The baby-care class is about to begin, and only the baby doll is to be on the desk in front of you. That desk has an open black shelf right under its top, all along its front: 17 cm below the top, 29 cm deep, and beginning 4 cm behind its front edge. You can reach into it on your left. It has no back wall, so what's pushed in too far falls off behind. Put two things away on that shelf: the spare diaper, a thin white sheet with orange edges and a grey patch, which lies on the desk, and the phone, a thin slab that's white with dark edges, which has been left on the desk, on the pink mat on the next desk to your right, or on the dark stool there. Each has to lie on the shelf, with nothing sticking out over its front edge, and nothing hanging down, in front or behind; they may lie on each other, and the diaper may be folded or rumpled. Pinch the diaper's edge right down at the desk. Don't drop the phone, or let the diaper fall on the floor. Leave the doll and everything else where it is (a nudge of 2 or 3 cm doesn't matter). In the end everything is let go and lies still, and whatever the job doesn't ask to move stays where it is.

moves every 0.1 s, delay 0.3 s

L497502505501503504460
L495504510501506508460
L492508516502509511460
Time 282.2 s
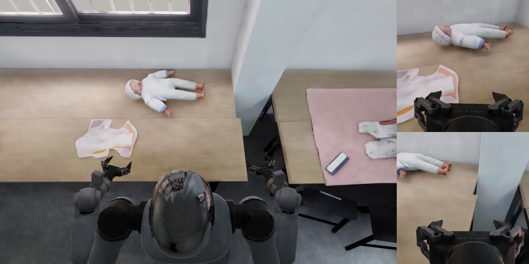C566 R575784338477556579596501528102e572745190 L406785335520561577597501474102e406735187

L490509519502511514466e459490517
L489511519502511515478e457488520
L490511519502512515489
L489512518502511514500
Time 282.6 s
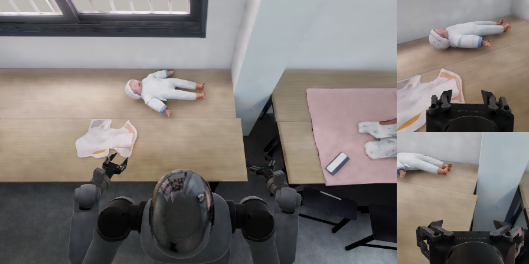C566 R575784338477556579596501528102e572745190 L404787340519561577593515465056e398735191

L488511520502511514500
L489511520502511514500
L488510521502512515500
L488511520502511515500
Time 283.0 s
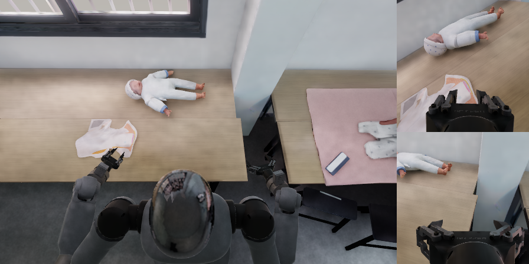C566 R575784338477556579596501528102e572745190 L400791348519563576580535451040e384731200

L488511520502511515500
L489511520501512515500
L487510522501512515500
L486511523500512514500
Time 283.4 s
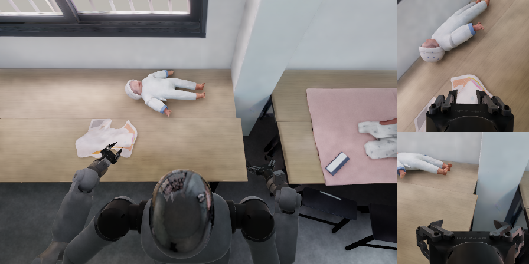C566 R575784338477556579596501528102e572745190 L395795357518564575561553441040e373728210

L485513523499512514500
L483513525498512514500
L482514526496512514500
L480515527493511513500
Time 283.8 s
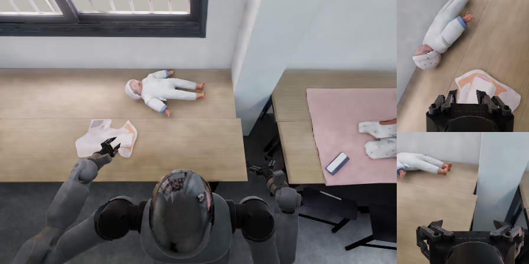C566 R575784338477556579596501528102e572745190 L391799366517566573537564433040e363723224

L479516527490510511500
L484510517493506507500
L482507512492502504500
L492510507491501501500
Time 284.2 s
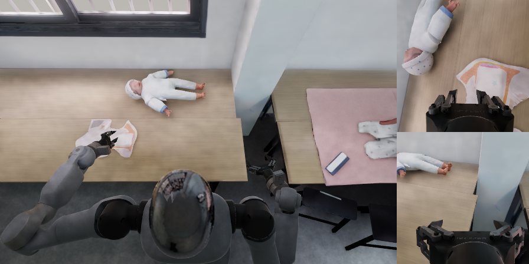C566 R575784338477556579596501528102e572745190 L386805377517574565512563424040e354714243

L481504517490502505500e508546512
L489506513492502502500e510555504
L492505517490500498500
L485506517485499500500
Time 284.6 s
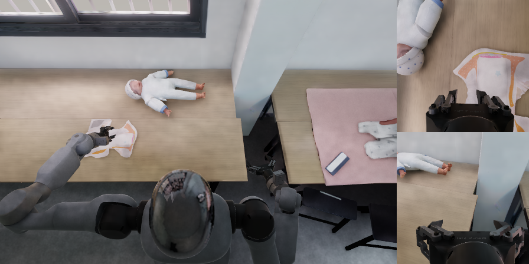C566 R575784338477556579596501528102e572745190 L381808382515583554503554416040e351707260

L490503516490498500500
L490503512492499499500
L490506508490500500500
L491505511492499500500
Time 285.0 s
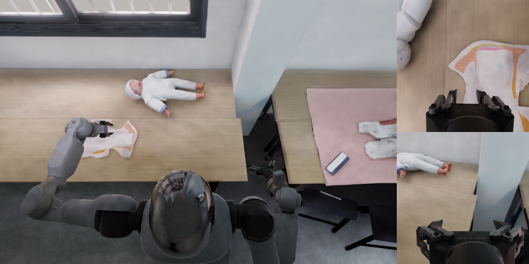C566 R575784338477556579596501528102e572745190 L378811387515591538502539408040e357727268

L493504508493499499500
L494503504495499500500
L494503504496499500500
L496503504495500500500
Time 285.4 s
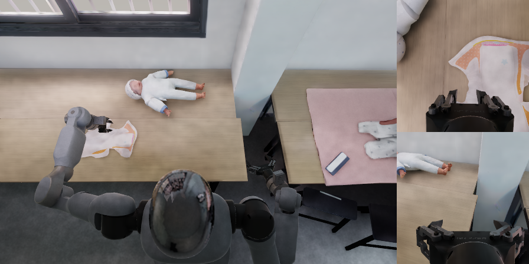C566 R575784338477556579596501528102e572745190 L375813391515595527502527404040e362733279

L496503505495500500500e503494518
L496503505496499500500e502491517
L493503503496499500500
L495501502
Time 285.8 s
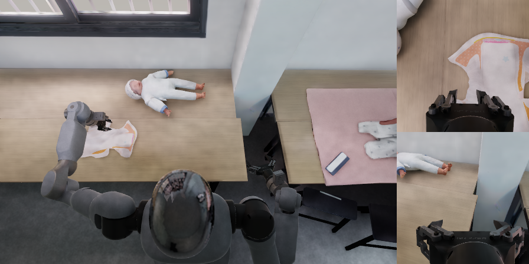C566 R575784338477556579596501528102e572745190 L374814392516597520502520402040e365734286

hold
hold
hold
hold
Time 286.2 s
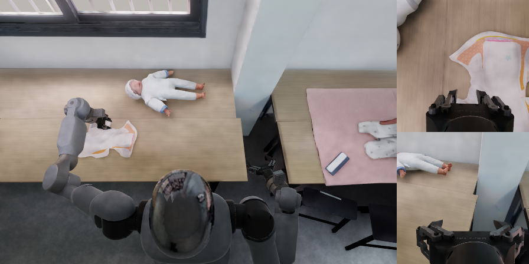C566 R575784338477556579596501528102e572745190 L372815394516597517503516401040e366733291

L502509502
L505517504
L507519504
L504515503499501500500
L501511502e500496505
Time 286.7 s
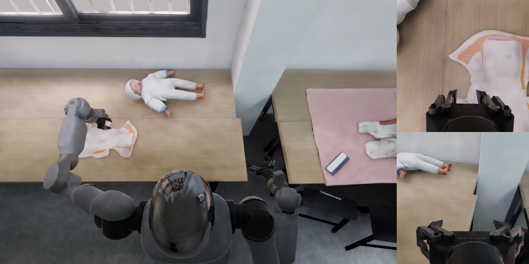C566 R575784338477556579596501528102e572745190 L373817394515597516503516401040e366733291

L501508502e498494503
L498507501
L497506501
L499506501
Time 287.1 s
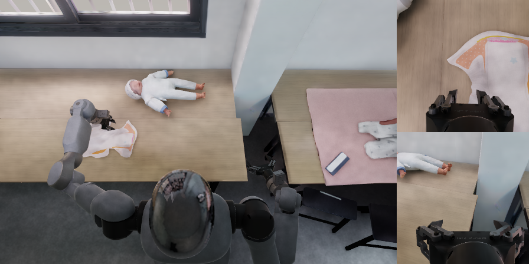C566 R575784338477556579596501528102e572745190 L375823395516598515502515401040e368735294

L501506501
L501506501
L501506500
L500504500e497496500
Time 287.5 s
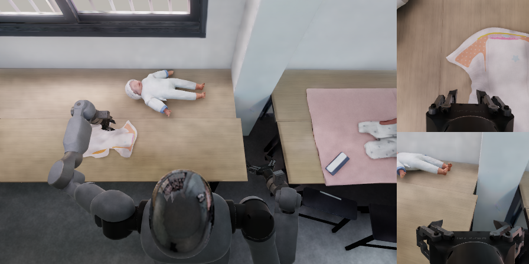C566 R575784338477556579596501528102e572745190 L375825396516598515502515401040e368734295

L500503499e497495499
L499502498
L499502498
L499502498
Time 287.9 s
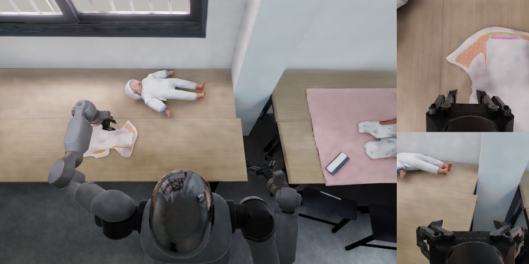C566 R575784338477556579596501528102e572745190 L375826396516597516502516401040e369734295

L499502498
L500502499
L500502499
L499501499
L499501499
L499502499
L499502499
L499501499
L499502499500500500461
L499503499500500500461
L499503499500500500474
L500501499500500500492
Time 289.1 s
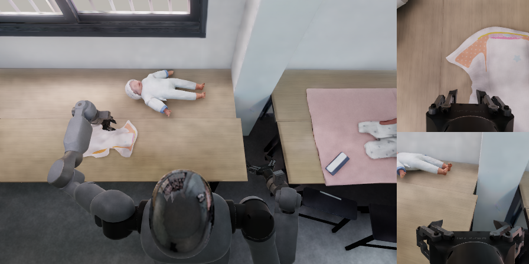C566 R575784338477556579596501528102e572745190 L375827396516597516502516401034e368734295

L500500500500500500492
L501500500500500500492
hold
hold
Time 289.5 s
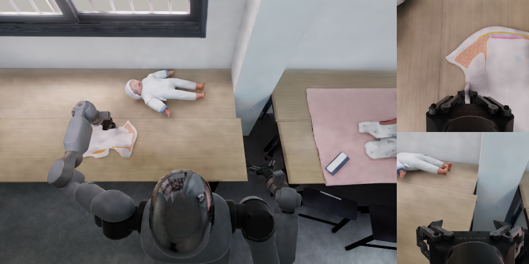C566 R575784338477556579596501528102e572745190 L375827396516597516502516401010e368733295

L501479496
L502458492
L502444494
L504443495
L505464499
L502485503e495490498
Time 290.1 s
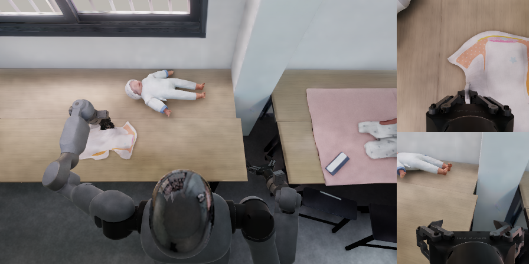C566 R575784338477556579596501528102e572745190 L375821393515598514503514401010e366731292

L502498502e498494501
L499497503
L499496503
L499496502
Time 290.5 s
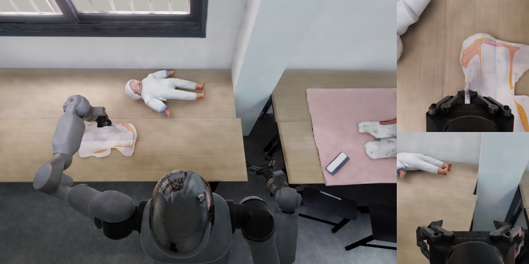C566 R575784338477556579596501528102e572745190 L376808391516598515502515401010e362725289

L499497502
L500498502
L501499501
hold
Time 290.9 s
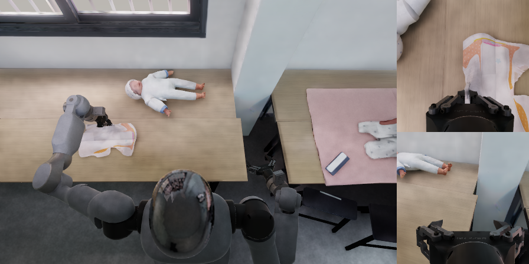C566 R575784338477556579596501528102e572745190 L376807391516598515502515401010e361725289

hold
L502498493505500500492
L505497486509500500492
L506496474513501501492
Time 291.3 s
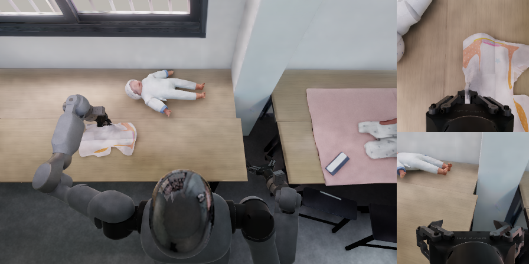C566 R575784338477556579596501528102e572745190 L376807392516598516502515401010e361725289

L513495471517502501492
L514495465517502502492
L518496465516502501492
L517498463516502501492
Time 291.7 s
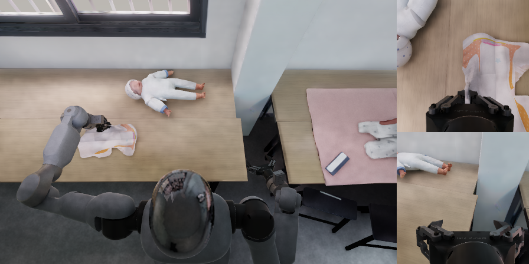C566 R575784338477556579596501528102e572745190 L376805387516593533504532405010e355714274

L516500461515502501492
L517500460515502501492
L517500460516502500492
L517500459514502500492
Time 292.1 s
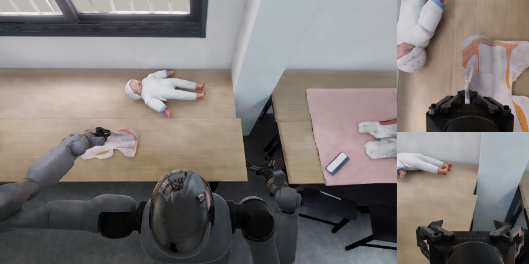C566 R575784338477556579596501528102e572745190 L379800376514581557503558418010e351686260

L515498459513501500492
L511499470509500500492
L510500470507500499492
L511495469510500500492
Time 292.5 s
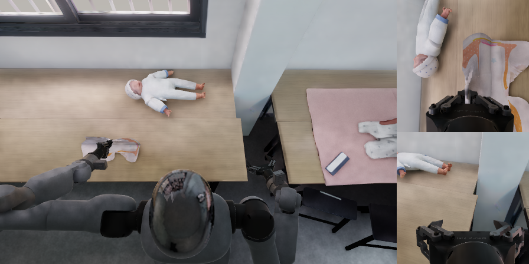C566 R575784338477556579596501528102e572745190 L384798362515564576501576435010e353672259

L510499464509500500492e499504511
L512498465507501499492e499506511
L511498464506501500492
L511497465506500500492
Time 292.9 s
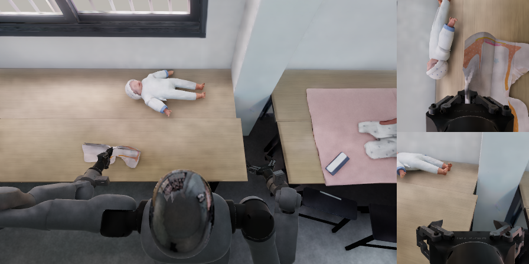C566 R575784338477556579596501528102e572745190 L387795351514551585501585448010e353671261

L511497465504500499492
L511496464503500500492
L510496466503500500492
L512497466
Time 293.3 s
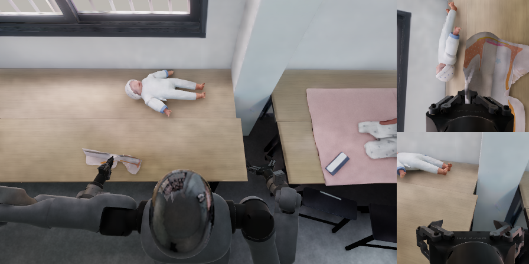C566 R575784338477556579596501528102e572745190 L391792337515542590501591458010e353674263

L510496465501500500492
L510495466
L510496466
L510495465500500499492
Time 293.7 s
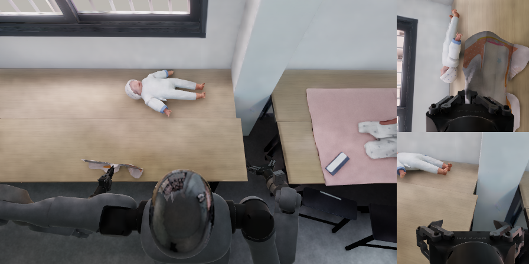C566 R575784338477556579596501528102e572745190 L394789324515537592500593462010e352677265

L511495466
L510496466
L510494465
L509494468
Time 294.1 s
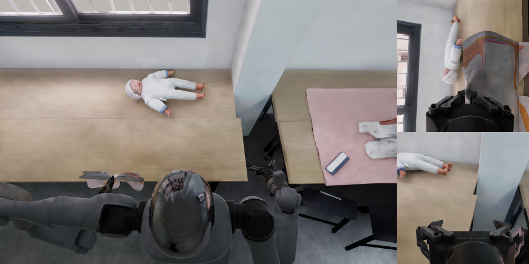C566 R575784338477556579596501528102e572745190 L398786310515536592501593464010e352679264

L511501469501500502492
L513510469502500504492e501519459
L514512473502500504492e502519459
L515523482502500505492e505525455
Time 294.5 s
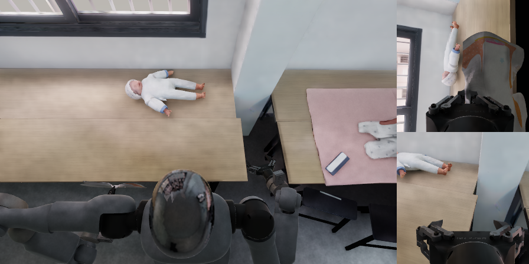C566 R575784338477556579596501528102e572745190 L402784297515536592501593463010e351681256

L516533493501500507492
L515534500502501507492
L513532501502500507492e526521431
L511534501502500508492e535522427
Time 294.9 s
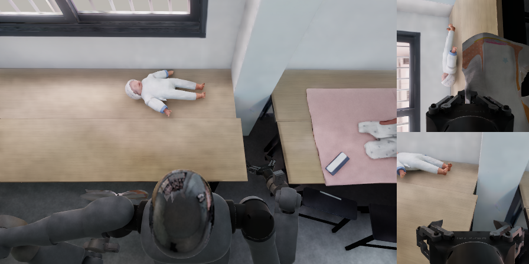C566 R575784338477556579596501528102e572745190 L407790289513535593494594466010e353688239

L507531502502499507492
L508532503502499507492
L511534502501500508492e541531454
L509533501501500507492
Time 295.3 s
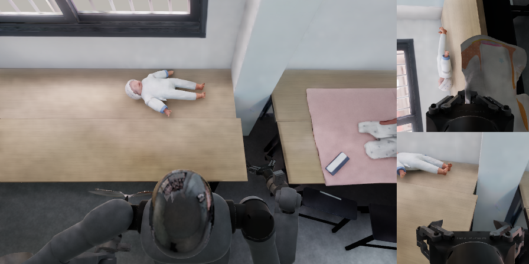C566 R575784338477556579596501528102e572745190 L413803290510532594484594469010e363699213

L508533502502500506492
L511536502501500506492e540534475
L510534500500500505492e539531480
L508533502501500505492
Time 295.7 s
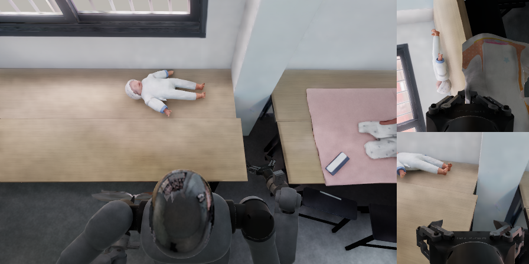C566 R575784338477556579596501528102e572745190 L418815291508530595475593473009e377711197

L509535502502500505492
L512534501501501503492e536532494
L511534499501501502492e537529495
L507531500
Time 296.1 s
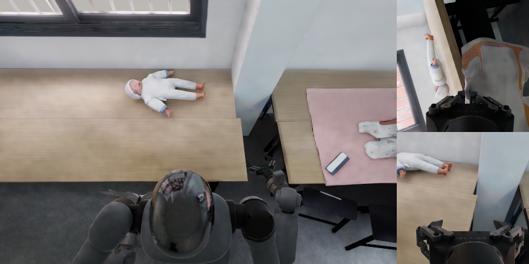C566 R575784338477556579596501528102e572745190 L424828293506527596469592476009e392725190

L506527500500500502492
L507521500501501502492e528518499
L505514499e531512495
L500513498
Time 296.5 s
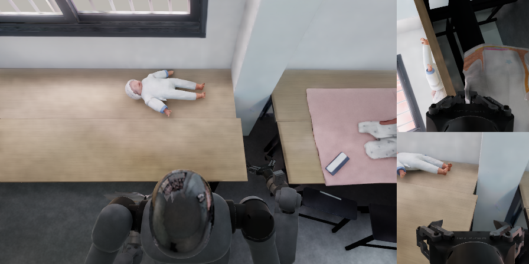C566 R575784338477556579596501528102e572745190 L428839294506525597466591478009e404737189

L500511499
L503510500e522509499
L504509499e525507498
L500508499500499500492
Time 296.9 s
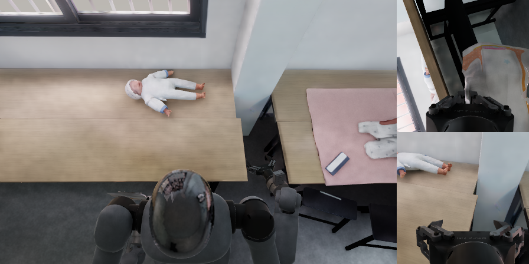C566 R575784338477556579596501528102e572745190 L430845294506524597465591479009e413742189

L500507500
L501507499500501501492
L503507499e511506502
L502506499e512505501
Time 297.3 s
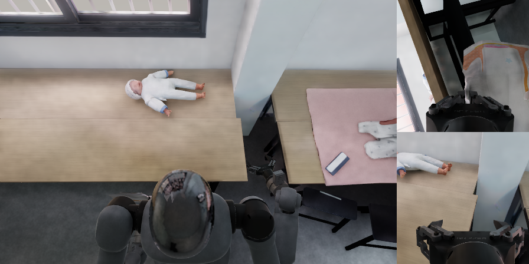C566 R575784338477556579596501528102e572745190 L432848295506524597465591480009e419745188

L499503499
L498502498
L500501498
hold
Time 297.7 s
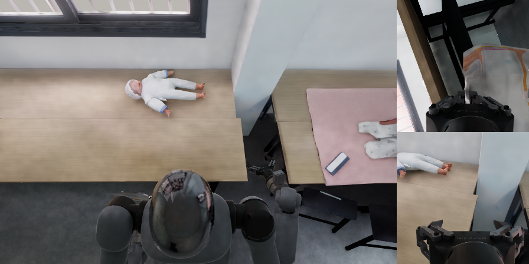C566 R575784338477556579596501528102e572745190 L433850295507524597464591480009e422746189

hold
hold
hold
hold
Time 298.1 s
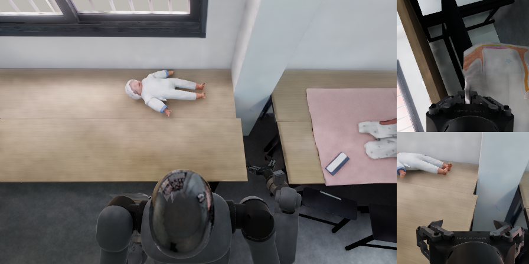C566 R575784338477556579596501528102e572745190 L433850295507524597464591480009e422747189

hold
hold
hold
hold
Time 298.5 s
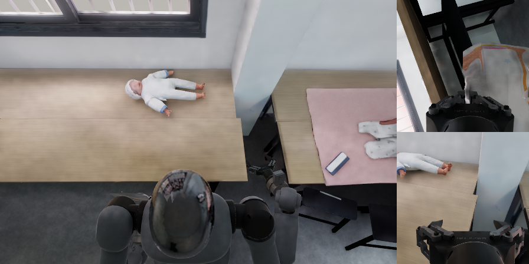C566 R575784338477556579596501528102e572745190 L433850295507524597464591480009e422747189

hold
hold
hold
hold
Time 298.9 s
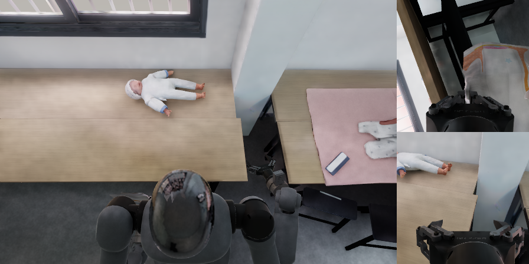C566 R575784338477556579596501528102e572745190 L433850295507524597464591480009e422747189

hold
hold
hold
hold
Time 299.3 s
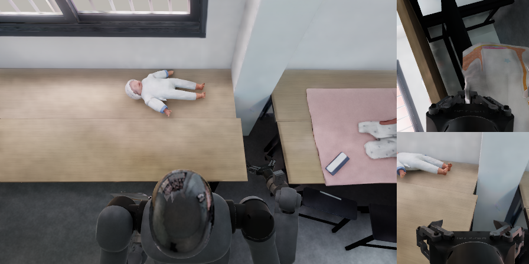C566 R575784338477556579596501528102e572745190 L433850295507524597464591480009e422747189

hold
hold
hold
hold
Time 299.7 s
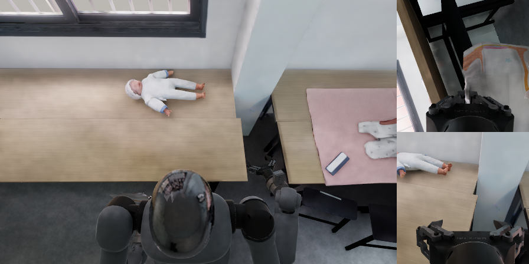C566 R575784338477556579596501528102e572745190 L433850294507524597464591480009e422746189

hold
hold
hold
hold
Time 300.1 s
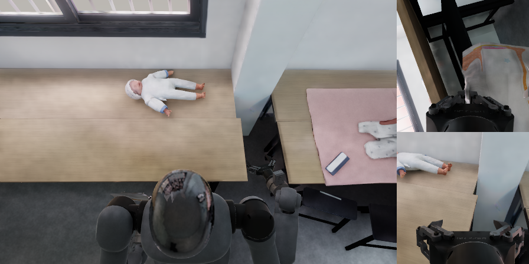C566 R575784338477556579596501528102e572745190 L433850294507524597464591480009e422746189

hold
hold
hold
hold
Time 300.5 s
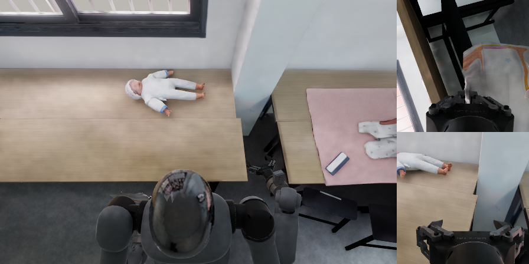C566 R575784338477556579596501528102e572745190 L433850294507524597464591480009e422746189

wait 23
L498500512502500499492
L496500524503501498492
L495499535504501498492
L493499538504501498492
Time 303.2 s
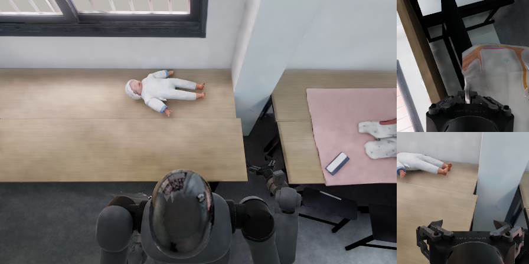C566 R575784338477556579596501528102e572745190 L433850295507524597464591480009e422747190

L495500533503501497492
L495500532503501497492
L495500534504501497492
L495500533504500497492
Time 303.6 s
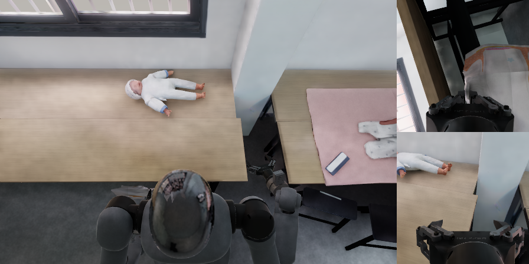C566 R575784338477556579596501528102e572745190 L432850307510519598467593485009e421753195

L497499533505500494492e503519520
L499498535506501491492
L498498533505501491492
L498499532505501492492
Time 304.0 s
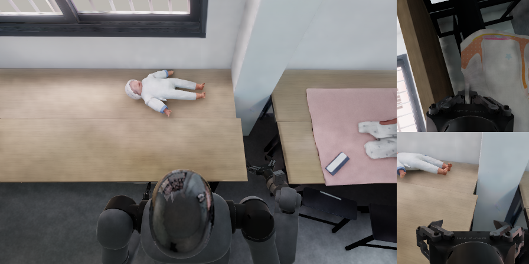C566 R575784338477556579596501528102e572745190 L430850319511514598471595490009e419759201

L498499534505501492492
L500499532505501493492
L500500532504500495492e508515525
L499502534502500497492e508514525
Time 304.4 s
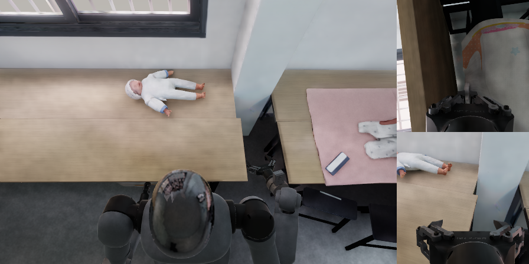C566 R575784338477556579596501528102e572745190 L430849334514504599485599498009e420767212

L498499532502500498492
L498499532502500499492
L498501535
L499500533502500500492
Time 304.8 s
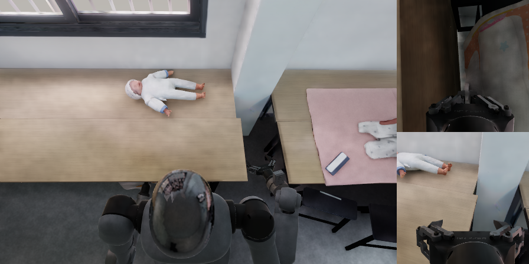C566 R575784338477556579596501528102e572745190 L431848347515498599492600503009e422773223

L499499533
L500501532502500499492
L500500531e506508528
L500501518
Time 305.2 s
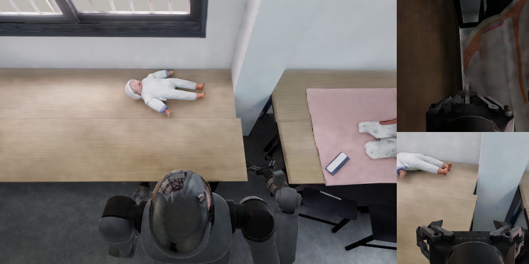C566 R575784338477556579596501528102e572745190 L430848360515496599493600505009e423777232

L499503513
L500504514
L501502517
L501502514
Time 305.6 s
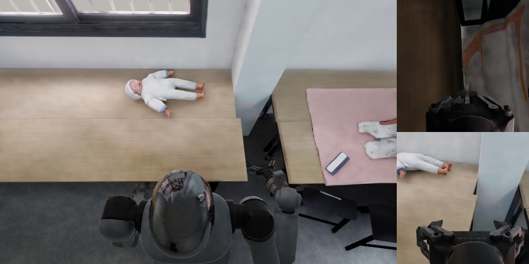C566 R575784338477556579596501528102e572745190 L430849370515494599493600507009e424780241

L501503511
L502501507
L502500505499501500492
L502501506
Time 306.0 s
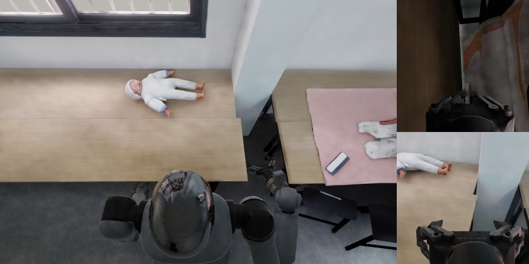C566 R575784338477556579596501528102e572745190 L429850375515494599493600507009e424781246

L502500507e505501504
L501501508499500500492e505501505
L499501508
L500499505
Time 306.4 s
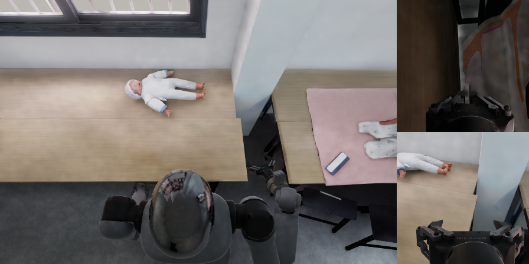C566 R575784338477556579596501528102e572745190 L430851377516496599493600505009e424781248

L500498504
hold
hold
hold
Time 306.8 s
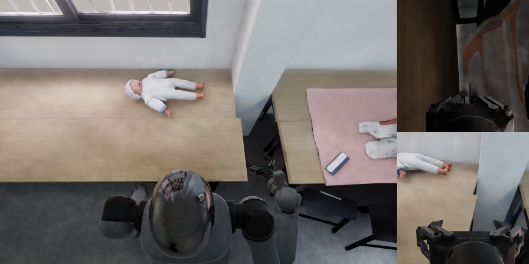C566 R575784338477556579596501528102e572745190 L430851379515497599493600505009e425781249

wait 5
L501500500500500500528
L501500500500500500528
L500500500500500500522
L500500500500500500506
hold
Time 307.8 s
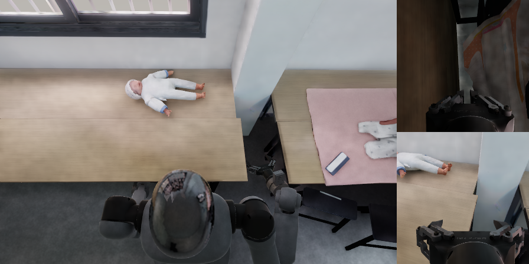C566 R575784338477556579596501528102e572745190 L430851379515496599493600505021e425781250

hold
hold
hold
hold
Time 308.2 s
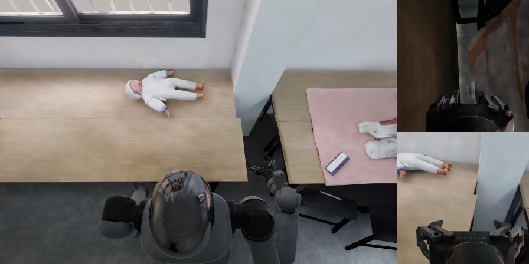C566 R575784338477556579596501528102e572745190 L430851379515496599493600505035e425781249

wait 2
R508502500499502500482 L500497487
R515503499498504501482 L501494474500500499500
R521504499497506501487e511492499 L501494465
R523505499497506500500e514489498 L501493465499500498500
R521507497497505500500 L501492467
R521506498497506500500 L501495466499500498500
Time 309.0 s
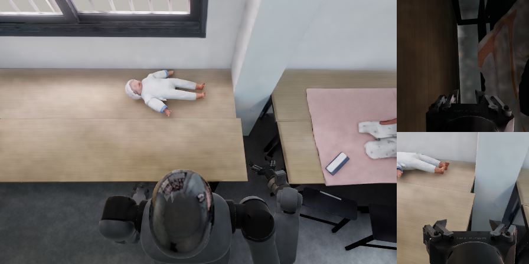C566 R578784338479557579597503524086e572745191 L430850373515497599494600504035e425780243

R523505498497506500500e512491499 L501497465
R522504499498506501500e516487499 L501497465499500498500
R522507497497506500500 L500498464498500498500
R522506498497506500500 L500497464498500498500e493486473
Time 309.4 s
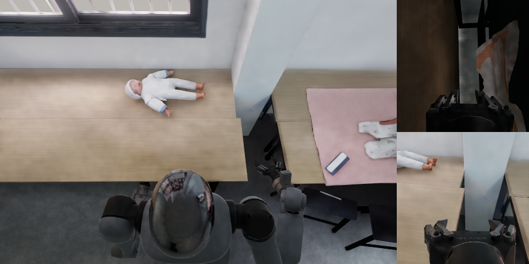C566 R586786337485560578599504516085e575743190 L430849359515498599497600502035e425777230

R522505499497506500500e515490501 L500497465e493486475
R522504499497506501500e520485501 L502498465498501500500
R521506497496505500500 L500498465497500499500
R522506497497505500500 L499498465497500499500
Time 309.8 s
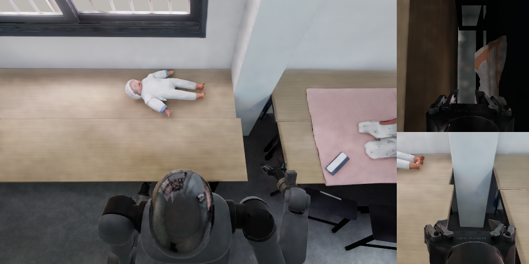C566 R595788336491563577600506507085e579740190 L430849344515501599500600499035e424772219

R522505499498505501500e515489502 L498498465496500500500
R523505499497506501500e519484502 L496497465496500500500
R522506497496506499500 L496497465496500500500
R521506498497506500500 L496496465495500499500e490478477
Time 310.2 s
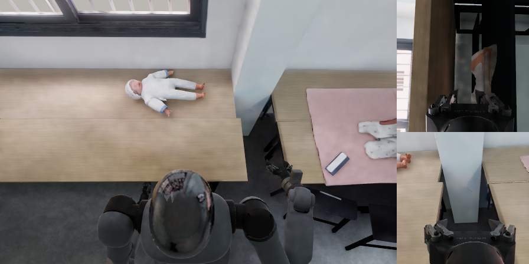C566 R603790335496566575600508499085e584737191 L430849329515505599501600494035e423766209

R522505499498506501500e515488504 L496496465494500499500e488476477
R523504499497506500500e520482503 L498496466495501499500
R526507496495506500500 L499490471493499493500
R529507497496507501500 L499486474491498487500
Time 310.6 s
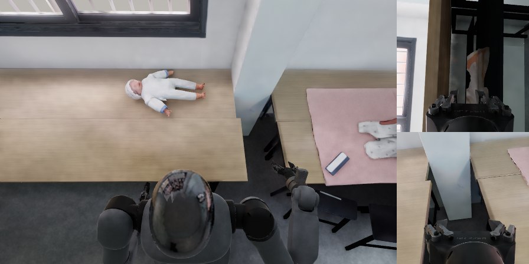C566 R611792335501569573599509490085e589734192 L428848315514512598502599487035e421757199

R533507498496508500500 L499480483491497485500
R533507498496508500500e523481509 L499479492492497485500
R532508497495508500500e522481510 L501478498493497484500e485473487
R533508496495509500500 L500479499493497484500e482474490
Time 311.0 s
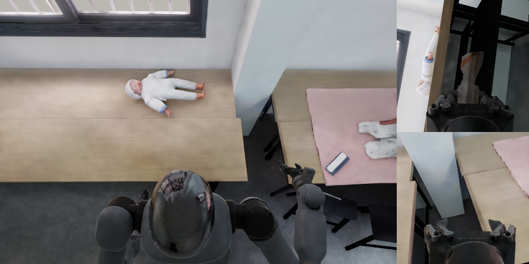C566 R622795334507573568598509480085e596730194 L427846302514523596515595475035e418746190

R532507497496509501500 L503479500493498484500
R532507498496508501500e518486512 L503480501493498484500
R533507498495508500500e520483514 L501479502494497484500
R534507497495508500500 L500479502494497484500
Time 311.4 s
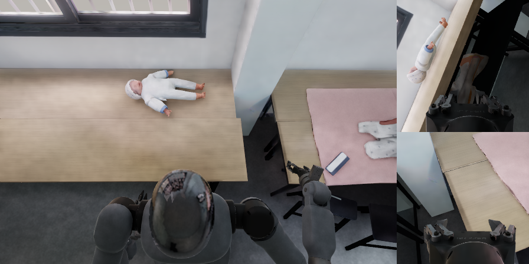C566 R634798332514577562594509467085e604724198 L427839300515532593539585464035e413735184

R533507497496508501500 L502480502493497484500e478477498
R533506497496509501500e516487515 L501480502493498484500e474476501
R533506498496509500500e518483516 L504481501493498483500
R533507497495508500500 L502481501493497484500
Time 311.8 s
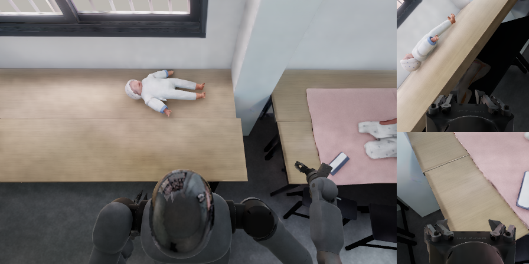C566 R647801331520581555589509456085e610720203 L427833300519539590560568458035e409726182

R533508496495508500500 L502480502493498484500
R533507497496509500500e516484519 L502480502493498484500
R531507498496509501500e518478521 L503479503492498485500
R533508496495508500500 L504480503492498484500
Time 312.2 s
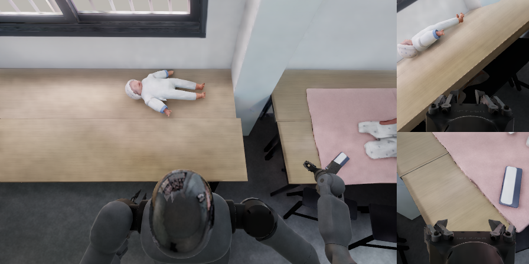C566 R660804330525584548583507445085e617716209 L427827300524544586577545455035e400717183

R534507496495508500500 L506478506492499484500
R533507496495509501500e515483524 L507478507492500485500
R529506498496508501500e515478525 L511477513493503489500
R525505497496505499500 L513480516494505493500
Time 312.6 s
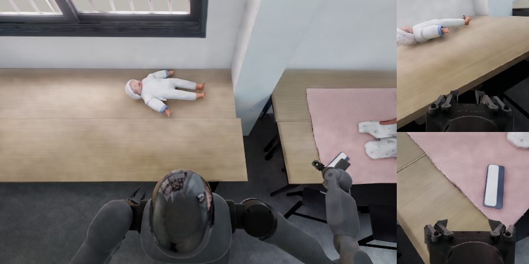C566 R672807328529587540575505434085e623711217 L428819301532548582587519455035e390708186

R519504496497504500500 L512482516496505495500
R514503498498504500500 L510487511497504497500
R511503498499503500500e506485513 L508491509498504499500
R508502499499502500500e506483512 L508493508498504500500
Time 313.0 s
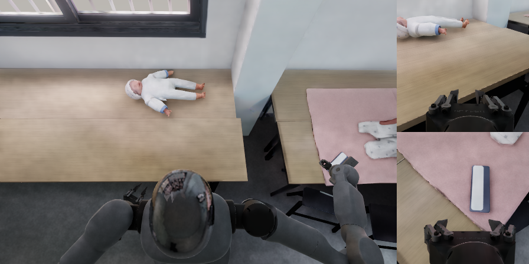C566 R682809328531589532569502427085e628705225 L431812306541551575587501451035e380702193

R508502497 L506494507499504501500
R506501499499501500500 L505495506500503501500
R505500500 L504497505499502500500
R504500500499501500500e503492507 L505496505
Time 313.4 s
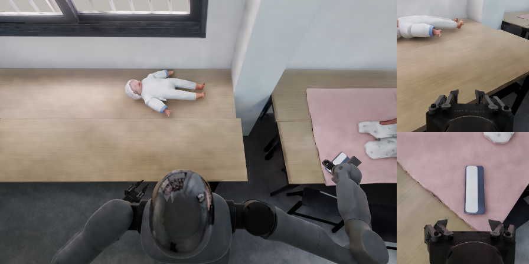C566 R686810327532590530566501425085e630701230 L434808309546553571585498447035e375700197

R503501500e503491508 L505495506500502501500
R504501501500501500500 L504496506500503501500
R503501500 L502496505
R502500500 L501498502
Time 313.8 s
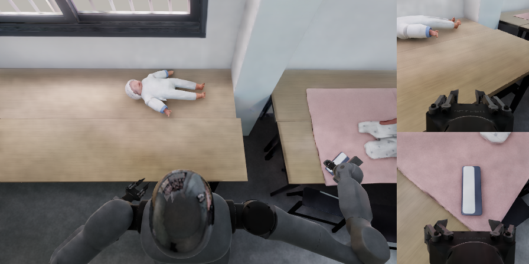C566 R688810326532590528565501424085e630700231 L436807311547554569583498445035e374700199

hold
hold
hold
hold
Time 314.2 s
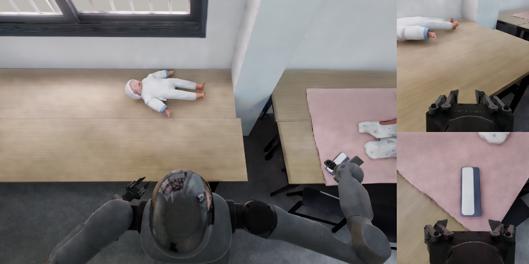C566 R689810327532590528564501423085e631699233 L436806312548554569582499443035e373700200

R507506504
R514511509
R521517511
R526521512
R521515507
R520513505
R518515507
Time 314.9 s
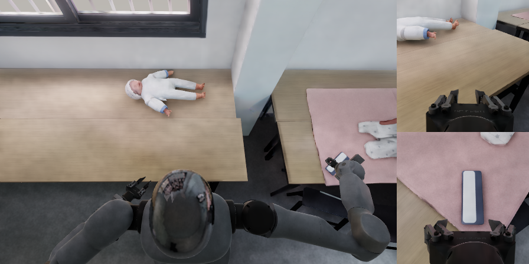C566 R694815332531590529564503423085e633698242 L437806312549554569582499443035e373700200

R518514507
R514509502
R511508500
R508509501
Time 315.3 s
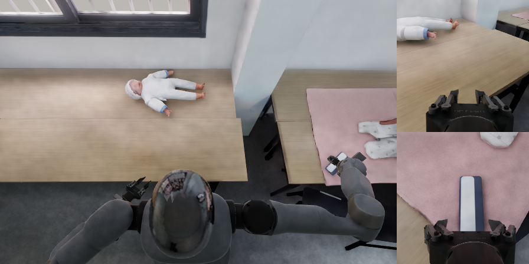C566 R701821336531590529564502423085e635696256 L437806312549554569582499443035e373700200

R506509502
R506508501e497497522
R505507499e497496521
R505502499
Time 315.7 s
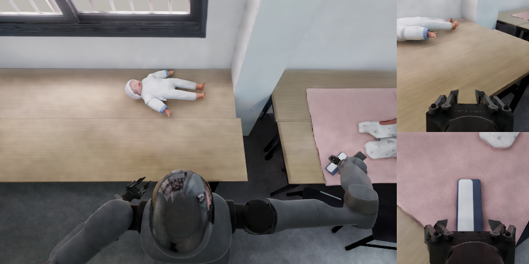C566 R704825337532590529564502423085e635697265 L437806312549554569582499443035e373700200

R503502500
R503504501
R502506501
R503505500
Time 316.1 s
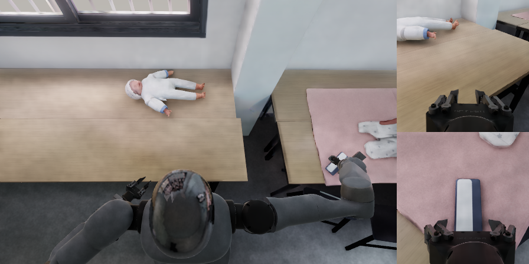C566 R706827338532590528564501423085e634696271 L437806312549554569582499443035e373700200

R502503499e498498510
R501501498e498497507
hold
hold
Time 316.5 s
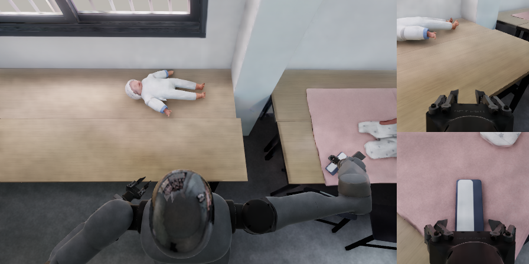C566 R706829338532590528564502423085e633697275 L437806312549554569582499443035e373700200

hold
hold
hold
hold
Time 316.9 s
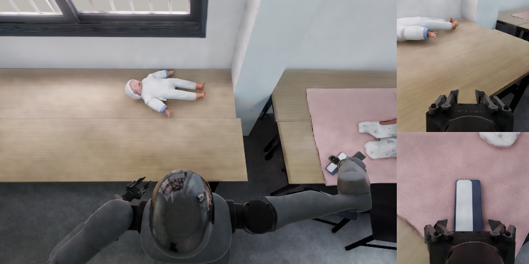C566 R707829338532590528564501423085e633696276 L437806312549554569582499443035e373700200

hold
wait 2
R500500500500500500460
R500500500500500500460
R500500500500500500460
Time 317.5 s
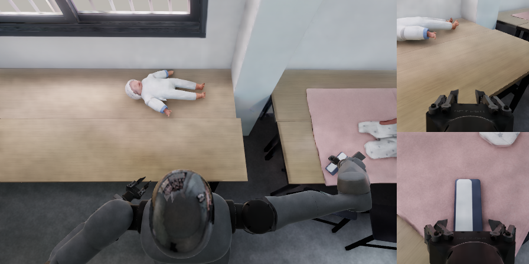C566 R707829338532590528564501423085e633696276 L437806312549554569582499443035e373700200

R500500500500500500460
R500500500500500500460
R500500500500500500460
R500479500
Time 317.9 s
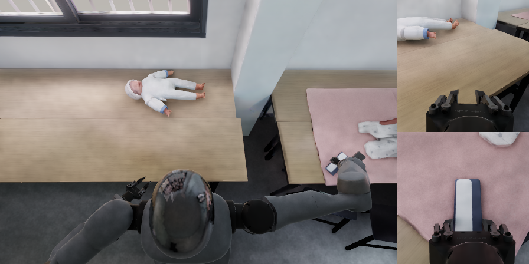C566 R707829338532590528564501423060e633696276 L437806312549554569582499443035e373700200

R500457500
R501445505
R497446509503501501490
R497466513504501501490
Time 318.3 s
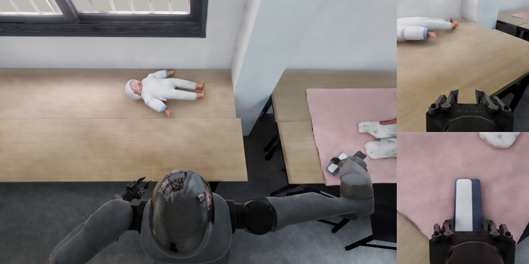C566 R707824336533591526565498424060e634695270 L437806312549554569582499443035e373700200

R498486513505501501490
R499497504
hold
R501498502
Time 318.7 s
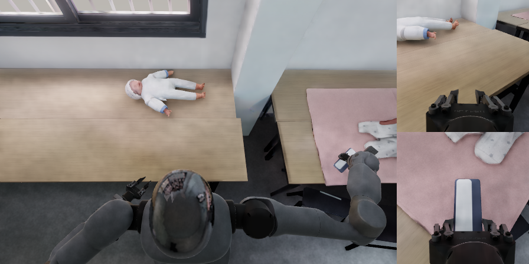C566 R707808337533591527564500423060e634699251 L437806312549554569582499443035e373700200

R501498501
hold
hold
hold
hold
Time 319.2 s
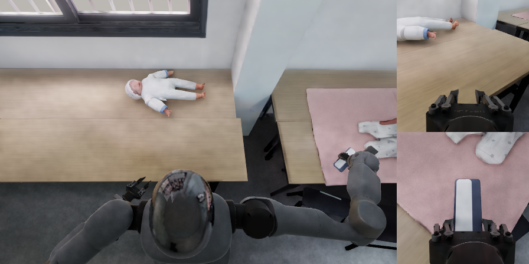C566 R706808338532591528564501423060e634700251 L437806312549554568582499443035e373700200

R487501501501495500490 L503499502500501500540
R474501501502491501490 L505498505499503500540
R462502503503489503490 L506497507500504501538
R460500505503488502490 L506496508500504501519
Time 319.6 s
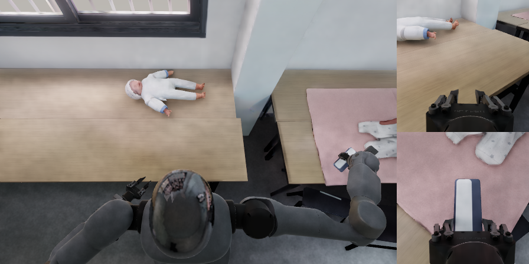C566 R706808338533590528565500424060e634701249 L437806312549554568582499443041e372700200

R461500504503488502490 L506497507500504500508
R462501502502488502490 L506497508500504500500
R462502500502488502490 L506498507500504501500
R462501501502488502490 L506497507500504501500
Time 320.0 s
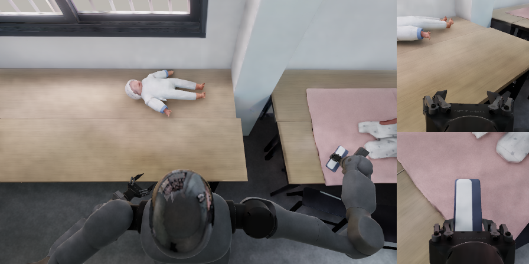C566 R693808339526590535576503435060e632705239 L439806314552556565579499438083e370701203

R462501501503488502490e498488489 L506496507500504501500
R461501502503488501490e499483491 L506496508500504501500
R462503499501488501490 L506497508500504500500
R461502500502488502490 L506497508500504500500
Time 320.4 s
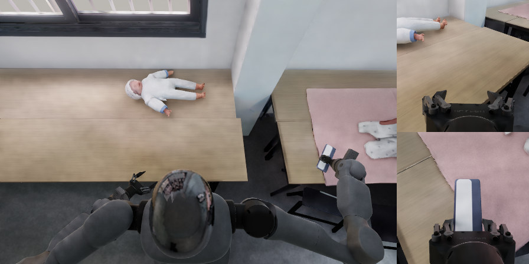C566 R678808340518589542586507449060e630705232 L442805316555557561575499434084e367702207

R463501500502488501490 L506498507500504501500
R463501500502488501490e499488496 L505498507500504501500
R462500502503488502490e500487498 L506497507500504501500
R461502500502488502490 L506496508500504501500
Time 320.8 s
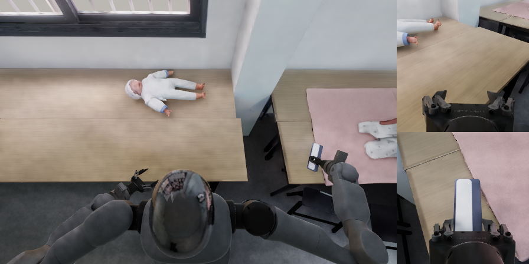C566 R663809340509588547593509465060e629701229 L444804318558558557570499429084e364704212

R462502500502488502490 L507496507500504500500e491500516
R462501500502488501490 L506497507500504500500e491499517
R462501499502488501490 L505498507500504501500
R461501499502488502490 L504498508500504501500
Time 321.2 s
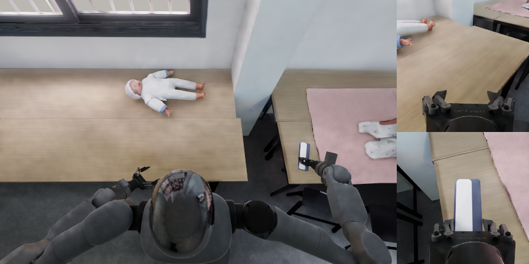C566 R648809341499586551598511482060e629698227 L447804321561559553566500425084e361705217

R462502499501488502490 L505498508500504501500
R461503499501488502490 L504498508500504501500
R461502500502488502490e500505499 L504498506500504501500
R461502499502488502490e499506499 L504499507500503501500
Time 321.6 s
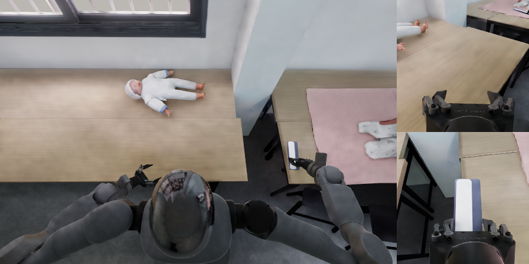C566 R634809342490584553599512500060e629697226 L450802323564560549561500421084e358705223

R461501500502488502490 L505499508500503501500
R462500501502488502490 L505499507499504501500
R460501501502488502490 L504499506499504501500
R460502499502487502490 L504499507500504501500
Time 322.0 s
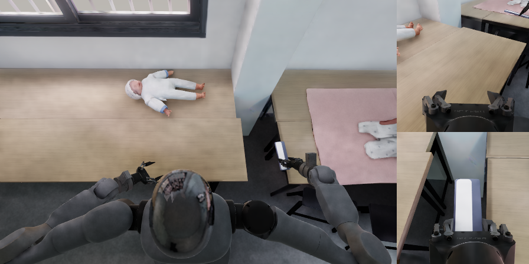C566 R619809342479583552598514517060e629698227 L453801325566561545556500417084e356705229

R460502498502487502490e502504507 L504499507500504501500
R462502499502488501490e502505508 L504499506499504501500
R460500500502488502490 L504499506499503501500
R460500500502488502490 L504500507500503501500e494492525
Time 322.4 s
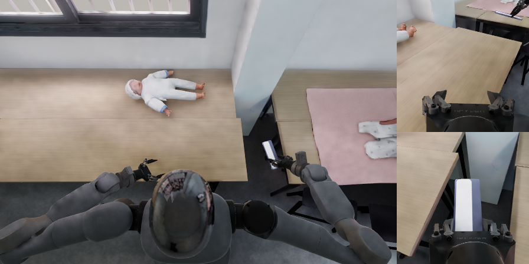C566 R604809343469580551593514535060e630698230 L455801327567562540551501414084e353705237

R461501499502488502490 L504500507500504501500e494490528
R461502499501487502490 L504499507500504501500
R461502498501487502490 L504499507500504501500
R462501498502488501490 L504499507500504501500
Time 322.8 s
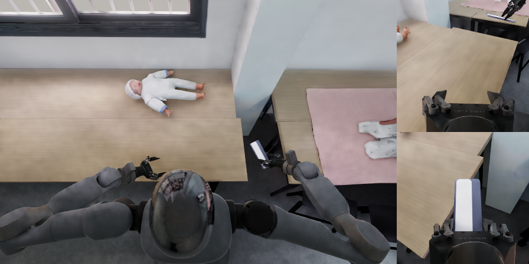C566 R590810344460578548586514550060e632699235 L458800329569563536546500411084e351702246

R461502497502488501490 L503499509500503501500
R461501498501487502490 L504499508500503501500
R462502498501487502490 L504499508500504501500
R462502498502487501490 L504498508500504501500
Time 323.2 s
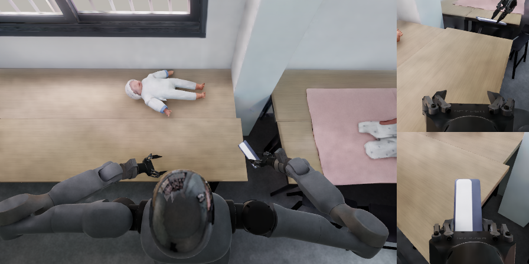C566 R575810344451576542575513564060e634698244 L460799331570564531540500408084e350698257

R464503497501488501490 L503499509500503501500
R462501497501488501490 L504498509500503501500
R462502498502488501490 L503499509500504501500
R462501497502488502490 L504499508500504501500
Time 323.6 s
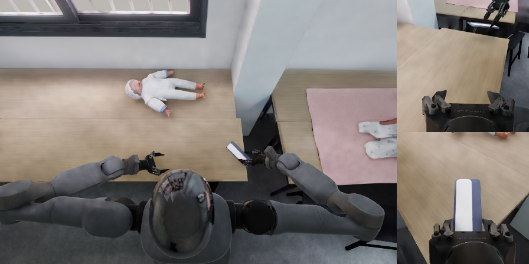C566 R560810345443574535562512577060e635696257 L463799333571565526534500406084e351693268

R463502496501487501490 L503499508500503501500
R464503498501487501490e490494545 L504498507500503501500e504496515
R464502499502488501490e488493545 L504499507499504501500
R466502499502488500490 L505499508499504501500
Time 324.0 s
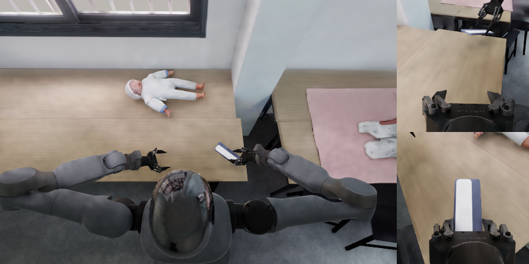C566 R545810345436572527548510587060e634695272 L465798336572566522529500404084e353689278

R464501499502488501490 L504499509500504501500
R465502500502488501490 L504498507500504500500
R465502499502488501490 L504499508500503501500
R464501500502488501490 L504499509500503501500
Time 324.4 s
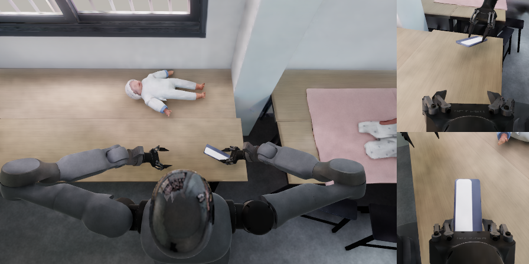C566 R530811345432571517532508594060e629694289 L468797338572567516523499403084e355686285

R464501499502488501490e475497540 L504498508500504501500
R465501499502488501490e473497539 L503499508500503501500
R470502499501489501490 L504499508500503501500e504500509
R475502500501491501490 L503499506500503500500
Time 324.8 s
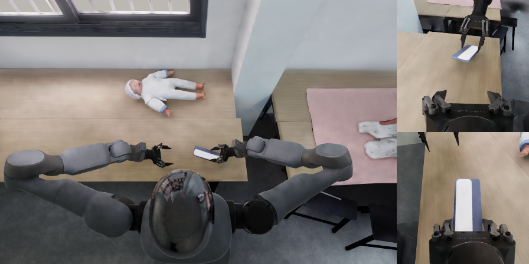C566 R515811345428569508516505599060e622694303 L470796340572568512517499402084e357684291

R479502500501493501490 L501499506
R486501500501495500490e484496516 L500500505500501500500
R489501499500496500490e485494515 L501499504
R490501500500496500490 L501499504500501501500
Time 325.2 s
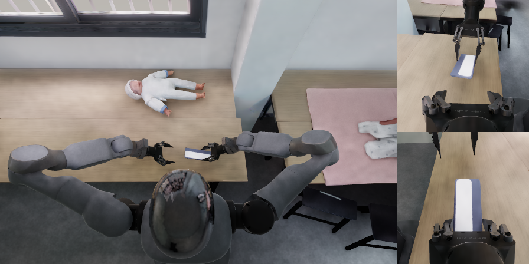C566 R504811346427568499501503600060e613694316 L472796342572569508513499401084e359684295

R491501500501497500490 L501500503
R493501499500498500490 L500500504
R493500499500498501490 L499499504
R493500499500497501490e489495510 L500499504500501500500
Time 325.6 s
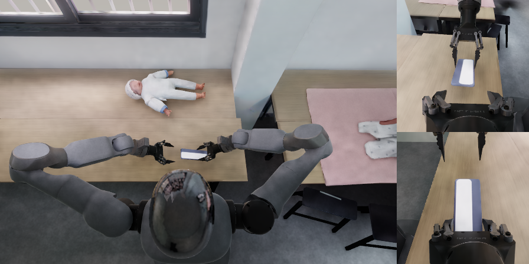C566 R499811346427568495495502600060e608693321 L473796342572569506511498401084e360683297

R493500499e487493511 L500500504
R495501500500498499490 L500500505
R497501500 L500500502
L500499502
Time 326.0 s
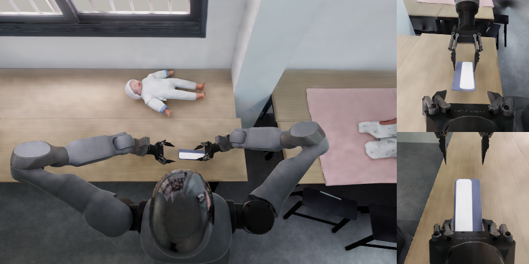C566 R496811345427568493492501600060e605693324 L473795343572569505509498400084e361683298

L499500502
L499500502
L500500502
hold
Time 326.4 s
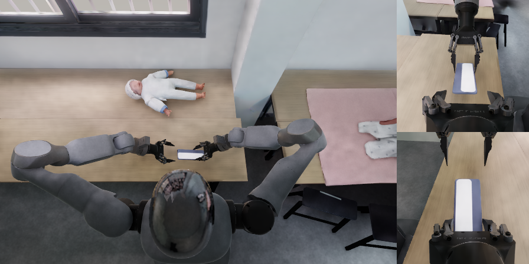C566 R495811346427568493491501600060e603691326 L473795343572569505509498400084e362683300

hold
L505505502
L511509502
L517515502
L519517502
L512512501
L510510501
L511510503
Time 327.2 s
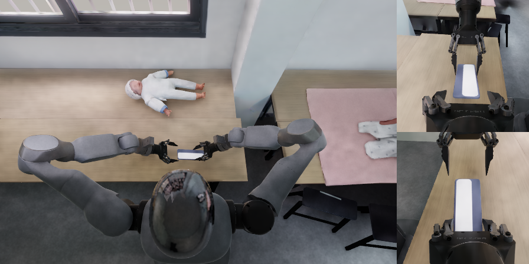C566 R495811346427568493491501600060e603691326 L478800345572569506510498400084e365684306

L511510501
L508508502e504510507
L505506501e502508503
L504505501
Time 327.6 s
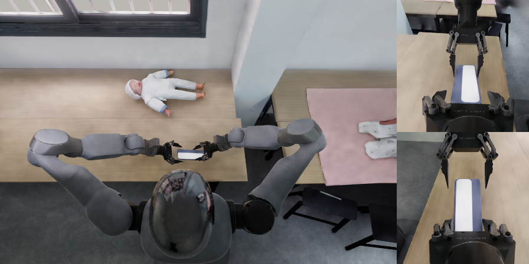C566 R495811345427568492491501600060e603691326 L483804345572569506509498400084e369686312

L504505501
L505504501
L505504501
L505504501
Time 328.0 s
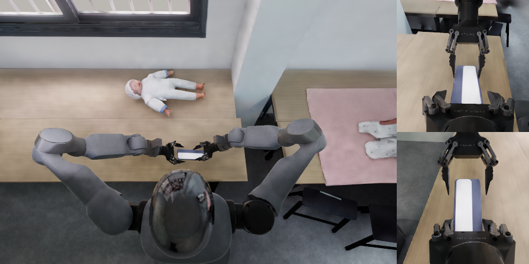C566 R495811345427568492491501600060e603691326 L485806345572569506510498400084e371689314

L504504500
L502502501
hold
hold
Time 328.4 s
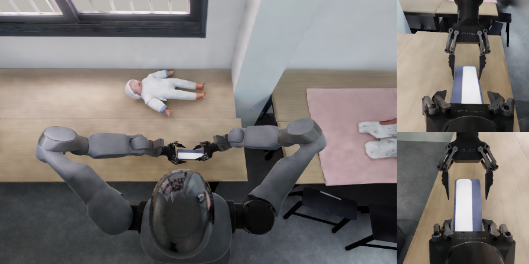C566 R495811345427568492491501600060e603691326 L488808345572569506509498400084e372690316

hold
L500500499500500500460
L500500500500500500460
L500500500500500500460
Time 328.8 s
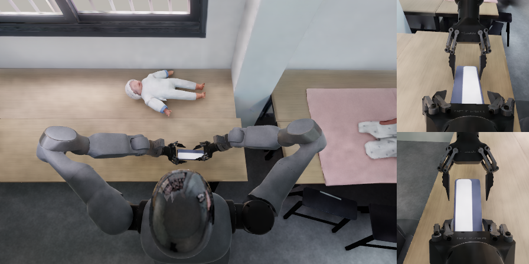C566 R495811345427568492491501600060e603691326 L488808346572569506510498400084e373690317

L500500500500500500460
L500500500500500500460
L500500500500500500460
hold
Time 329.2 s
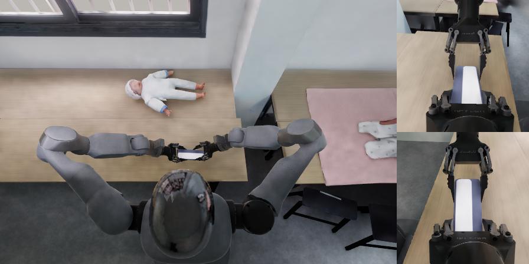C566 R495811346427568493491501600060e603691326 L488808346572569506510498400060e373690317

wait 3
R500500500501500500526
R500500500501500500526
R500500500500500500522
R501501501500500500507
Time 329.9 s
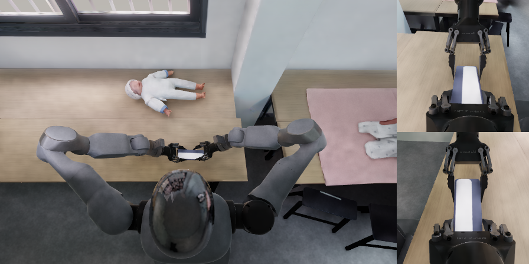C566 R495811346427568493491501600061e603691326 L488808346572569506510498400060e373690317

hold
hold
hold
R508493501 L488495498
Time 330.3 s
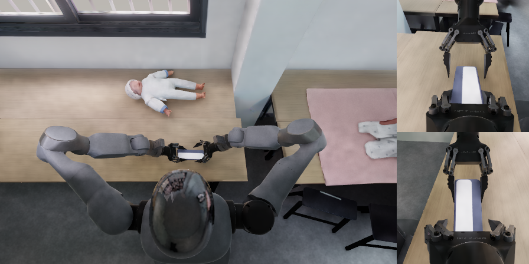C566 R495811346427568493491501600084e603691326 L488808346572569506510498400060e372690316

R516485502 L476490497
R520482504 L469489493500498499490
R520483503 L469490488501496499490
R519484502 L470492485500496499490e473504454
R516488501 L474495481500494498490e474510448
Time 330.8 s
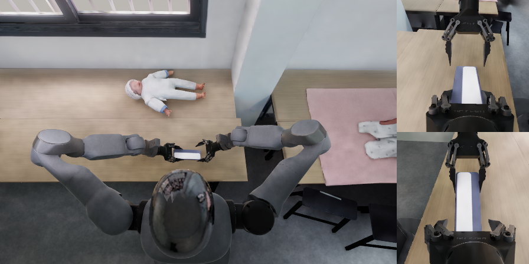C566 R499808346427568493491501600084e606689323 L481807345572570506510498401060e368689310

R514492501 L476498479502490497490
R513494500 L477502474501490498490
R511495500 L479502472500490497490
R509497500 L478501476502489497490
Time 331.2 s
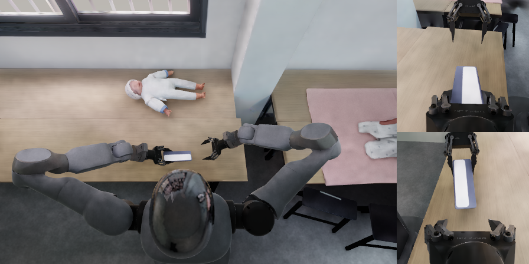C566 R506803347427568493491501600084e611685317 L468804341572568514519500402060e357690292

R508498500 L478502475502489497490
R507498500 L480501475501489497490
R506498501 L480501474501488497490
R506499501 L480502474501489497490
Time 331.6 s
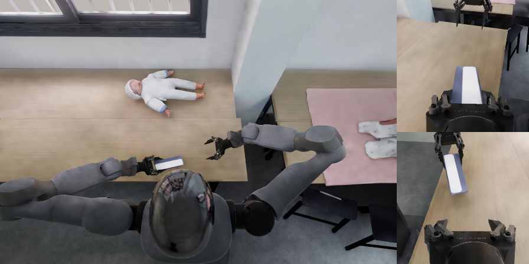C566 R510801347427568493491501600084e613683314 L457807331570566526534502406060e351695266

R506499501 L479502475501489497490e510491453
R506499501 L477502476502489497490e511485462
R505499501 L477503475502489498490
R505500501 L475505476501488498490
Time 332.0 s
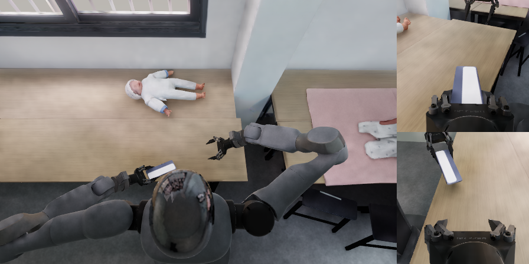C566 R513801347427568493491501600084e615683313 L447808321567563539549502413060e353698238

R506500501 L474505475501488498490
R506499500 L474506475501489498490
R506499501 L475506475501489498490e512488480
R505499500 L474506475501488498490e511489482
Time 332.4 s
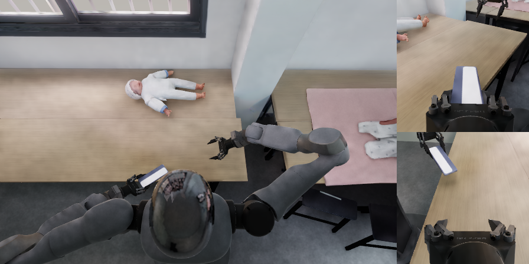C566 R515800347427568493491501600084e615683312 L437809312562559552563503422060e358693222

R505499501 L474507474501489498490
R506499501 L474507474501489498490
R506499501 L473506474501488498490
R506500501 L474506474501488499490
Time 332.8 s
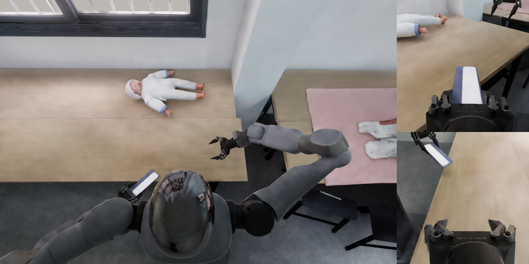C566 R517800347427568493491501600084e616683311 L426810302555556563575502433060e363689212

R505500501 L474507474501488499490e526502470
R506499501 L474506474501489498490e529505468
R506499500 L474506476502489498490
R506499501 L473510478502488499490
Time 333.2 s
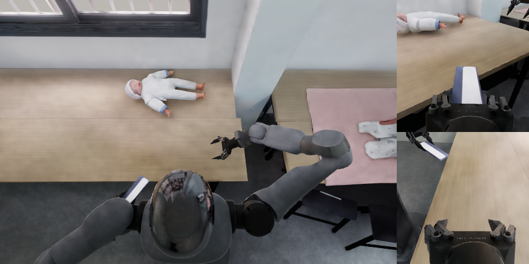C566 R519800347427568493491501600084e617682309 L415812293545553572585501447060e370688203

R505499500 L473513478501488498490
R505499501 L473514480501488498490e532517474
R505500501 L474519486501489499490e537526472
R506500501 L473524491501488500490
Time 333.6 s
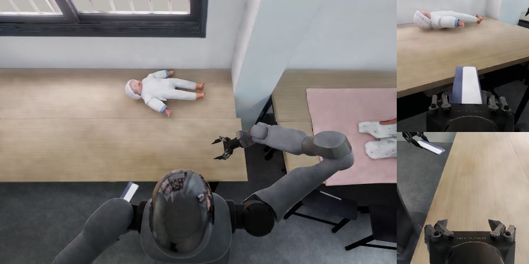C566 R521800347427568493491501600084e618682308 L404815283533550580592500462060e380691193

R506499501 L474525494501490500490
R506499501 L478527495500490500490e528534487
R506499501 L479530497500490500490e535539486
R506500500 L478528499501490500490
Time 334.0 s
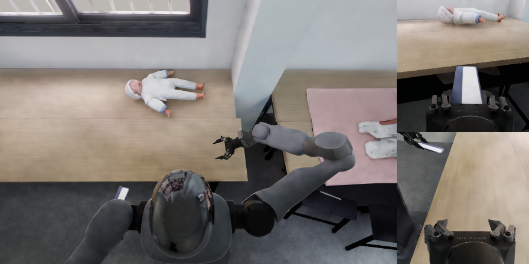C566 R523800347427568493491501600084e619682307 L393823279521548585597499477060e390700185

R505500500 L476528500501491500490
R505499500 L478530498500491500490e528538498
R506499501e504504494 L481530498500491500490e533539498
R506499501e504504494 L477528502501490500490
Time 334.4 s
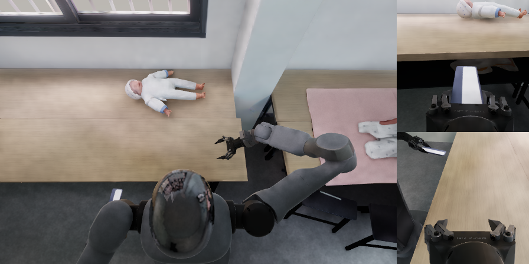C566 R525799347427568493491501600084e620682306 L384834278509548588600499491060e399714182

R505499502 L476527506501491500490
R505499501 L479527507501491500490e515533510
R505499501 L483524514501492500490e516533511
R505499501 L484520523501494500490
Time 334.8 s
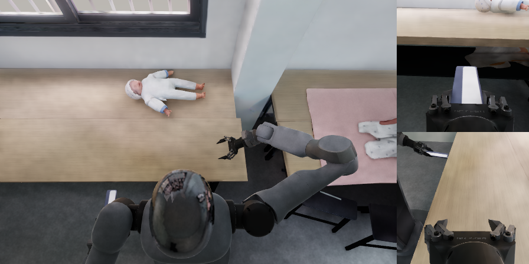C566 R527799347427568493491501600084e621683304 L375846279497547588600499504060e407728183

R505499501 L483515528502495501490
R506499501 L487510531502496501490
R506499501 L491508533502497500490
R506500501 L493505535503499500490e503522516
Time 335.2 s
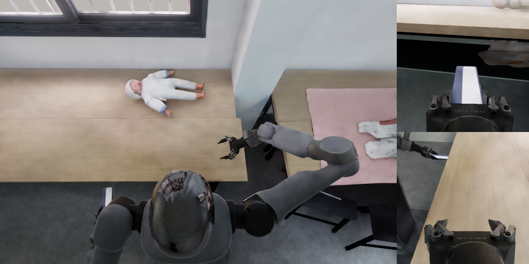C566 R529799347427568493491501600084e621683303 L368855286488545588599498514060e411740188

R505500501 L493505536503499501490e503523517
R506500501 L491505535503498501490
R506499500 L493506534502498500490
R506499500 L493505535502499500490
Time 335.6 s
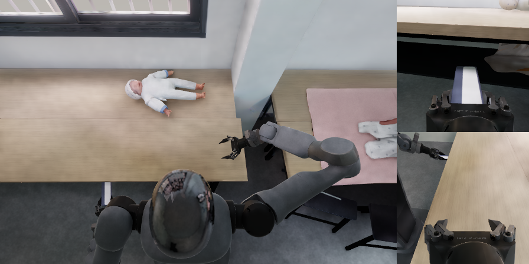C566 R531799347427568493491501600084e622683302 L364858299485543589598499518060e411749195

R505499501 L492504536
R505499501 L492504535502499500490
R506499501 L492503535
R506500500 L494504536502500500490
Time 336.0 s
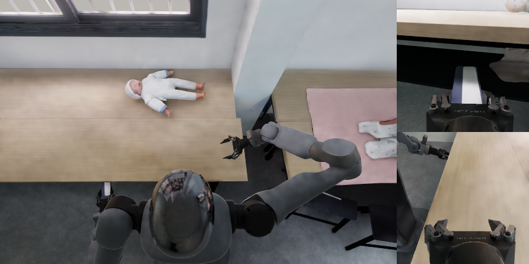C566 R533798347427568493491501600084e623683301 L361861313482540590598499520060e410756202

R506500501 L492502536
R506499501 L492503535
R505499501 L493503531501500501490e500514523
R504500500 L495502527e502513520
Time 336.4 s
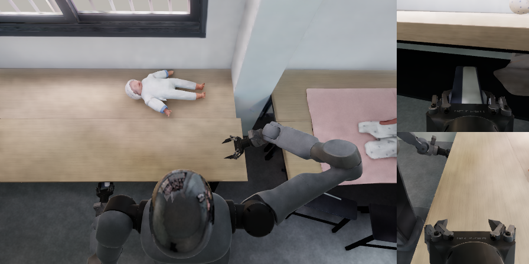C566 R535798347427568493491501600084e623683300 L357862327481538591598498521060e408762211

R504500500 L495502521
R503499500 L498501512
R503499501 L499504510
R504500500 L500507510
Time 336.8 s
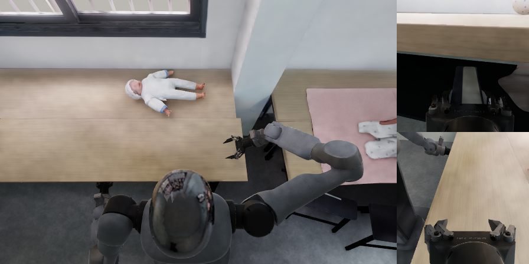C566 R536798347427568493491501600084e624683299 L355863339481537591598499521060e407767219

R504500500 L500506510
R503500500 L500504508
R503499501 L500504507
R502499500 L501502506
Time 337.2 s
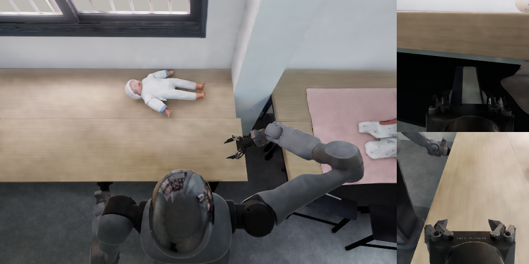C566 R537798347427568493491501600084e624683298 L354865342480537591598499522060e407769223

R502500501 L501502505
R503500500 L501504504
R504500500 L501505504
R503500500 L501503504
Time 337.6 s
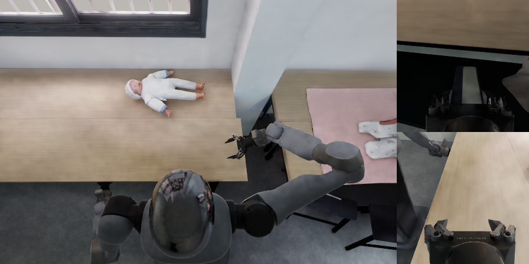C566 R538798347427568493491501600084e624683298 L353867344480537591598499522060e406770226

L501500503e504504505
L501498503e504503504
L500499503
L502499503
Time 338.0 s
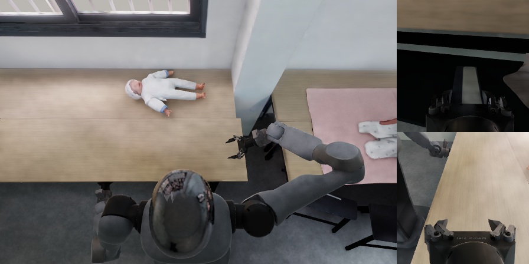C566 R539798347427568493491501600084e624683298 L353869344481537591598499521060e406771228

L502499502
L502499502
L502499502
hold
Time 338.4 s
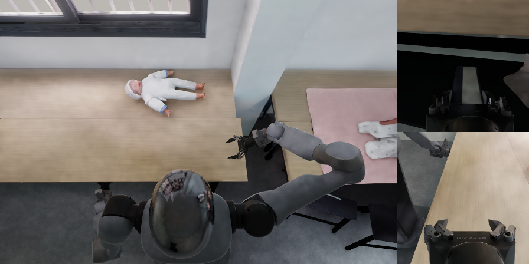C566 R539798347427568493491501600084e625683297 L353869345481537591598499521060e407772229

hold
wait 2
L500500500501500500523
L500500500501500500523
L499501499500500500520
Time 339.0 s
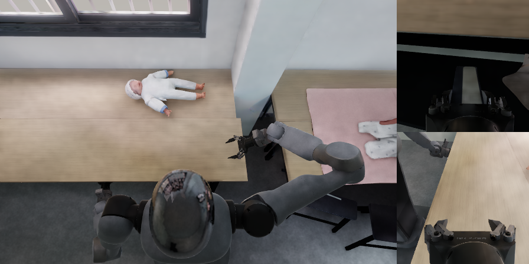C566 R539798347427568493491501600084e625683297 L354869345481537591598499521060e407772229

L500503497499500500507
L500502497
L499502498
L499501499
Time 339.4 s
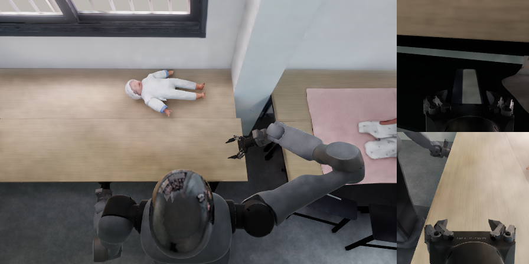C566 R539798347427568493491501600084e625683297 L354868346481535592598499521081e408772229

hold
L503495491
L505491482
L507488473500501500500
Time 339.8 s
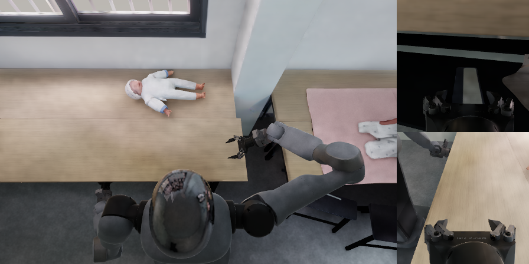C566 R539798347427568493491501600084e625683297 L354868345481536591598499521082e408772228

L508485471
L506487478500502500500
L508486478499505500500
L509483475499508500500
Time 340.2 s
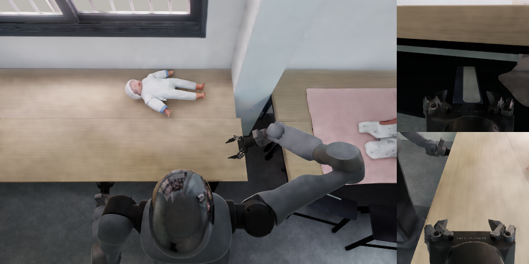C566 R539798347427568493491501600084e625683297 L355865337482537591598499520082e408768221

L507485472498509500500
L507484474498510500500
L509482473498511500500e495481480
L508484472498510501500e497483482
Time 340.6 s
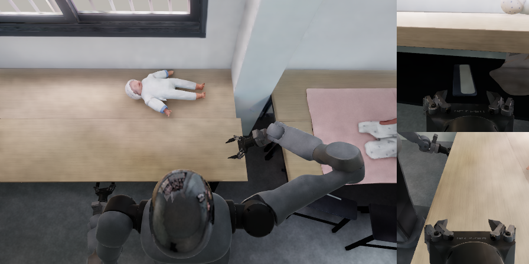C566 R539798347427568493491501600084e625683297 L359861325489539592599499512082e407762210

L507485474498509501500
L508487476498510500500
L504486480499508500500
L504489484499506500500e501492492
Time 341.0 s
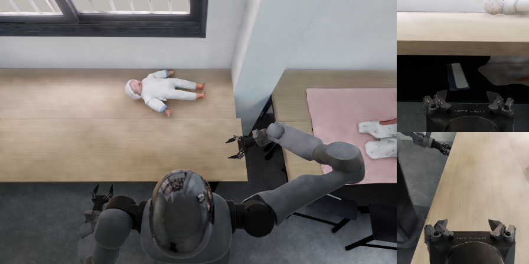C566 R539798347427568493491501600084e625683297 L362855314503542591600499498082e405754203

L504494490499504500500e505497495
L502495492499503500500
L504495491499504500500
L502495492499503500500
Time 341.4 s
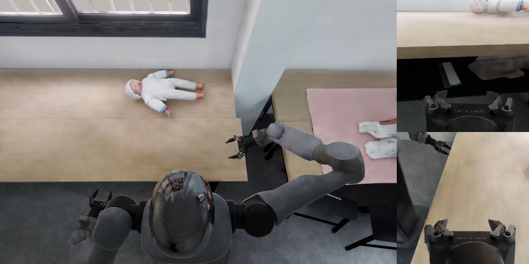C566 R539798347427568493491501600084e625683297 L365850306512544589599499487082e402749199

L501495495500502500500e505501498
L502495496500503500500e507503499
L502497496
L501497496500502501500
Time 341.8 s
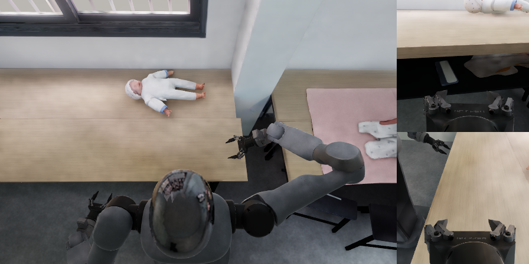C566 R539798347427568493491501600084e625683297 L366849302516545588599498483082e402747197

L502497495
L501498496
L501498500
L501498501
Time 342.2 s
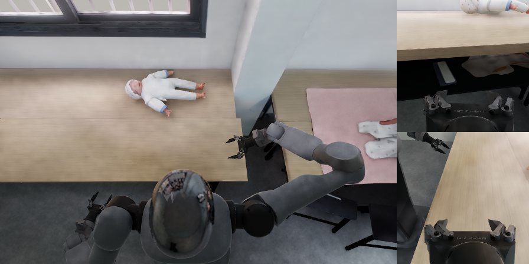C566 R539798347427568493491501600084e625683297 L366848300518545587598498480082e404747197

hold
hold
hold
hold
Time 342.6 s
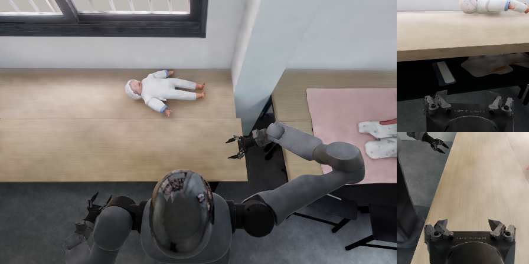C566 R539798347427568493491501600084e625683297 L366847300519545587598499480082e404747196

hold
hold
hold
hold
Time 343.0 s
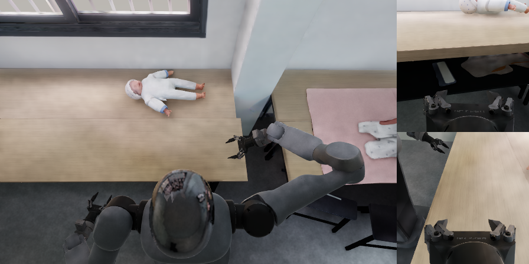C566 R539798347427568493491501600084e625683297 L366847300519545587598499480082e404747196

hold
hold
hold
hold
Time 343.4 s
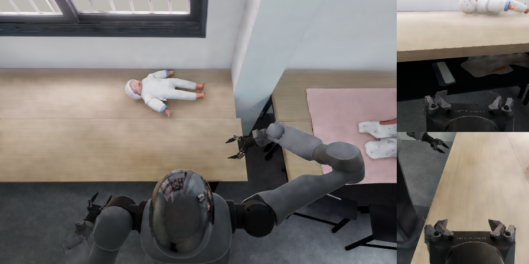C566 R539798347427568493491501600084e625683297 L366847300519545587598499480082e404747196

hold
hold
hold
hold
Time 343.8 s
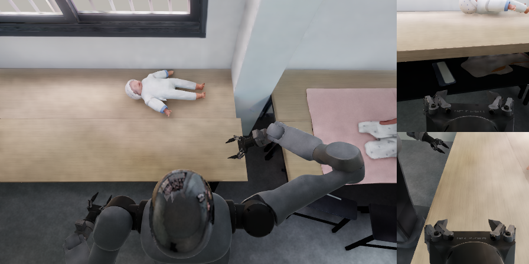C566 R539798347427568493491501600084e625683297 L366847300519545587598499480082e404747196

done
